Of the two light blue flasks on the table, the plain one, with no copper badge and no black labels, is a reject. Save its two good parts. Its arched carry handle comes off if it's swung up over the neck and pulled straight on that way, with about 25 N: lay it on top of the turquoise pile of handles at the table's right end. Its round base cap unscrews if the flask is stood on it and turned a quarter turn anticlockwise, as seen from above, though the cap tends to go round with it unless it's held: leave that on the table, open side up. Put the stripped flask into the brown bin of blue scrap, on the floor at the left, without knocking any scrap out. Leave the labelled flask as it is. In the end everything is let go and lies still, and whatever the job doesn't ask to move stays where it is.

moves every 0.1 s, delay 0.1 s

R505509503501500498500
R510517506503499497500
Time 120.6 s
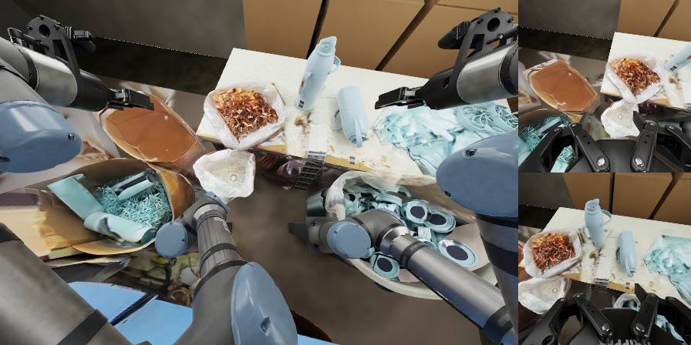C571 R592588332501587550600499499087 L411589334502587550600499497087

R522536512506499493500
R532552516508498490500
R540565520510497488500
R545573522511497486500
R548577523512497485500
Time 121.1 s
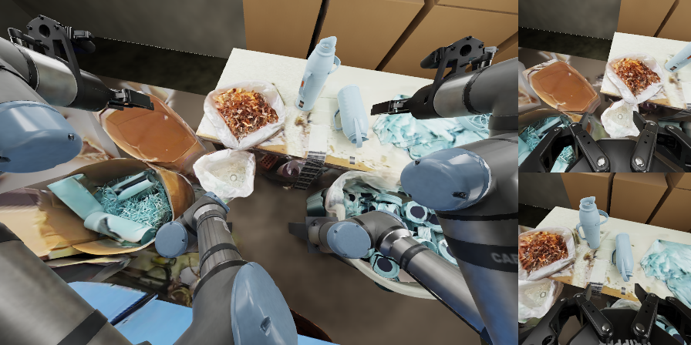C571 R600601337507583556600491501087 L411589334502587550600499497087

R549580523512497485500
R550581523512497484500
R550581523512497484500
R550581522512497484500
R549581521512497484500
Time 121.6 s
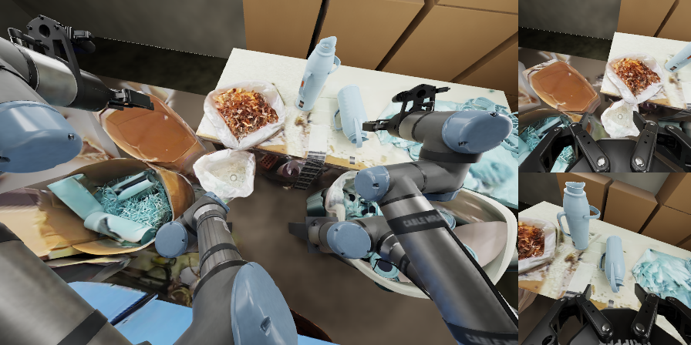C571 R614625345518573567597475502087 L411589334502587550600499497087

R545584517512497485500
R541586514512497485500
R531586506512497485500
R522585500511497486500
R514577495510498487500
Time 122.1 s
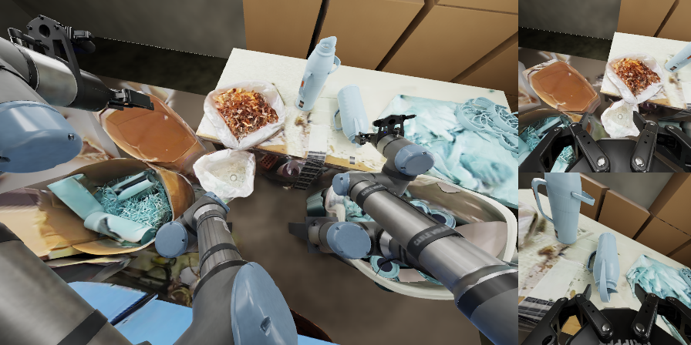C571 R626650351525560575592460501087 L411589334502587550600499497087

R508568492509498489500
R504550492506499492500
R502532493504499495500
R501518495502500497500
R500509497
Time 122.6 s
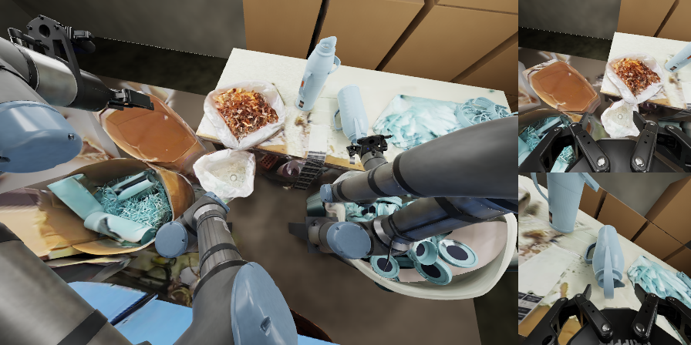C571 R628666349529552580588452499087 L411589334502587550600499497087

R500504498
R500502499
hold
hold
hold
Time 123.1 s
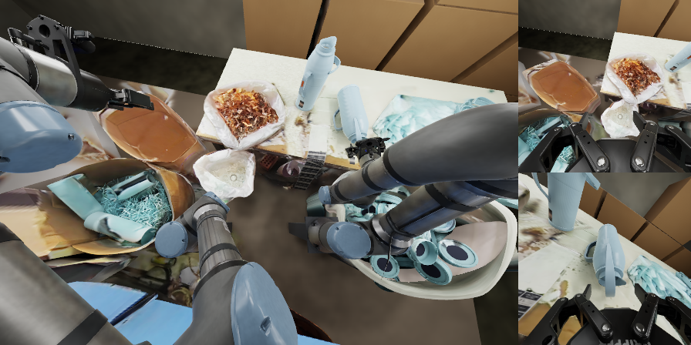C571 R628667349530552580588452499087 L411589334502587550600499497087

hold
hold
R502503502500500500460
R504507503500500500460
R508515505500500500460
R512523507
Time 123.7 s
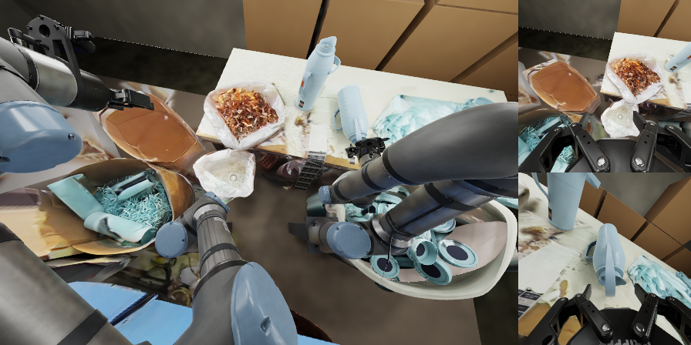C571 R628668349530552580587452499078 L411589334502587550600499497087

R513527508501500500464
R514528508501500500479
R513525508501500500493
R511522507500500500494
R508516505
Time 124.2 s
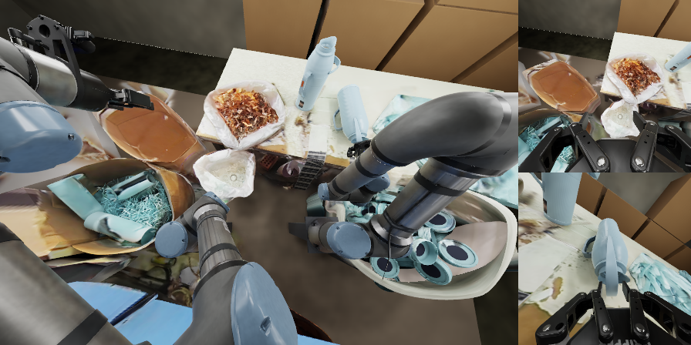C571 R632676351530552580587452498042 L411589334502587550600499497087

R505510503
R503506502
R502503501
hold
hold
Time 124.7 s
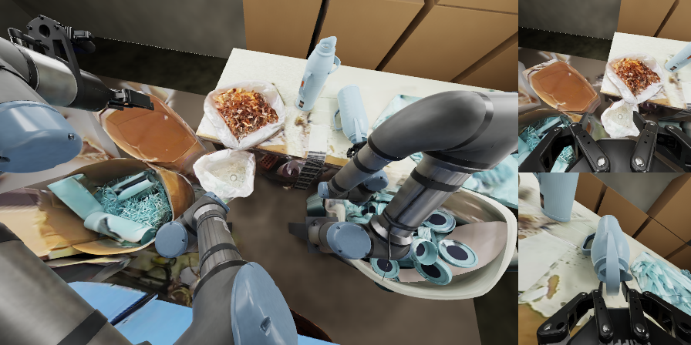C571 R633679352530552580587452499042 L411589334502587550600499497087

hold
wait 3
R499500500500500500460
R499499500500500500460
R499499500500500500460
hold
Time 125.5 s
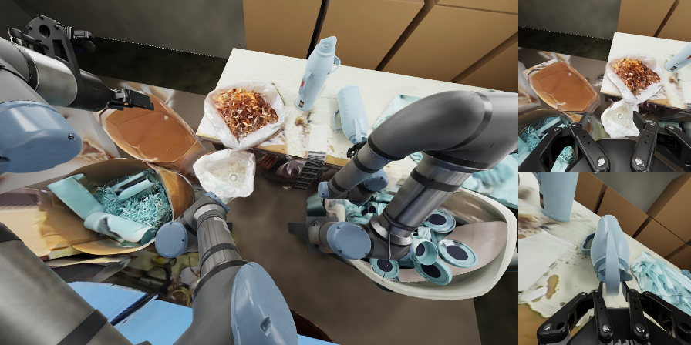C571 R634679352530552580587452499032 L411589334502587550600499497087

R500500499500500500468 L508501501498498497500
R500500499500500500475 L516502502497495494500
R500495500499500500475 L534503504493490487500
R500490500497500501475 L549504506490485481500
R500482501495500502490 L561506507488481476500
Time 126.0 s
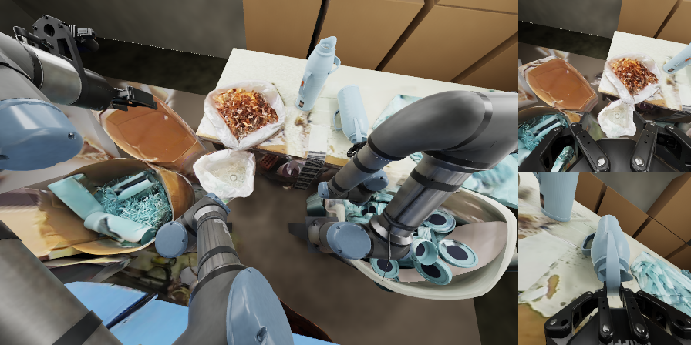C571 R633678352530552580588452499025 L416590334506588547600492502087

R500475502492500503490 L569506507486479473500
R500463503488501504490 L573507508485478472500
R501453503485501506490 L575507508484478471500
R501443504482501507490 L576507508484477470500
R501436503480502508490 L576507508484477470500
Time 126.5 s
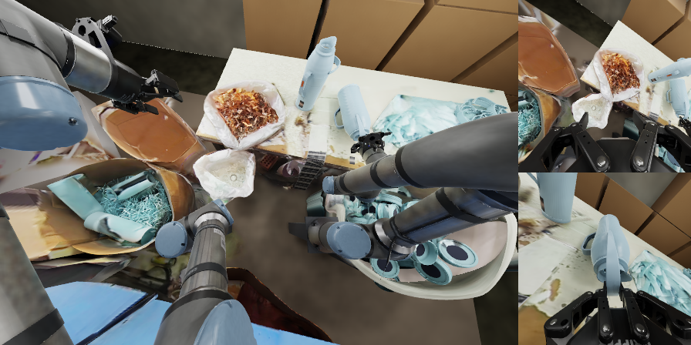C571 R633669354528562573589455504025 L437592337523590537590466527087

R501431503478502509490 L576506508484477470500
R501428503477503510490 L576506508484477470500
R500425503476504511490 L576506509484477470500
R500423502475504512490 L576506509484478471500
R500423502473506513490 L577507509484478471500
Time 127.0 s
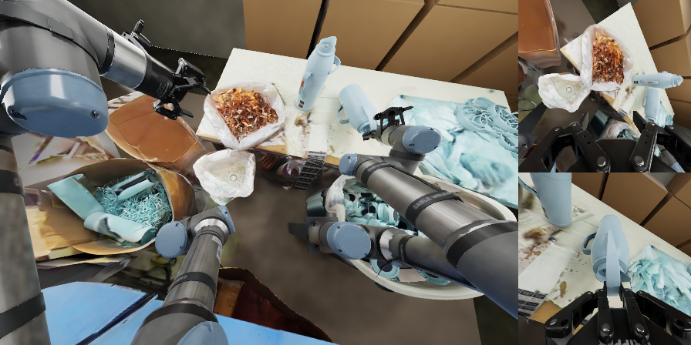C571 R633650356523580556593466511025 L460594340542585531567448553087

R500423502473506513490 L577507509484478471500
R500426502472507512490 L577506509484477470500
R500428503472507512490 L576506509485477470500
R498432503471507511490 L576506508485477470500
R497436504471507511490 L576506508485478470500
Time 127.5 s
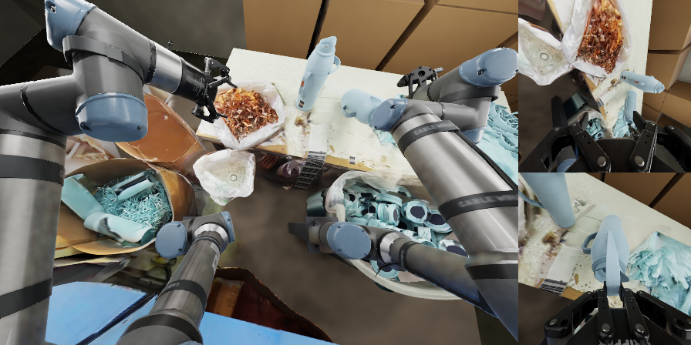C571 R633628357515595529597481512025 L483596343560574530534442574087

R493441504470506510490 L576506508484478470500
R490444504470506510490 L576506508484478470500
R484449504470504508490 L576506508484478470500
R478452504469503507490 L576506508484478470500
R468458505469501504490 L576506507484478469500
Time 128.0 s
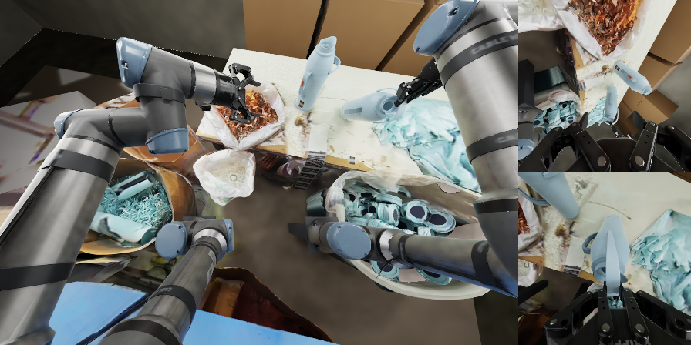C571 R630611358506600498599494510025 L505598346573559536497450587087

R459462505469499502490 L576506507484478469500
R449469506470496500490 L577506507484478469500
R442475507470494499490 L577507507484478469500
R437482507472491497490 L580507508485480469500
R433488508474490497490 L582508509485482468500
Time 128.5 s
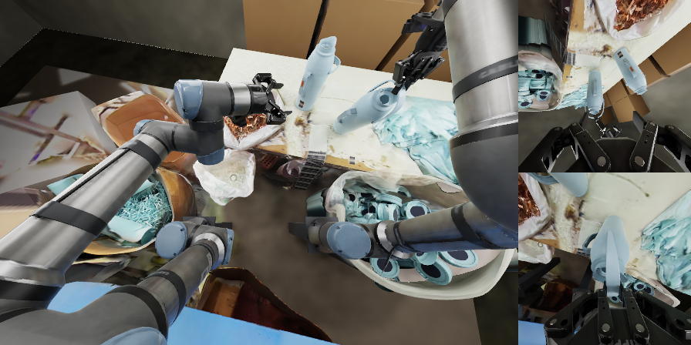C571 R616601360505594467599500514025 L528600350579541546464470588087

R433493508477489497490 L583510511487487468500
R434497508480489497490 L584510512488491469500
R442501507484490497490 L584514514492500471500
R449503507488491498490 L583516515496508473500
R459505506492493498490 L576518515500514477500
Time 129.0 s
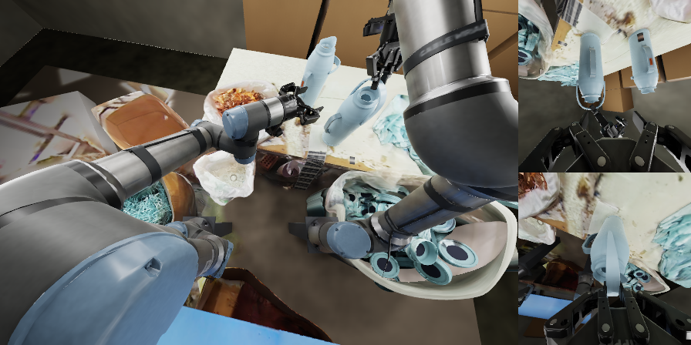C571 R597600362513585448597500525025 L553603354584521550450495586087

R467506505495495499490 L569519515503519480500
R478505503497497499490 L557518512504519484500
R486503502 L547516511505518487500
R493502502 L532512507504513491500
R496501501 L520508504502508495500
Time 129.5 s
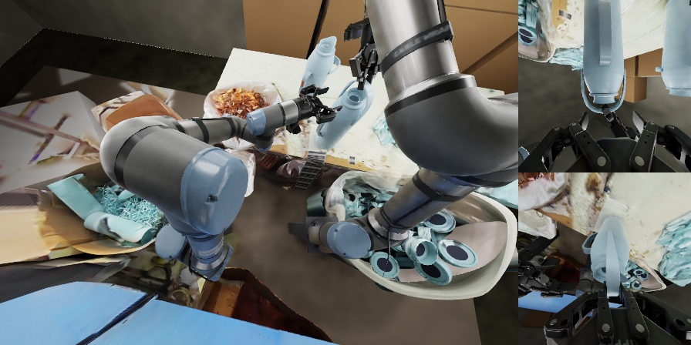C571 R590601363517582445596500530025 L571607358594503534466500594087

R498501501 L511505502501505497500
L506503501
L503501500
hold
hold
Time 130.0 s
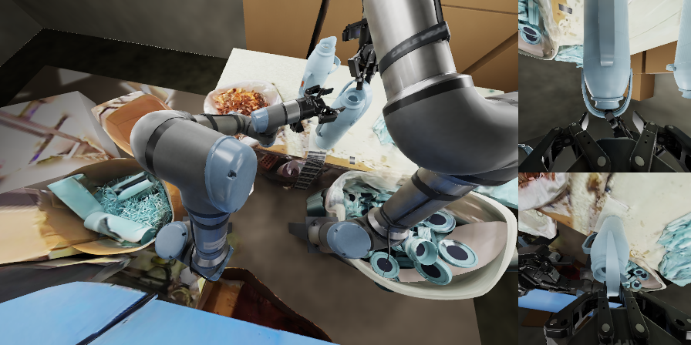C571 R589601363517582445596500530025 L574609359595501530470500595087

hold
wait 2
R504500501 L504501501500499500490
R508501503 L508501502500499500490
R513502504 L518503505500498500490
R518503506 L526504507
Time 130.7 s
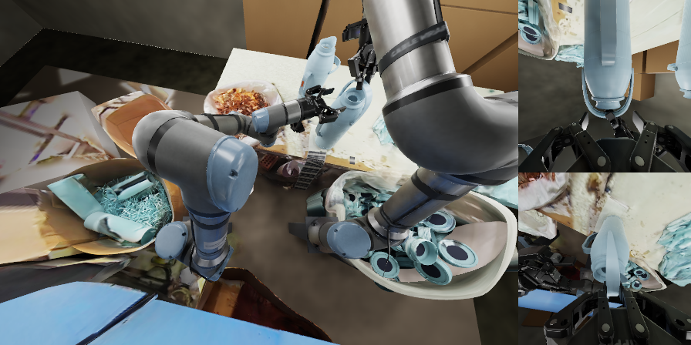C571 R590601363516582445596501529025 L575609359595500531469500595078

R519503506 L533505509
R520504507 L537506510500498500500
R517504506 L534505509
R514503505 L529505507
R510503504 L520503505
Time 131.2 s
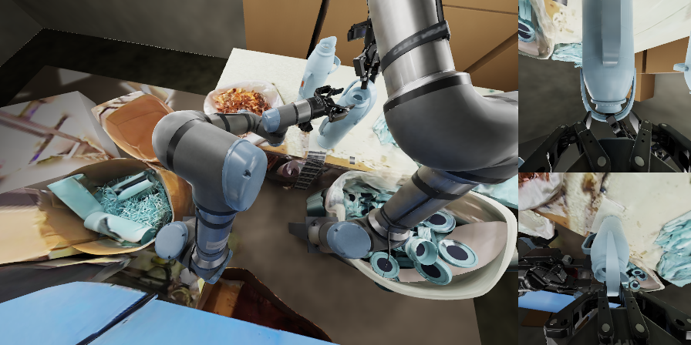C571 R595602365516582445596501529025 L585610362595500532468500595077

R506502502 L512502503
R504502501 L507502502
R502501501 L503501501
L502501501
hold
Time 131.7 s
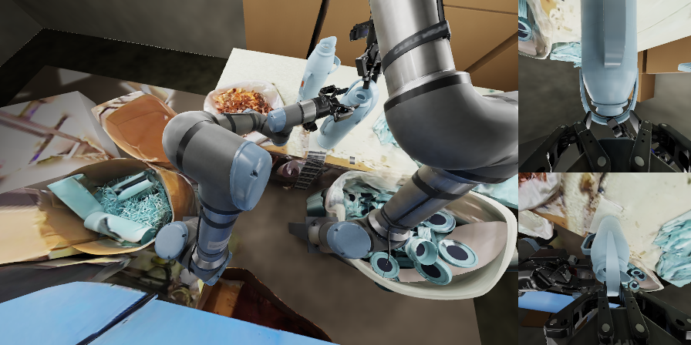C571 R596602366516582445596500529025 L588611362595500532468500595077

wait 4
L503500501
L507500503
L515499506
L523499508
L525499509
L526499509
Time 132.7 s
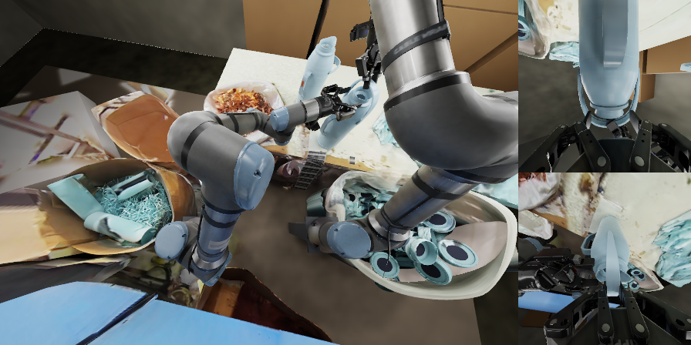C571 R597603366517582445596500529025 L592611364595500533467500595077

L523500508
L521500507
L515500505
L510500503
L506500502
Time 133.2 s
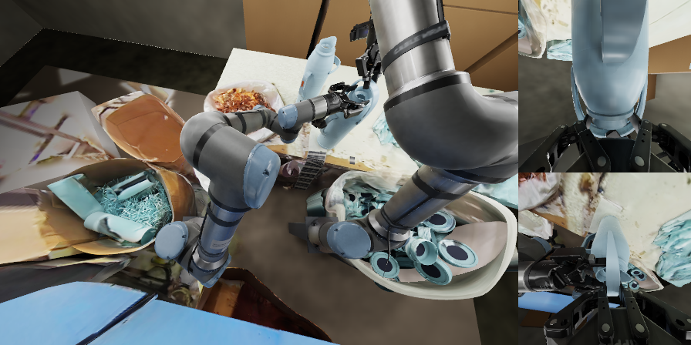C571 R597603366517582445596500529025 L598611366595500533467500595077

L503500501
hold
hold
hold
hold
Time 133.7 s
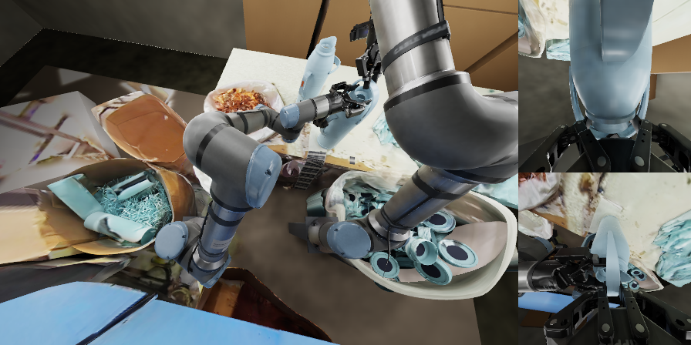C571 R597603366517582445596500529025 L599611366595500533467500595077

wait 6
L500498500
hold
hold
hold
hold
L500500500500499500460
L500500500500499500460
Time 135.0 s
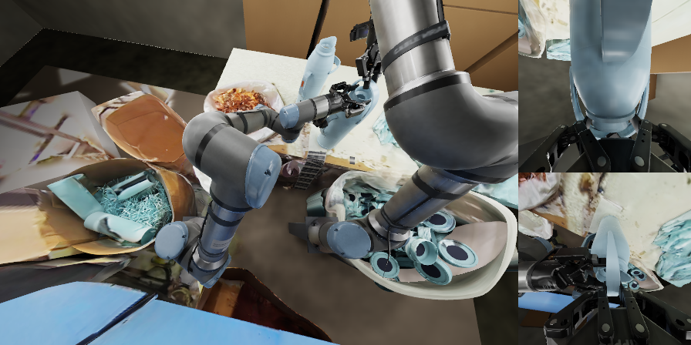C571 R597603366517582445596500529025 L599611366595500533467500595077

L500500500500499500460
hold
L500501500500500500460
L500501500500500500460
R500498500 L500501500500500500460
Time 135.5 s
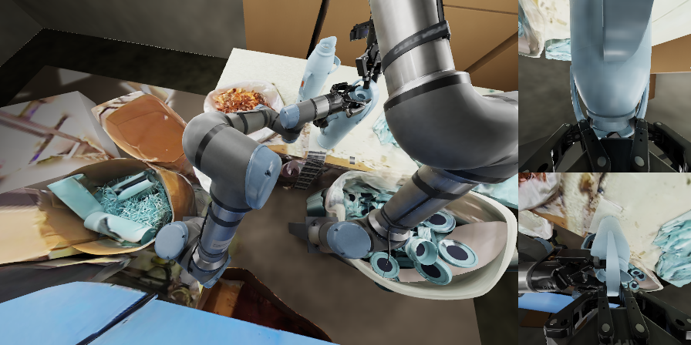C571 R597603366517582445596500530025 L599610366594500533467500594068

R500495500
R500492500
R500490499
R500486499
R500483499 L500502500
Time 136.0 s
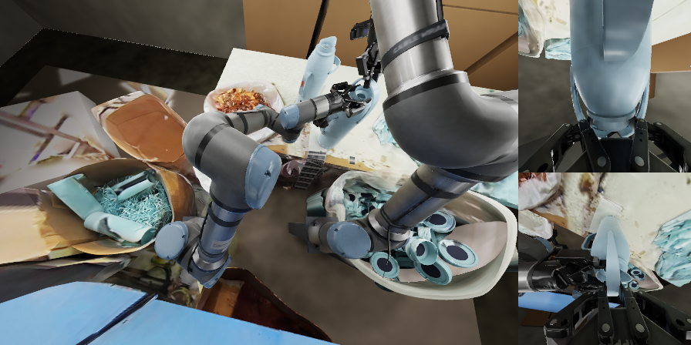C571 R597601366517582445596500530025 L599610366594500533467499594068

R500475499 L500504500
R500469499 L500503500
R500464500
R500460500
R500468499
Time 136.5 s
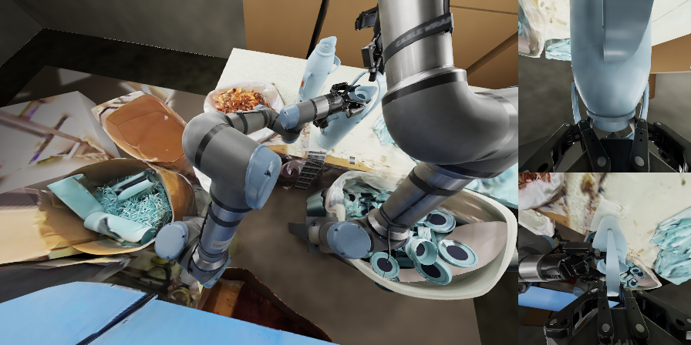C571 R597593366517582445596500530025 L599610366594500533467500594068

R500478499
R500487499
R500493499
R500497499
hold
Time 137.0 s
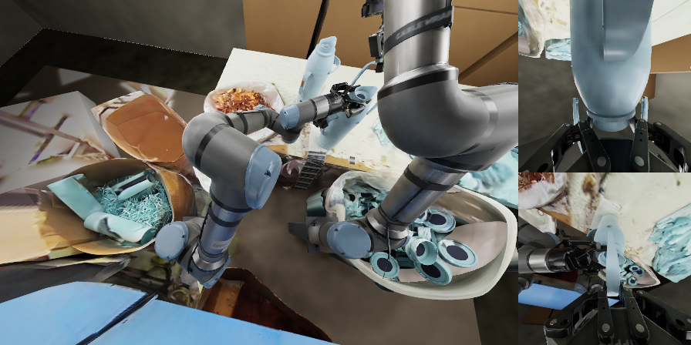C571 R597587366517582445596500530025 L599610366594500533467500594068

hold
hold
hold
R511501504 L500502500500500500519
R522500508 L500503500500500500519
R547501517 L500503500500500500519
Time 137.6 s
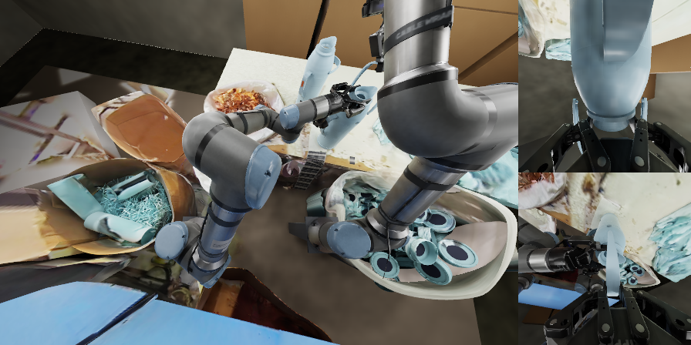C571 R598587366516582445596500529025 L599610366594500533467500594068

R568501524500499500490 L500503501500500500519
R585508524503495498490 L494501498500500500515
R596515522505491496490 L488498496
R601527514509485493490 L479498493
R602535508513480490490 L471496490
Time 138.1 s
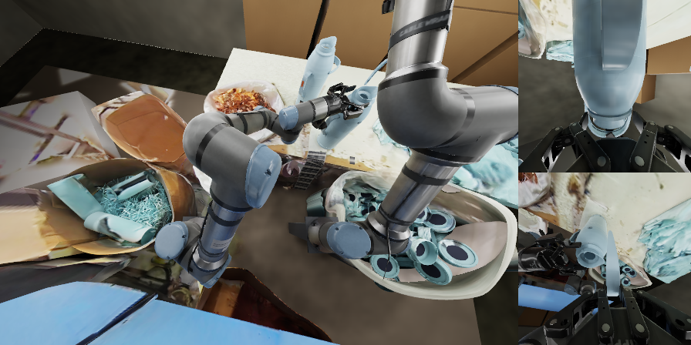C571 R620590373520583448594498534025 L597612366594501533467500594087

R602541502515477488490 L461500486500499502500
R602544497517475487490 L452504483499499503500
R601547495518474486490 L447517481498499507500
R601547494518473486490 L444529479497499511500
R600547493518473486490 L452545481495498515500
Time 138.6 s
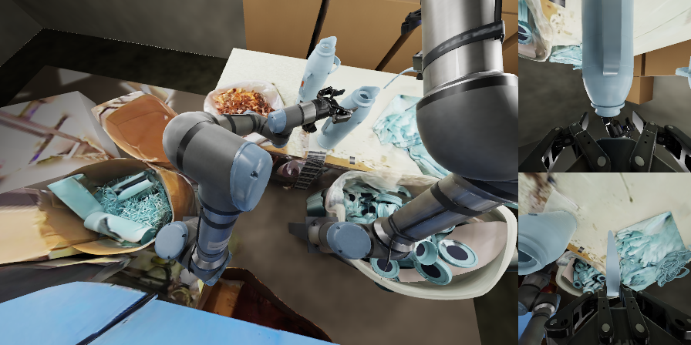C571 R651603374541586471582480554025 L585615361594505534466500594087

R600547493518473486490 L460558483493498519500
R599546492518473486490 L471567486492497521500
R599546492518473485490 L479574489491497523500
R599545492518473485490 L485577491491496524500
R599545492518473485490 L488579491491496524500
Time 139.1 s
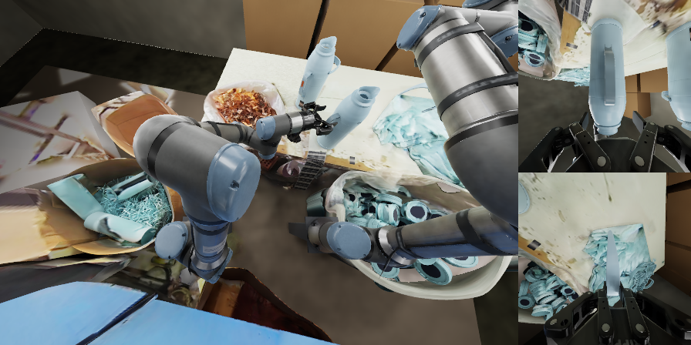C571 R681618374556583501560458568025 L575634357590527535464501593087

R599544492519473485490 L492580491491496524500
R599545493519473485490 L495581492491496524500
R599547493518473485490 L500581494490495524500
R599546493518473484490 L504583495490494524500
R596550493518473484490 L509580497490493523500
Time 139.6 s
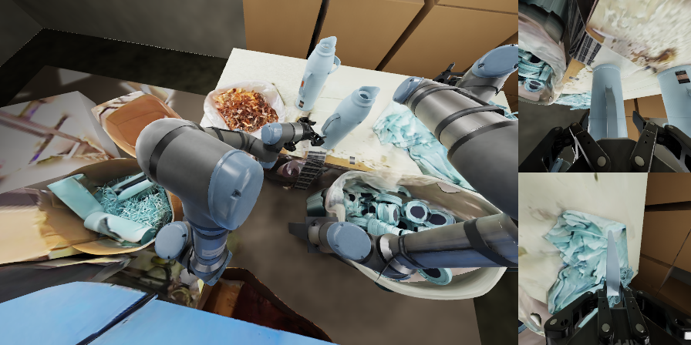C571 R710632373562571534533437571025 L573659355578552535459501591087

R593553493518474485490 L513577498490493522500
R575559494515477487490 L514567499492493519500
R559564495512481489490 L514559500492494517500
R538559496509487492490 L512548500494495513500
R522554497506491494490 L511540500495496511500
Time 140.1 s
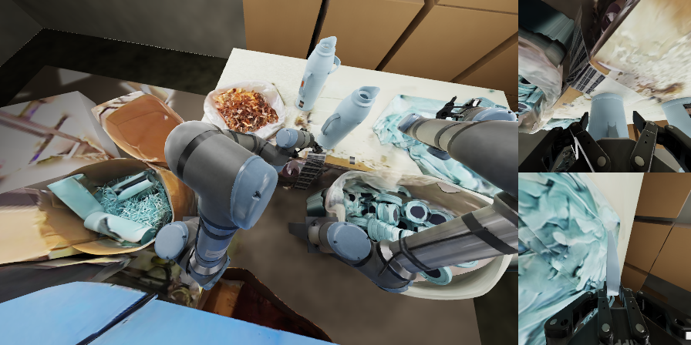C571 R734650371559555559507424564025 L577680354563570534453500588087

R511545498504495496490 L508527500497497508500
R505537499502497498490 L505516501498498505500
R503525500 L503508501499499503500
R501516500 L502503501
R501509500
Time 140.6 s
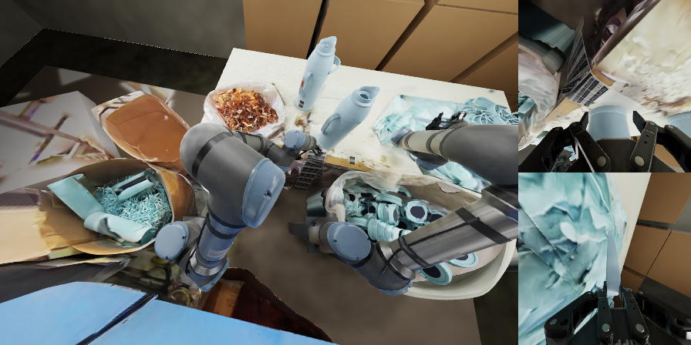C571 R737661371558551563502422562025 L578687354558575533451500587087

R501505500
R501503500
R501502501
R500501501
hold
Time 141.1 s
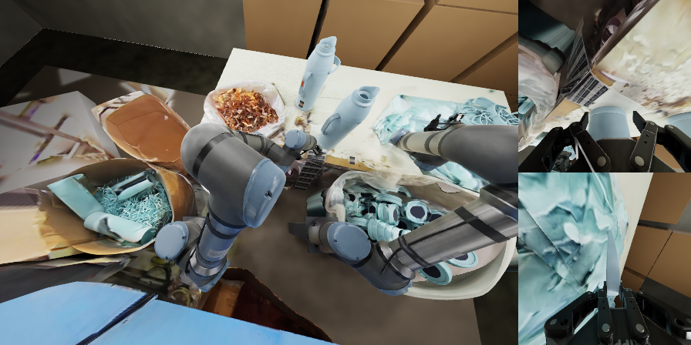C571 R737662371558552563502422562025 L579687355557575533451500587087

hold
hold
R500504497500500500516
R500509494500500500516
R500517490500500500516
R499524486500500500516
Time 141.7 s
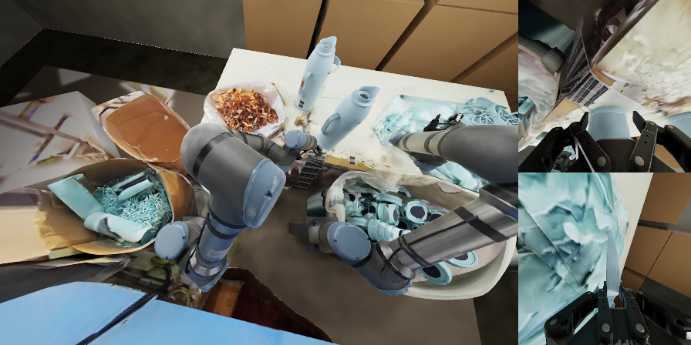C571 R737663371558551563502421562026 L579687355557575533451500587087

R499527483500500500516
R499526481
R499521478
R499516475
R499508469
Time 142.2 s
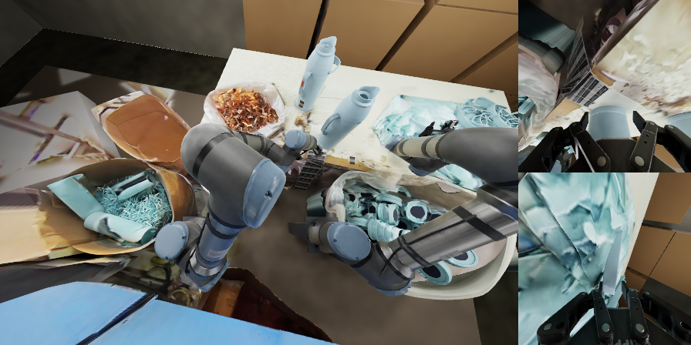C571 R737670365558551563502421562041 L579687355558575533451500587087

R499501465
R499484461
R499466459
R499446463
R499432468
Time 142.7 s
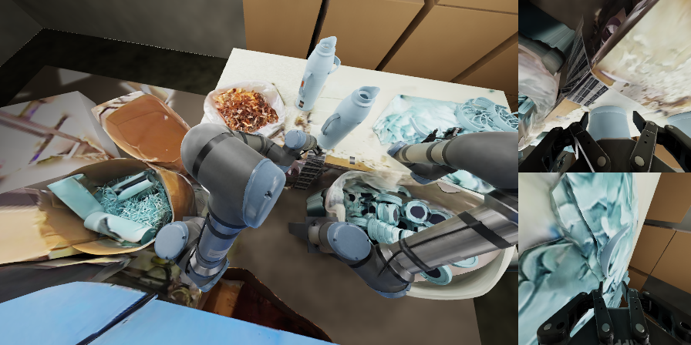C571 R737667355558551563502421562041 L579687355558575533451500587087

R499427476
R499427483
R499445489
R499463493
R499478496
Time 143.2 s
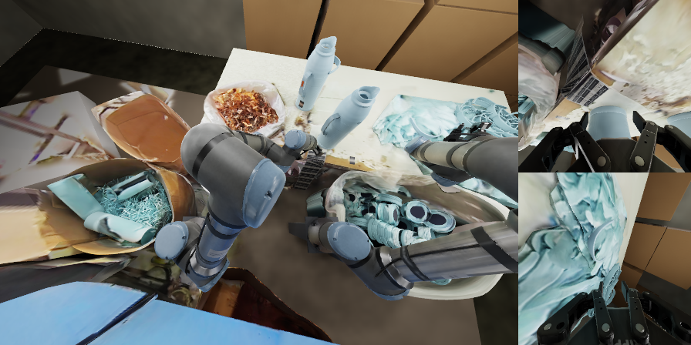C571 R736648349558551563502422562041 L579687355558575533451500587087

R500488498
R500494499
hold
hold
R500503500
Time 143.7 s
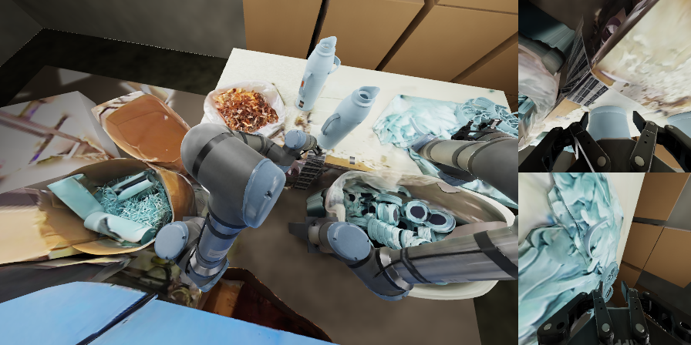C571 R736644348558551563502421562041 L579687355558575533451500587087

R500504501
R500503501
R500504500
R500504500
R500503500
hold
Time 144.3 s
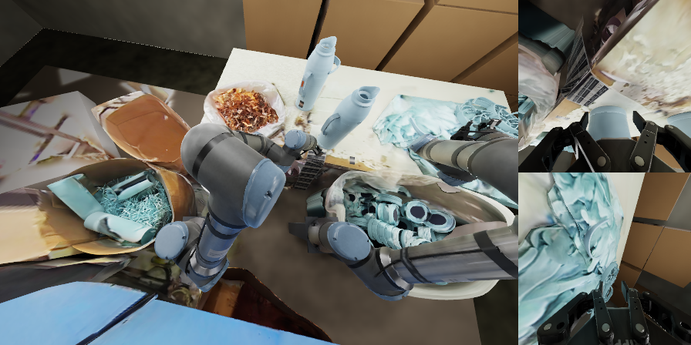C571 R737645349558551563502421562041 L579687355558575533451500587087

hold
hold
hold
hold
R489494502498499501540
R478489505496498503540
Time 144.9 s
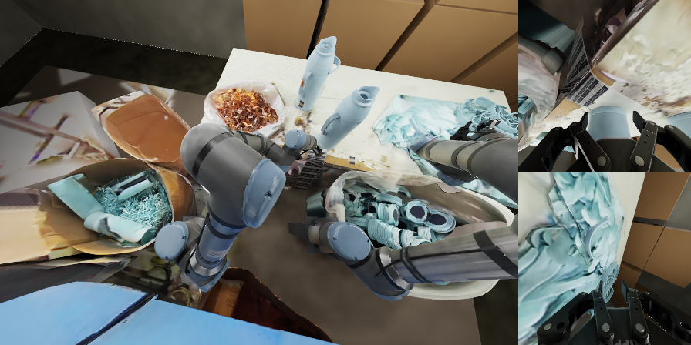C571 R736645349558551563502422562041 L579687355558575533451500587087

R454477510492497506540
R434467515488496508540
R418460518485496510537
R409456519483495512522
R403454519482495512507
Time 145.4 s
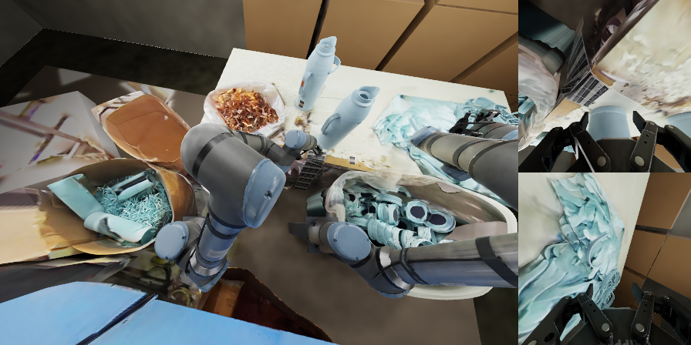C571 R720637353552562559506429570082 L579687355558575533451500587087

R401453519481495513506
R400453519481495513500
R399452519481495513500
R399450519482495513500
R399450519482494512500
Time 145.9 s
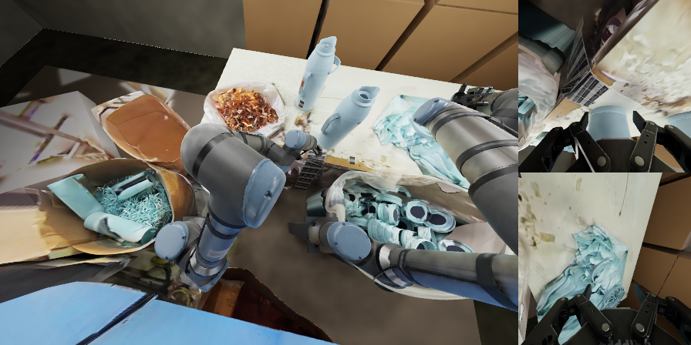C571 R690624359539579547510446583088 L579687355558575533451500587087

R399451518482494512500
R399451518481494512500
R397453517481494513500
R396455516481495513500
R395459513481495513500
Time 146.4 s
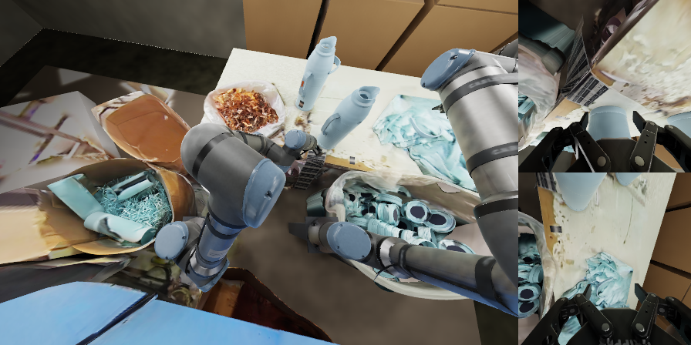C571 R659611365525592532511465593088 L579687355558575533451500587087

R393462511482495513500
R391469507482495513500
R390475504482495513500
R388483500482495512500
R387489497482495512500
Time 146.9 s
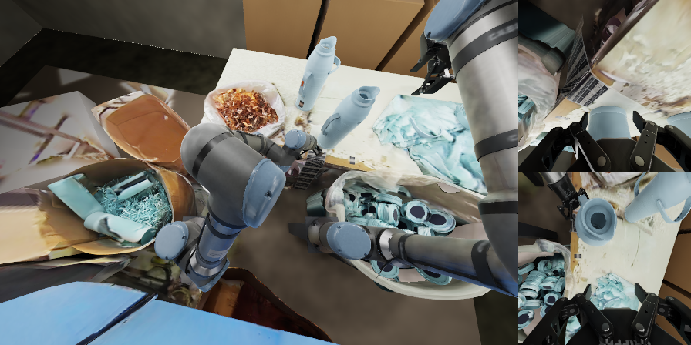C571 R627601368510598514509485598087 L579687355558575533451500587087

R402494496484495510500
R417496495487496509500
R443498496491497506500
R464498498495498504500
R480499499497499502500
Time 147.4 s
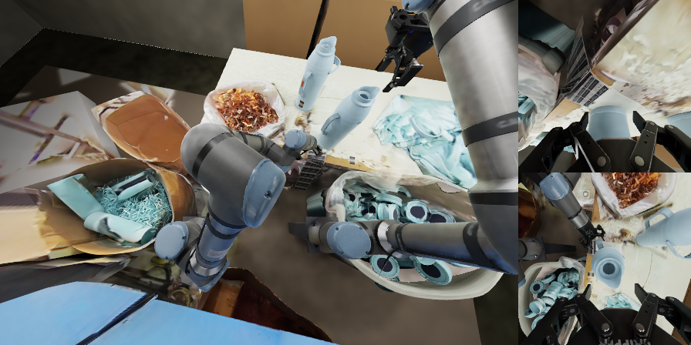C571 R602600366501600500506500600087 L579687355558575533451500587087

R490499500
R495499500
R498499501
hold
hold
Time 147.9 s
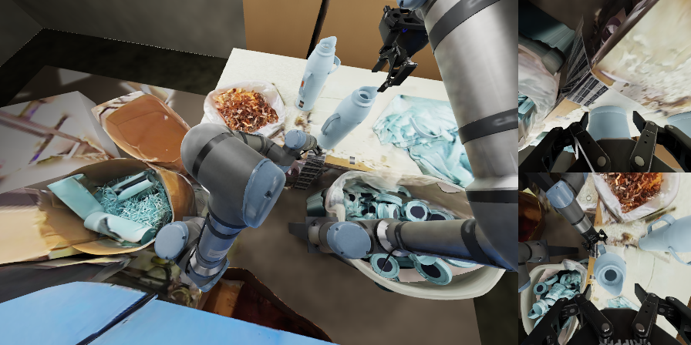C571 R599600366500600499505501600087 L579687355558575533451500587087

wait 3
R501504500500501500500 L503504502
R502508501500502500500 L506508503
R503517501 L514516507
R503526501500503500500 L521523510
R503530500 L527523514
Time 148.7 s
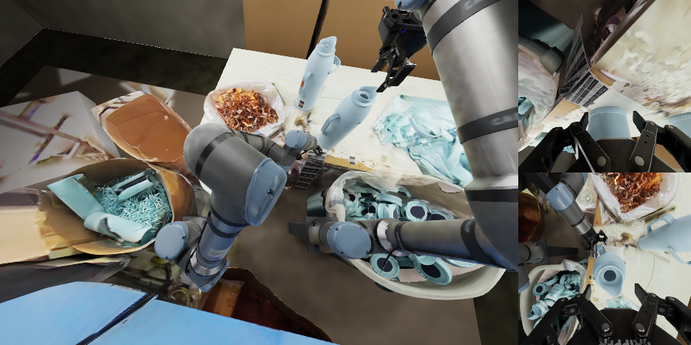C571 R600602367500600499507501600087 L581689356558575533451499587087

R502532500 L531522516
R501528499 L529516515
R501524499 L527512514
R501520499 L522507511
R501517499 L518505509
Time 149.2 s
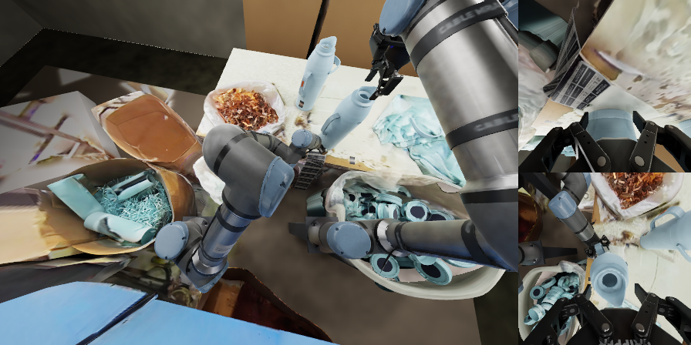C571 R600611367500600499508501600087 L589694360558575533451499587087

R501512499 L513503506
R500507499 L508502504
R500504499 L504502502
R500502499 L502502500
L501503500
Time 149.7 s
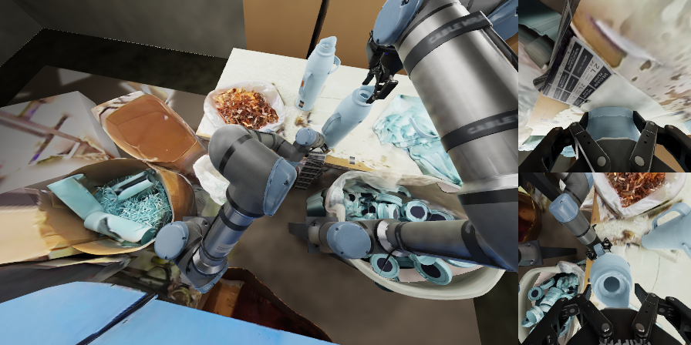C571 R600614367500600499508501600087 L592694362558575533451499587087

L500503499
L500502499
L499502499
L499502499
L499502499
L499502499
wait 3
R501500500500500500460
R501500501500500500460
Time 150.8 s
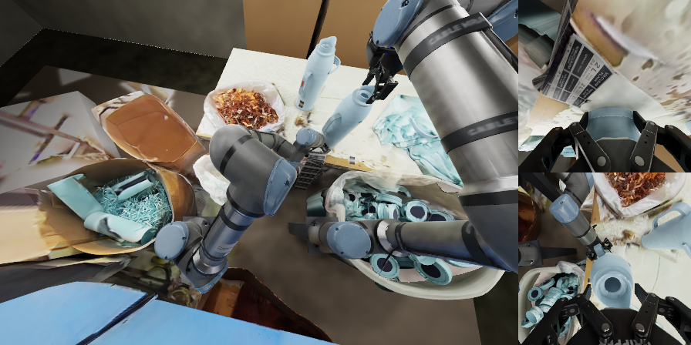C571 R600614367500600499508501600087 L593694362558575533451500587087

R501499501500500500460
hold
R501500501500500500460 L497502498
R500500501500500500460 L496502498
R500500501500500500460 L495502498
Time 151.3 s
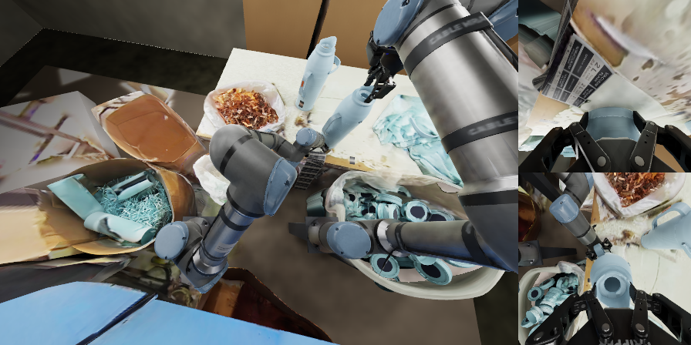C571 R600613367500600499508501600064 L593694362558575533451499587087

R500499501500500500460 L495502497
R500497500 L496501498
R500496500 L496499499
R500496500 L497498499
R500497500500522500490 L498497500
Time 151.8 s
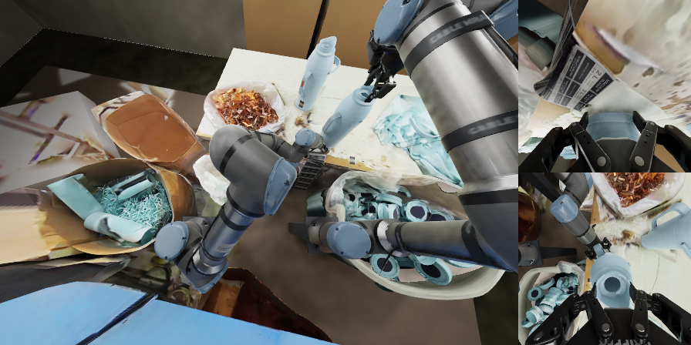C571 R600613367500600499508501600064 L591696361557575533451500587087

R500498500500544500490 L499496500
R500499500500564500490 L499496500
R500500500500578500490 L499496500
R500500500500583500490 L500497500
R500500500500585500490
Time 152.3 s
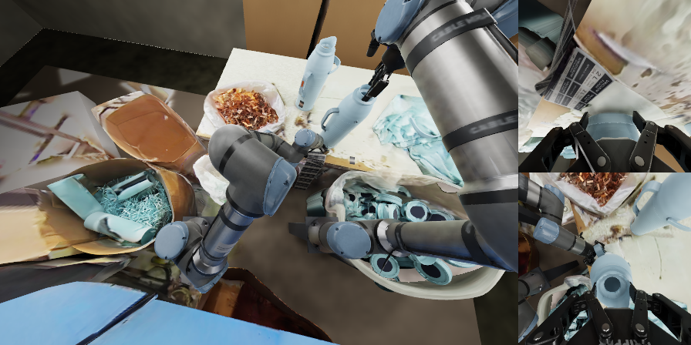C571 R600612367500600500559501581064 L591695361557575533451500587087

R500500500500571500490 L501500501
R500500500500557500490 L502500501
R500500500500543500490 L503501502
R500500499500533500490 L504501502
R500500499500523500490 L503502502
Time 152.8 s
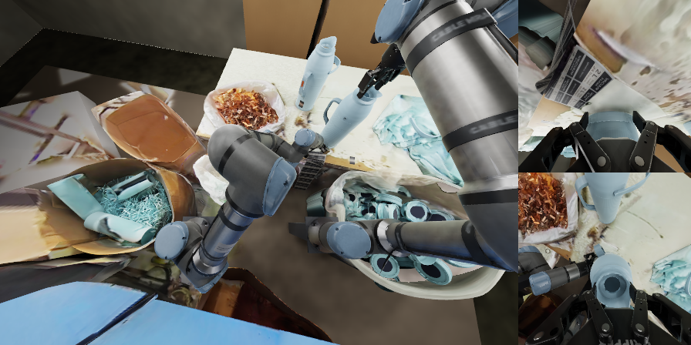C571 R600612367499600500596501529064 L591694362558575533451499587087

R500500499500514500490 L503503502
R500500499500508500490 L503504501
R500500500500503500490 L504503501
L504503501
L504503501
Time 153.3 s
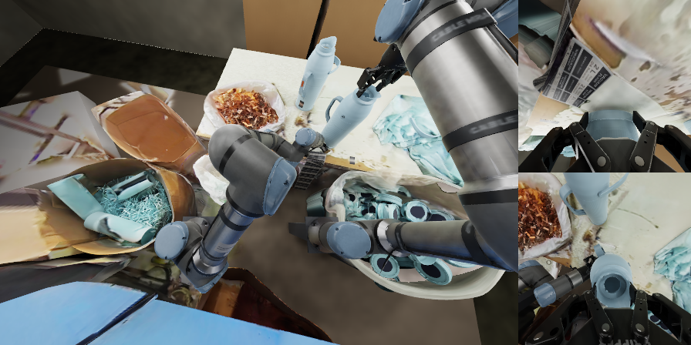C571 R600612367499600500598501518064 L592694362558575533451499587087

R500500499500482500490 L503504501
R500500499500465500490 L502504500
R500500499500445500490 L502504500
R500500500500431500490 L501504500
R500500500500422500490 L501504499
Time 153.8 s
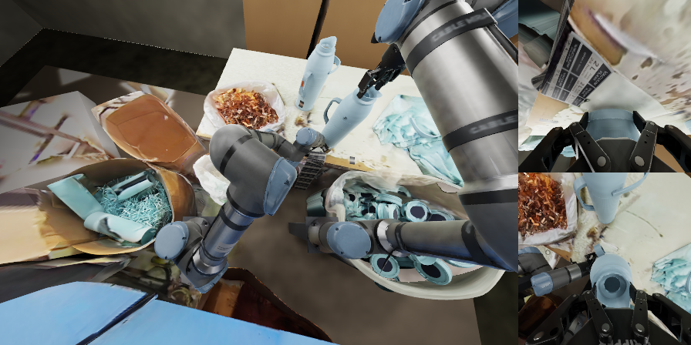C571 R600612367499600500588501547064 L593694363558575533451499587087

R500500500500417500490 L501503499
R499500500500414500490 L500503499
R499500500500413500490
R500500500500412500490
R500500500500411500490
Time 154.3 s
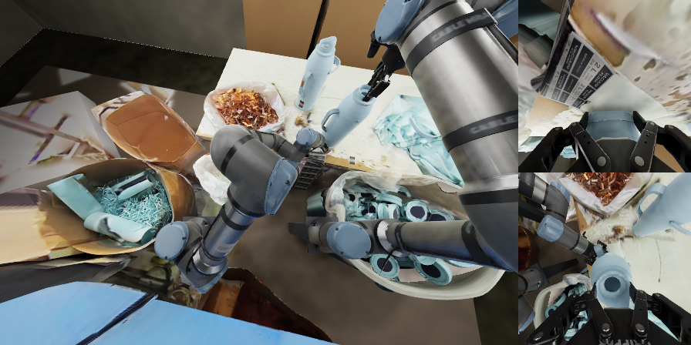C571 R600612367500600499522501597064 L593695362557575533451500587087

R500499500500431500490
R500498500500451500490
R500497500500470500490
R500497500500484500490
R500497501500492500490
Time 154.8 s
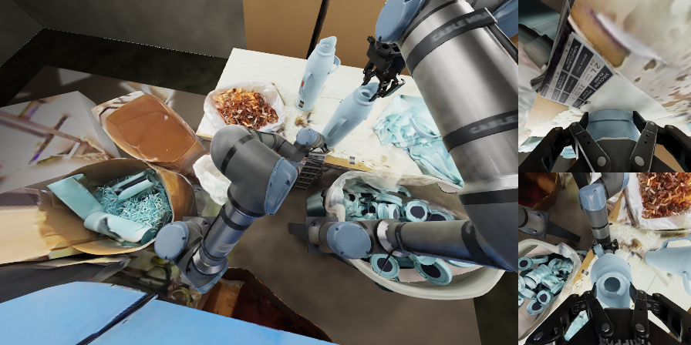C571 R600612367500600499466501594064 L593695362557575533451500587087

R500498501500497500490
hold
hold
hold
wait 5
R500502500500500500524
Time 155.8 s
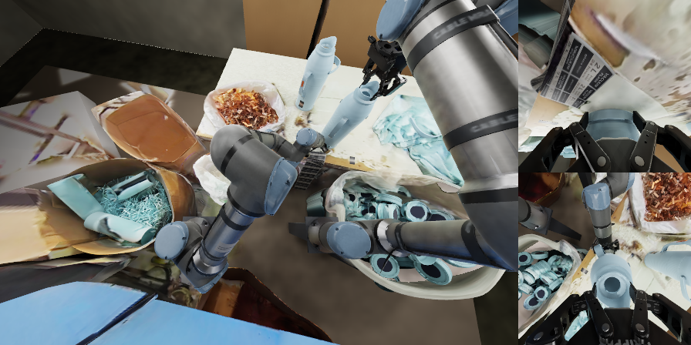C571 R600612367500600499464501593064 L593695362558575533451500587087

R500504500500500500524
R500504500500500500524 L493498497
R500504499500500500524 L486496493
R500495499500500500523 L476489487501499499500
R500487499500500500508 L468484481501498498500
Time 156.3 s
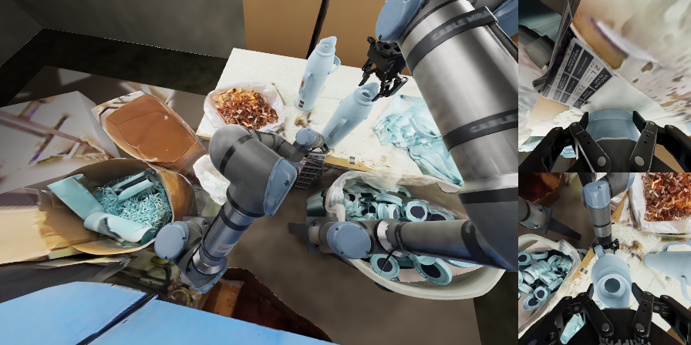C571 R600612367500600499464501593088 L591694361558575533451500587087

R502473499 L469462475505493493500
R505462500 L471443471508488489500
R528460501 L478422469512483483500
R550461503 L484408468515480479500
R573466504 L491399474520481473500
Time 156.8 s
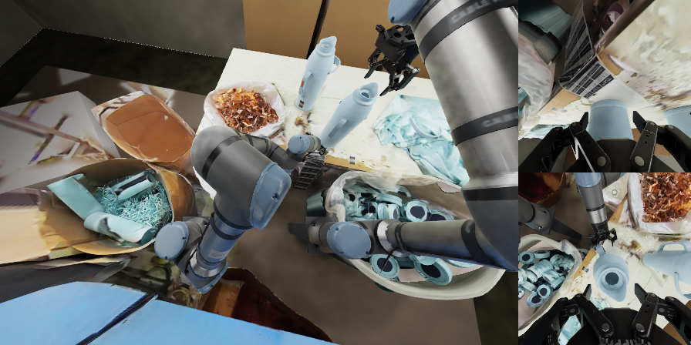C571 R604603367500600499464501593087 L583679354561566545442498581087

R589470505 L496394480524483468500
R599474505 L502396491529489465500
R604476505 L506399498532493463500
R607477505 L513415509530496467500
R608477505 L519431516526498471500
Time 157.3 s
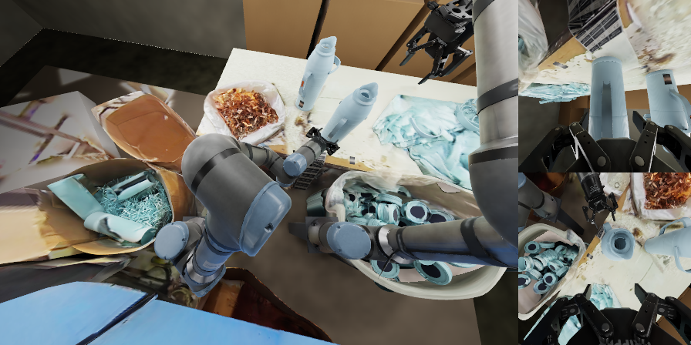C571 R631594369500600499464501593087 L583648351569527567431499572087

R594480504 L523451521520499478500
R580484503 L524467522514500484500
R555489502 L519481517509500490500
R534494501 L513491512505500495500
R518497500 L508497506502500498500
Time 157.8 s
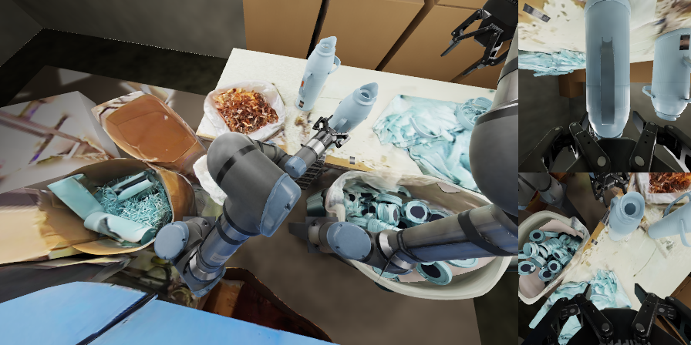C571 R656589371500600499464501593087 L589635357571501570430500571087

R509499500 L504500503
R504500500 L502501501
L501502500
L501502500
hold
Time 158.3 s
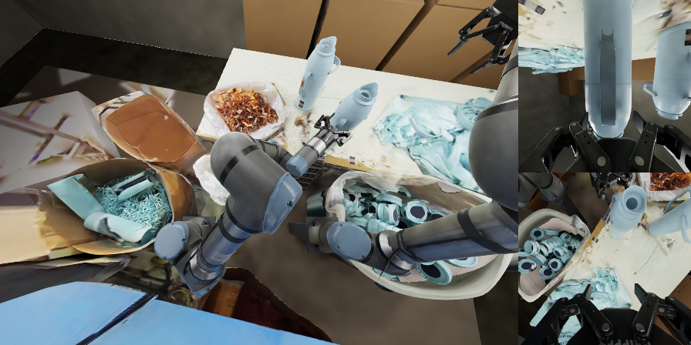C571 R658589371500600499464501593087 L590635357571501570430500571087

hold
hold
hold
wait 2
L500499498500497499460
L500499495500494499460
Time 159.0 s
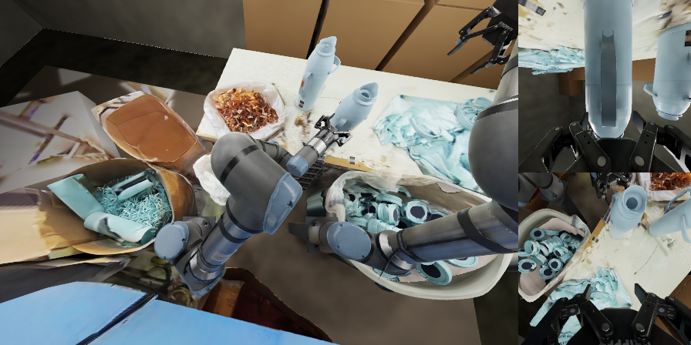C571 R658589371500600499464501593087 L591635357571501570430500571087

L500499495500494499460
L500499496500495500490
L500499498500497500460
L500499499500499500460
L501499500500500500460
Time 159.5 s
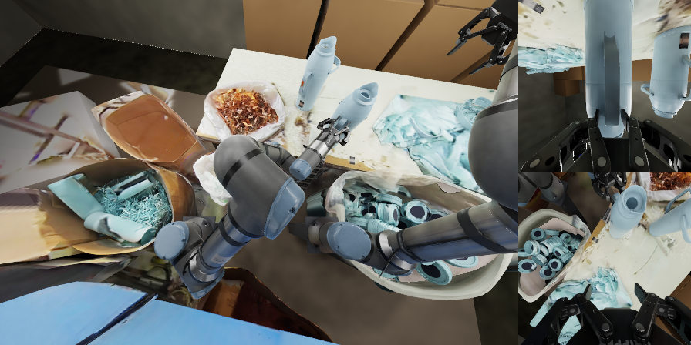C571 R658589371500600499464501593087 L591635356568501574426500568047

L501499500500500500460
L501499500501500500466
L500499500501500500476
L500495500501500500476
L500492500500500500476
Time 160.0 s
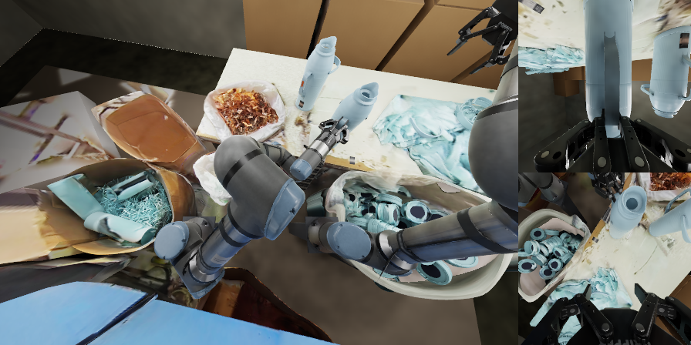C571 R658589371500600499464501593087 L591635356568501574426500568023

L500487500
L500482500
L499475500
L499471500
L499466500
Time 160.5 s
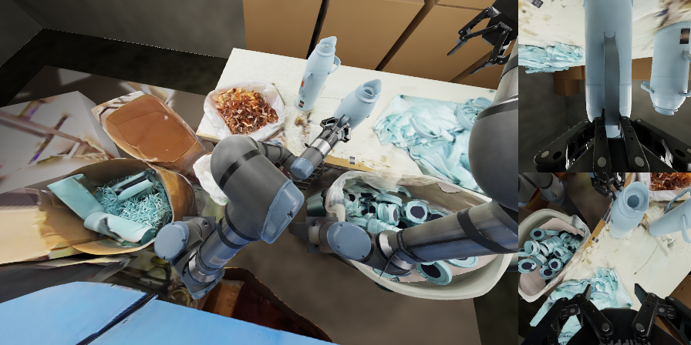C571 R658589371500600499464501593087 L591630356568501574426499568023

L499462500
L499470500
L499479500
L499487500
L499493500
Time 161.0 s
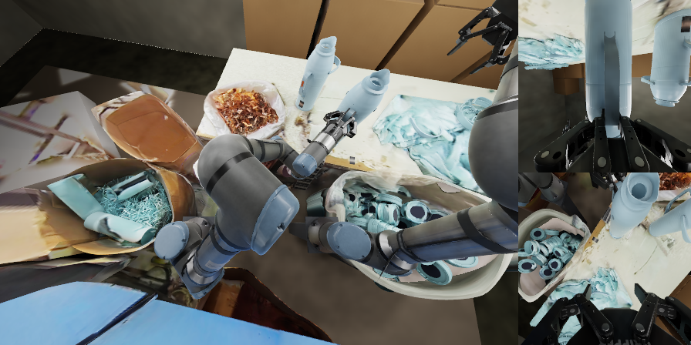C571 R658589371500600499464501593087 L591622356568501574426499568023

L499497500
hold
hold
L500502500
L500502500
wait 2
L500502500
L500502500
hold
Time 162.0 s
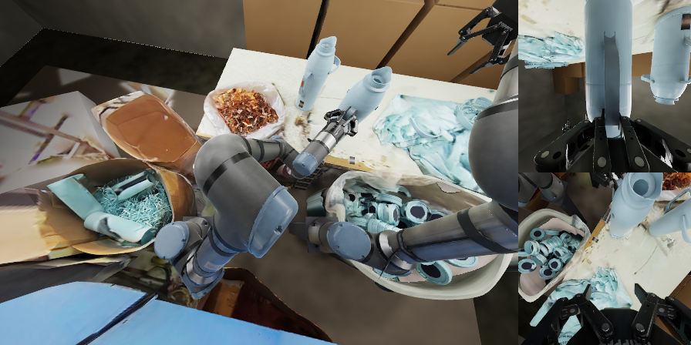C571 R658589371500600499464501593087 L591621356568501574426500568023

hold
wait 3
L488498500498499502490
L476497500495499504490
L449494499489498508490
L427491498484497512490
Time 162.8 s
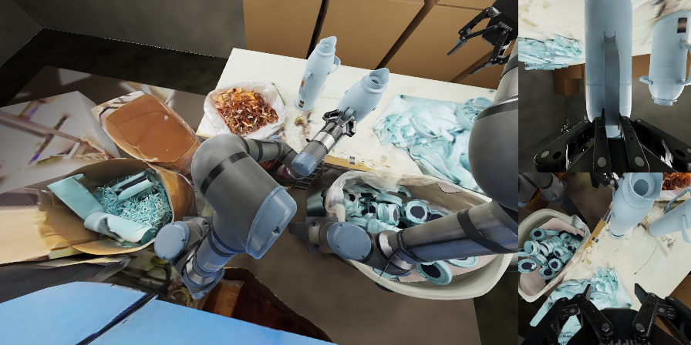C571 R658589371500600499464501593087 L587621356567504574426500567023

L409489498479496515490
L397489497477495517490
L391489496475495518490
L387489495475495519490
L386490494475495519490
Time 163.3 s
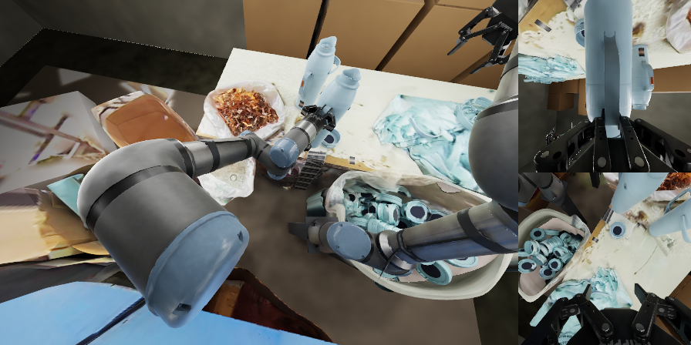C571 R658589371500600499464501593087 L559618356561532573423502564023

L386490493475495519490
L386491492475494518490
L386491492475493518490
L386493491475492516490
L386494490475491515490
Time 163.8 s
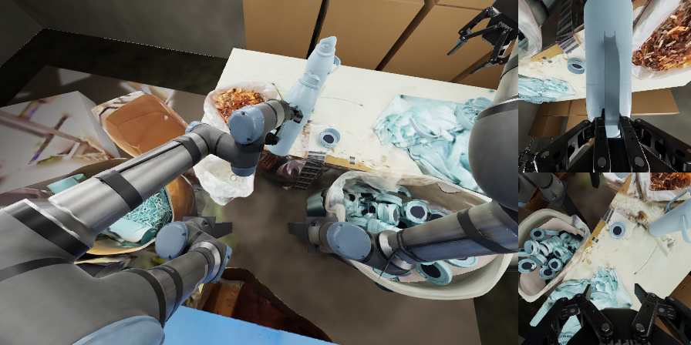C571 R658589371500600499464501593087 L524615355547561564419502558023

L386497489475489513490
L386498488476488512490
L386500487477486510490
L387502486478484509490
L387504486478482507490
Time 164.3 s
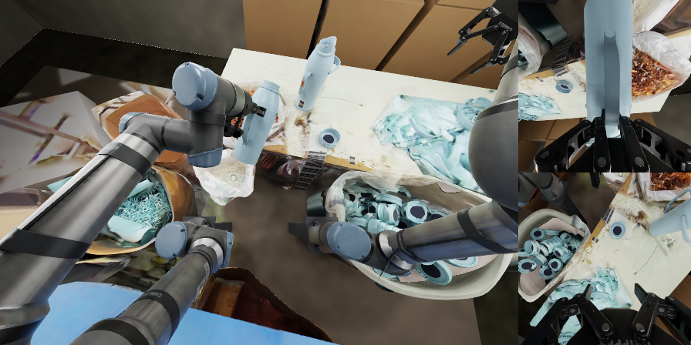C571 R658589371500600499464501593087 L490615353531581550412504547023

L388506485479480506490
L388509484480478505490
L388512483481476504490
L389515482482474503490
L389517482482473502490
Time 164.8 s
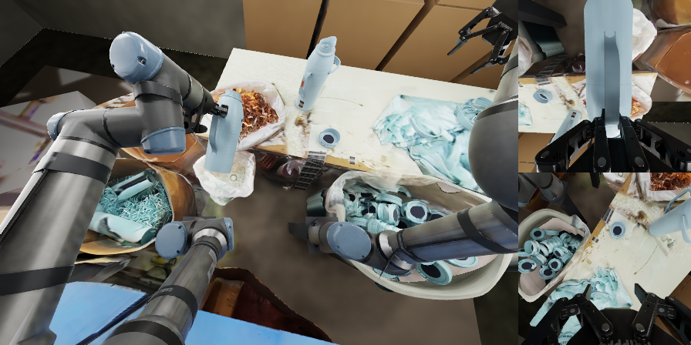C571 R658589371500600499464501593087 L456618349516592537403507525023

L390519481483471501490
L390521480484470500490
L391522479485469500490
L391523479485469500490
L392524477485469499490
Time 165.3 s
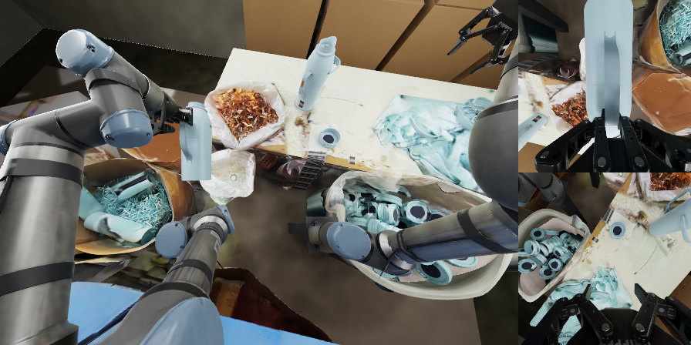C571 R658589371500600499464501593087 L423624343506597524401508493023

L392525475486469499490
L393527472487469499490
L394528469488469499490
L396530465489469499490
L398531462490469499490
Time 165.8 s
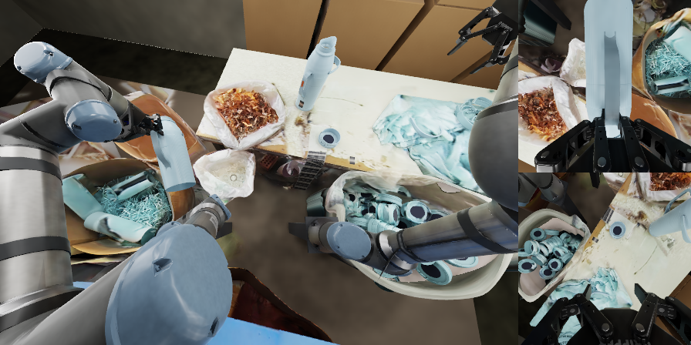C571 R658589371500600499464501593087 L391633335501599511408505461023

L400533458491470499490
L402535455492470499490
L405537450493471499490
L407538447494471500490
L410540443496472500490
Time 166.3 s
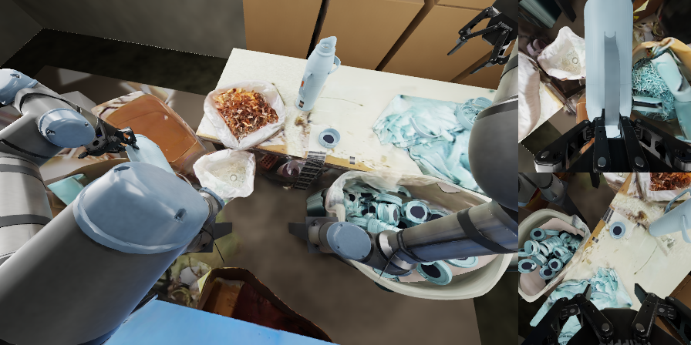C571 R658589371500600499464501593087 L361643323500600503425502434023

L412541440497473500490
L415542438498473500490
L417543436499474500490
L418543434499474500490
L419544433500474500490
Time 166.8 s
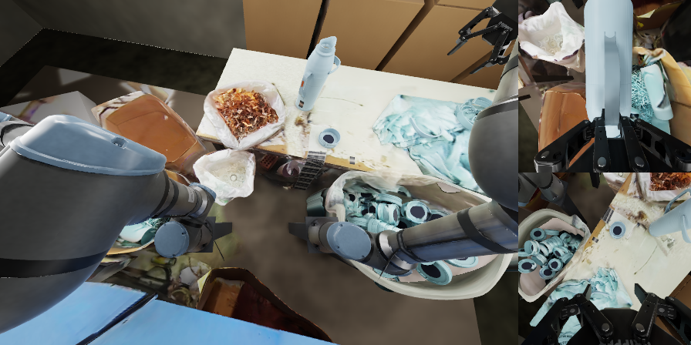C571 R658589371500600499464501593087 L335655305500600500446500416023

L419544433500474500490
L419544433500474500490
L419544433500474501490
L419543433500474501490
L430538441500478501490
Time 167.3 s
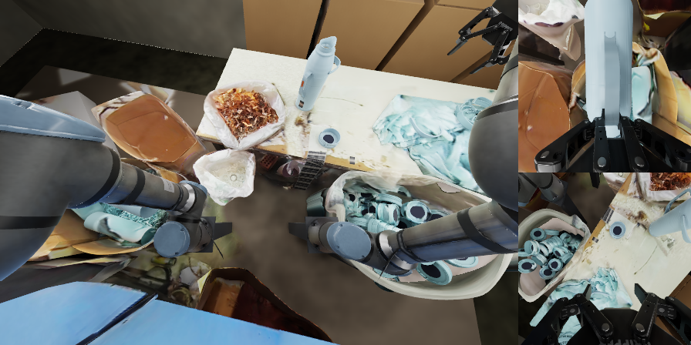C571 R658589371500600499464501593087 L311669285500600500471500404023

L440532450500481501490
L459522465500487500490
L474513478500492500490
L486507488500495500490
L492503494
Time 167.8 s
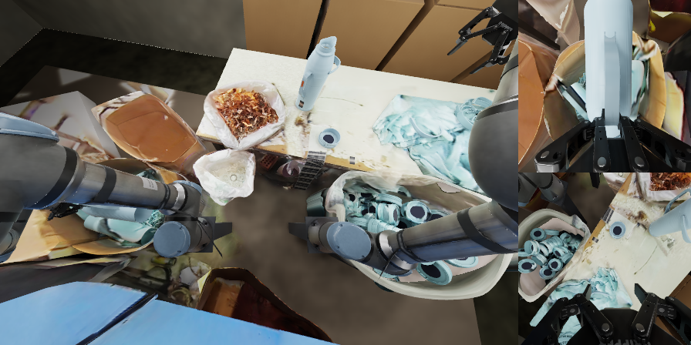C571 R658589371500600499464501593087 L297676273500600500486500401023

L496501497
L497500499
hold
hold
hold
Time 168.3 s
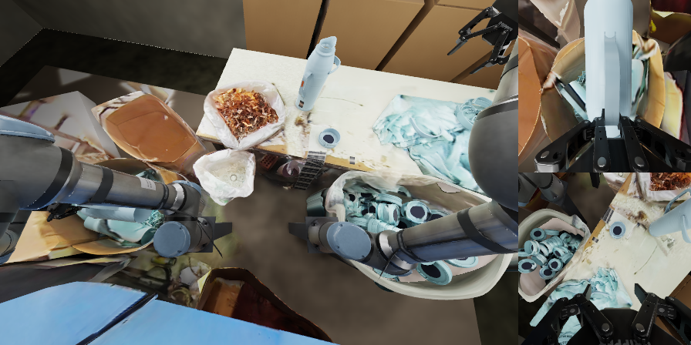C571 R658589371500600499464501593087 L296677272499600500487500401023

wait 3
L501509501
L501518501
L501539502
L501557502500501500490
L501571501
L501580501
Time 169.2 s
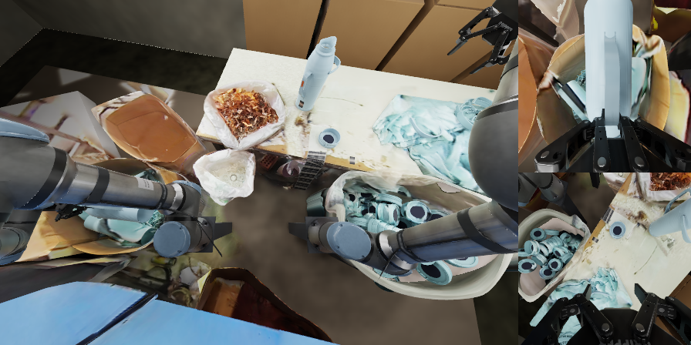C571 R658589371500600499464501593087 L295686273499600500487500401023

L502583500
L502584500
L502576500
L502568500
L502555500
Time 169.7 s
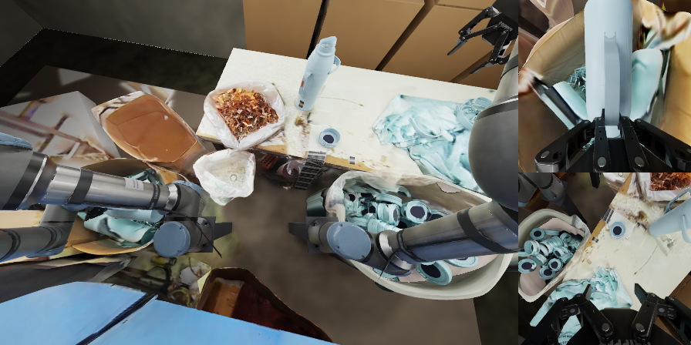C571 R658589371500600499464501593087 L295710273499600500487500401023

L502545500
L502535500
L502528500
L502519500
L502512500
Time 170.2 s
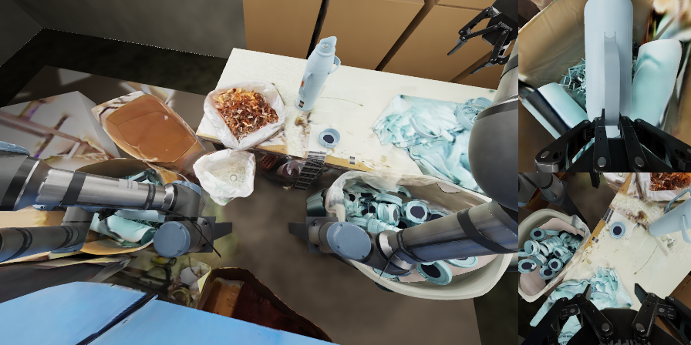C571 R658589371500600499464501593087 L295721273499600500487500401023

L502507500
L502504500
L502502500
hold
hold
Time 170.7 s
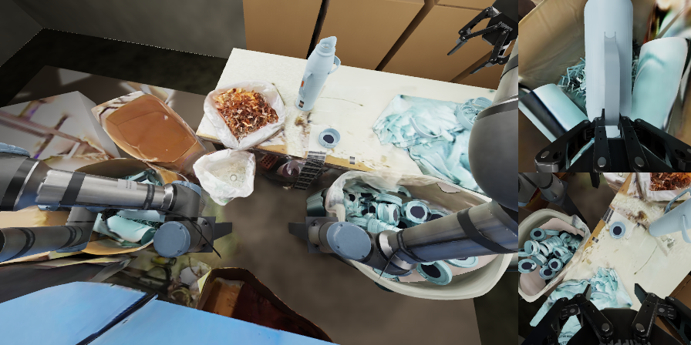C571 R658589371500600499464501593087 L296723273499600500486500401023

hold
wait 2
L499499500500500500540
L499499500500500500540
L499499500500500500540
L499499500500500501540
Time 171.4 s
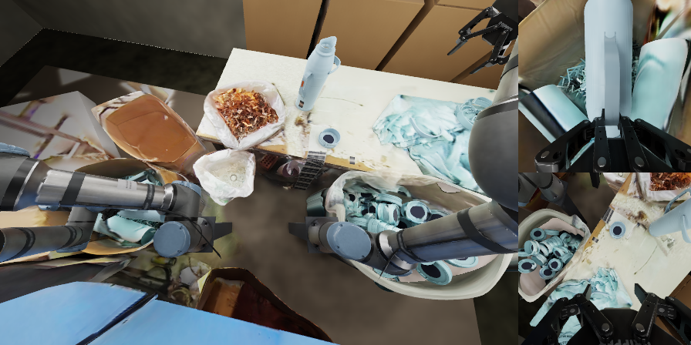C571 R658589371500600499464501593087 L296723273499600500486500401033

L499492500500500501532
L499486500500500501518
L500477500
L501470500
L501456500
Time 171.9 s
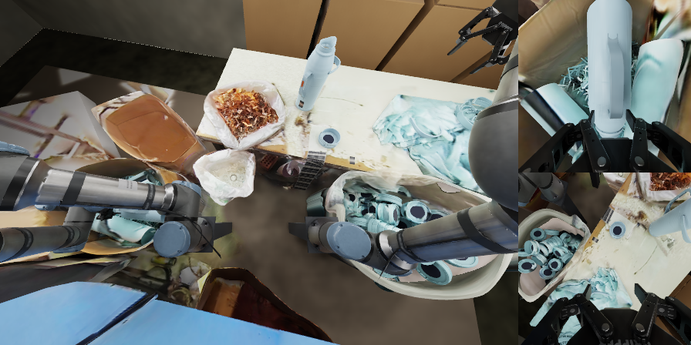C571 R658589371500600499464501593087 L295719273498600500486500401065

L501444500
L501429500
L501418500
L501409500
L501405500
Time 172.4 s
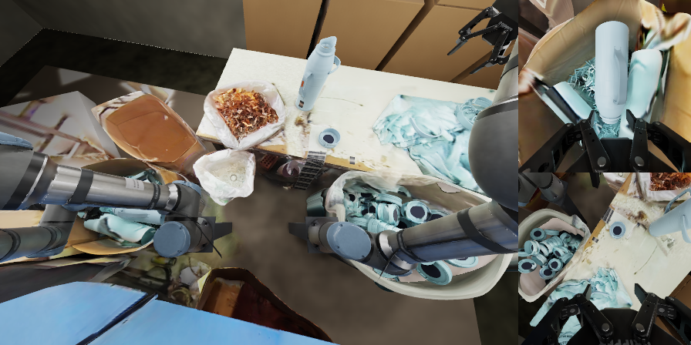C571 R658589371500600499464501593087 L296700273498600500486500401066

L502415500
L502427500
L502450500
L501469500
L501484500
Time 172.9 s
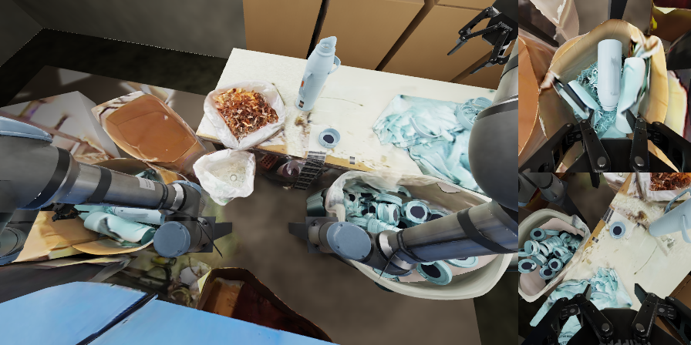C571 R658589371500600499464501593087 L296678273498600500486500401066

L500492500
L500497500
hold
hold
hold
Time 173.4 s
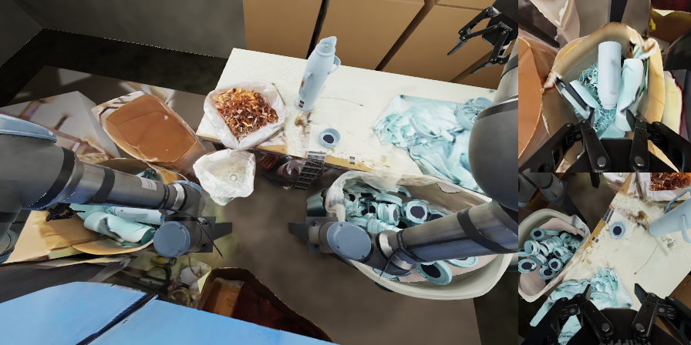C571 R658589371500600499464501593087 L296676273498600500486500401066

hold
hold
hold
hold
hold
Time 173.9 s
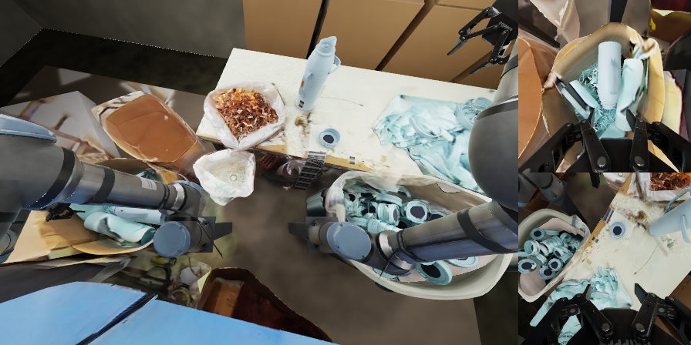C571 R658589371500600499464501593087 L296676273498600500486500401066

hold
hold
hold
hold
hold
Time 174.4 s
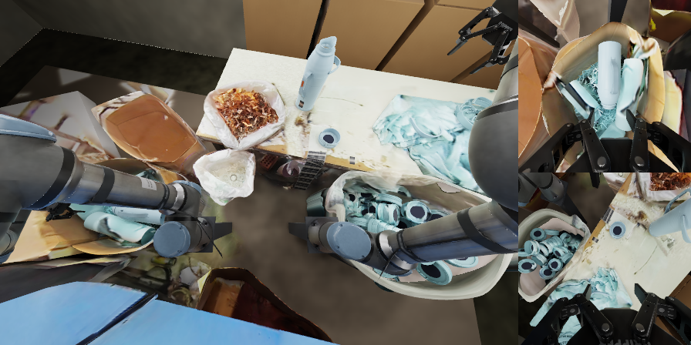C571 R658589371500600499464501593087 L296676273498600500486500401066

done
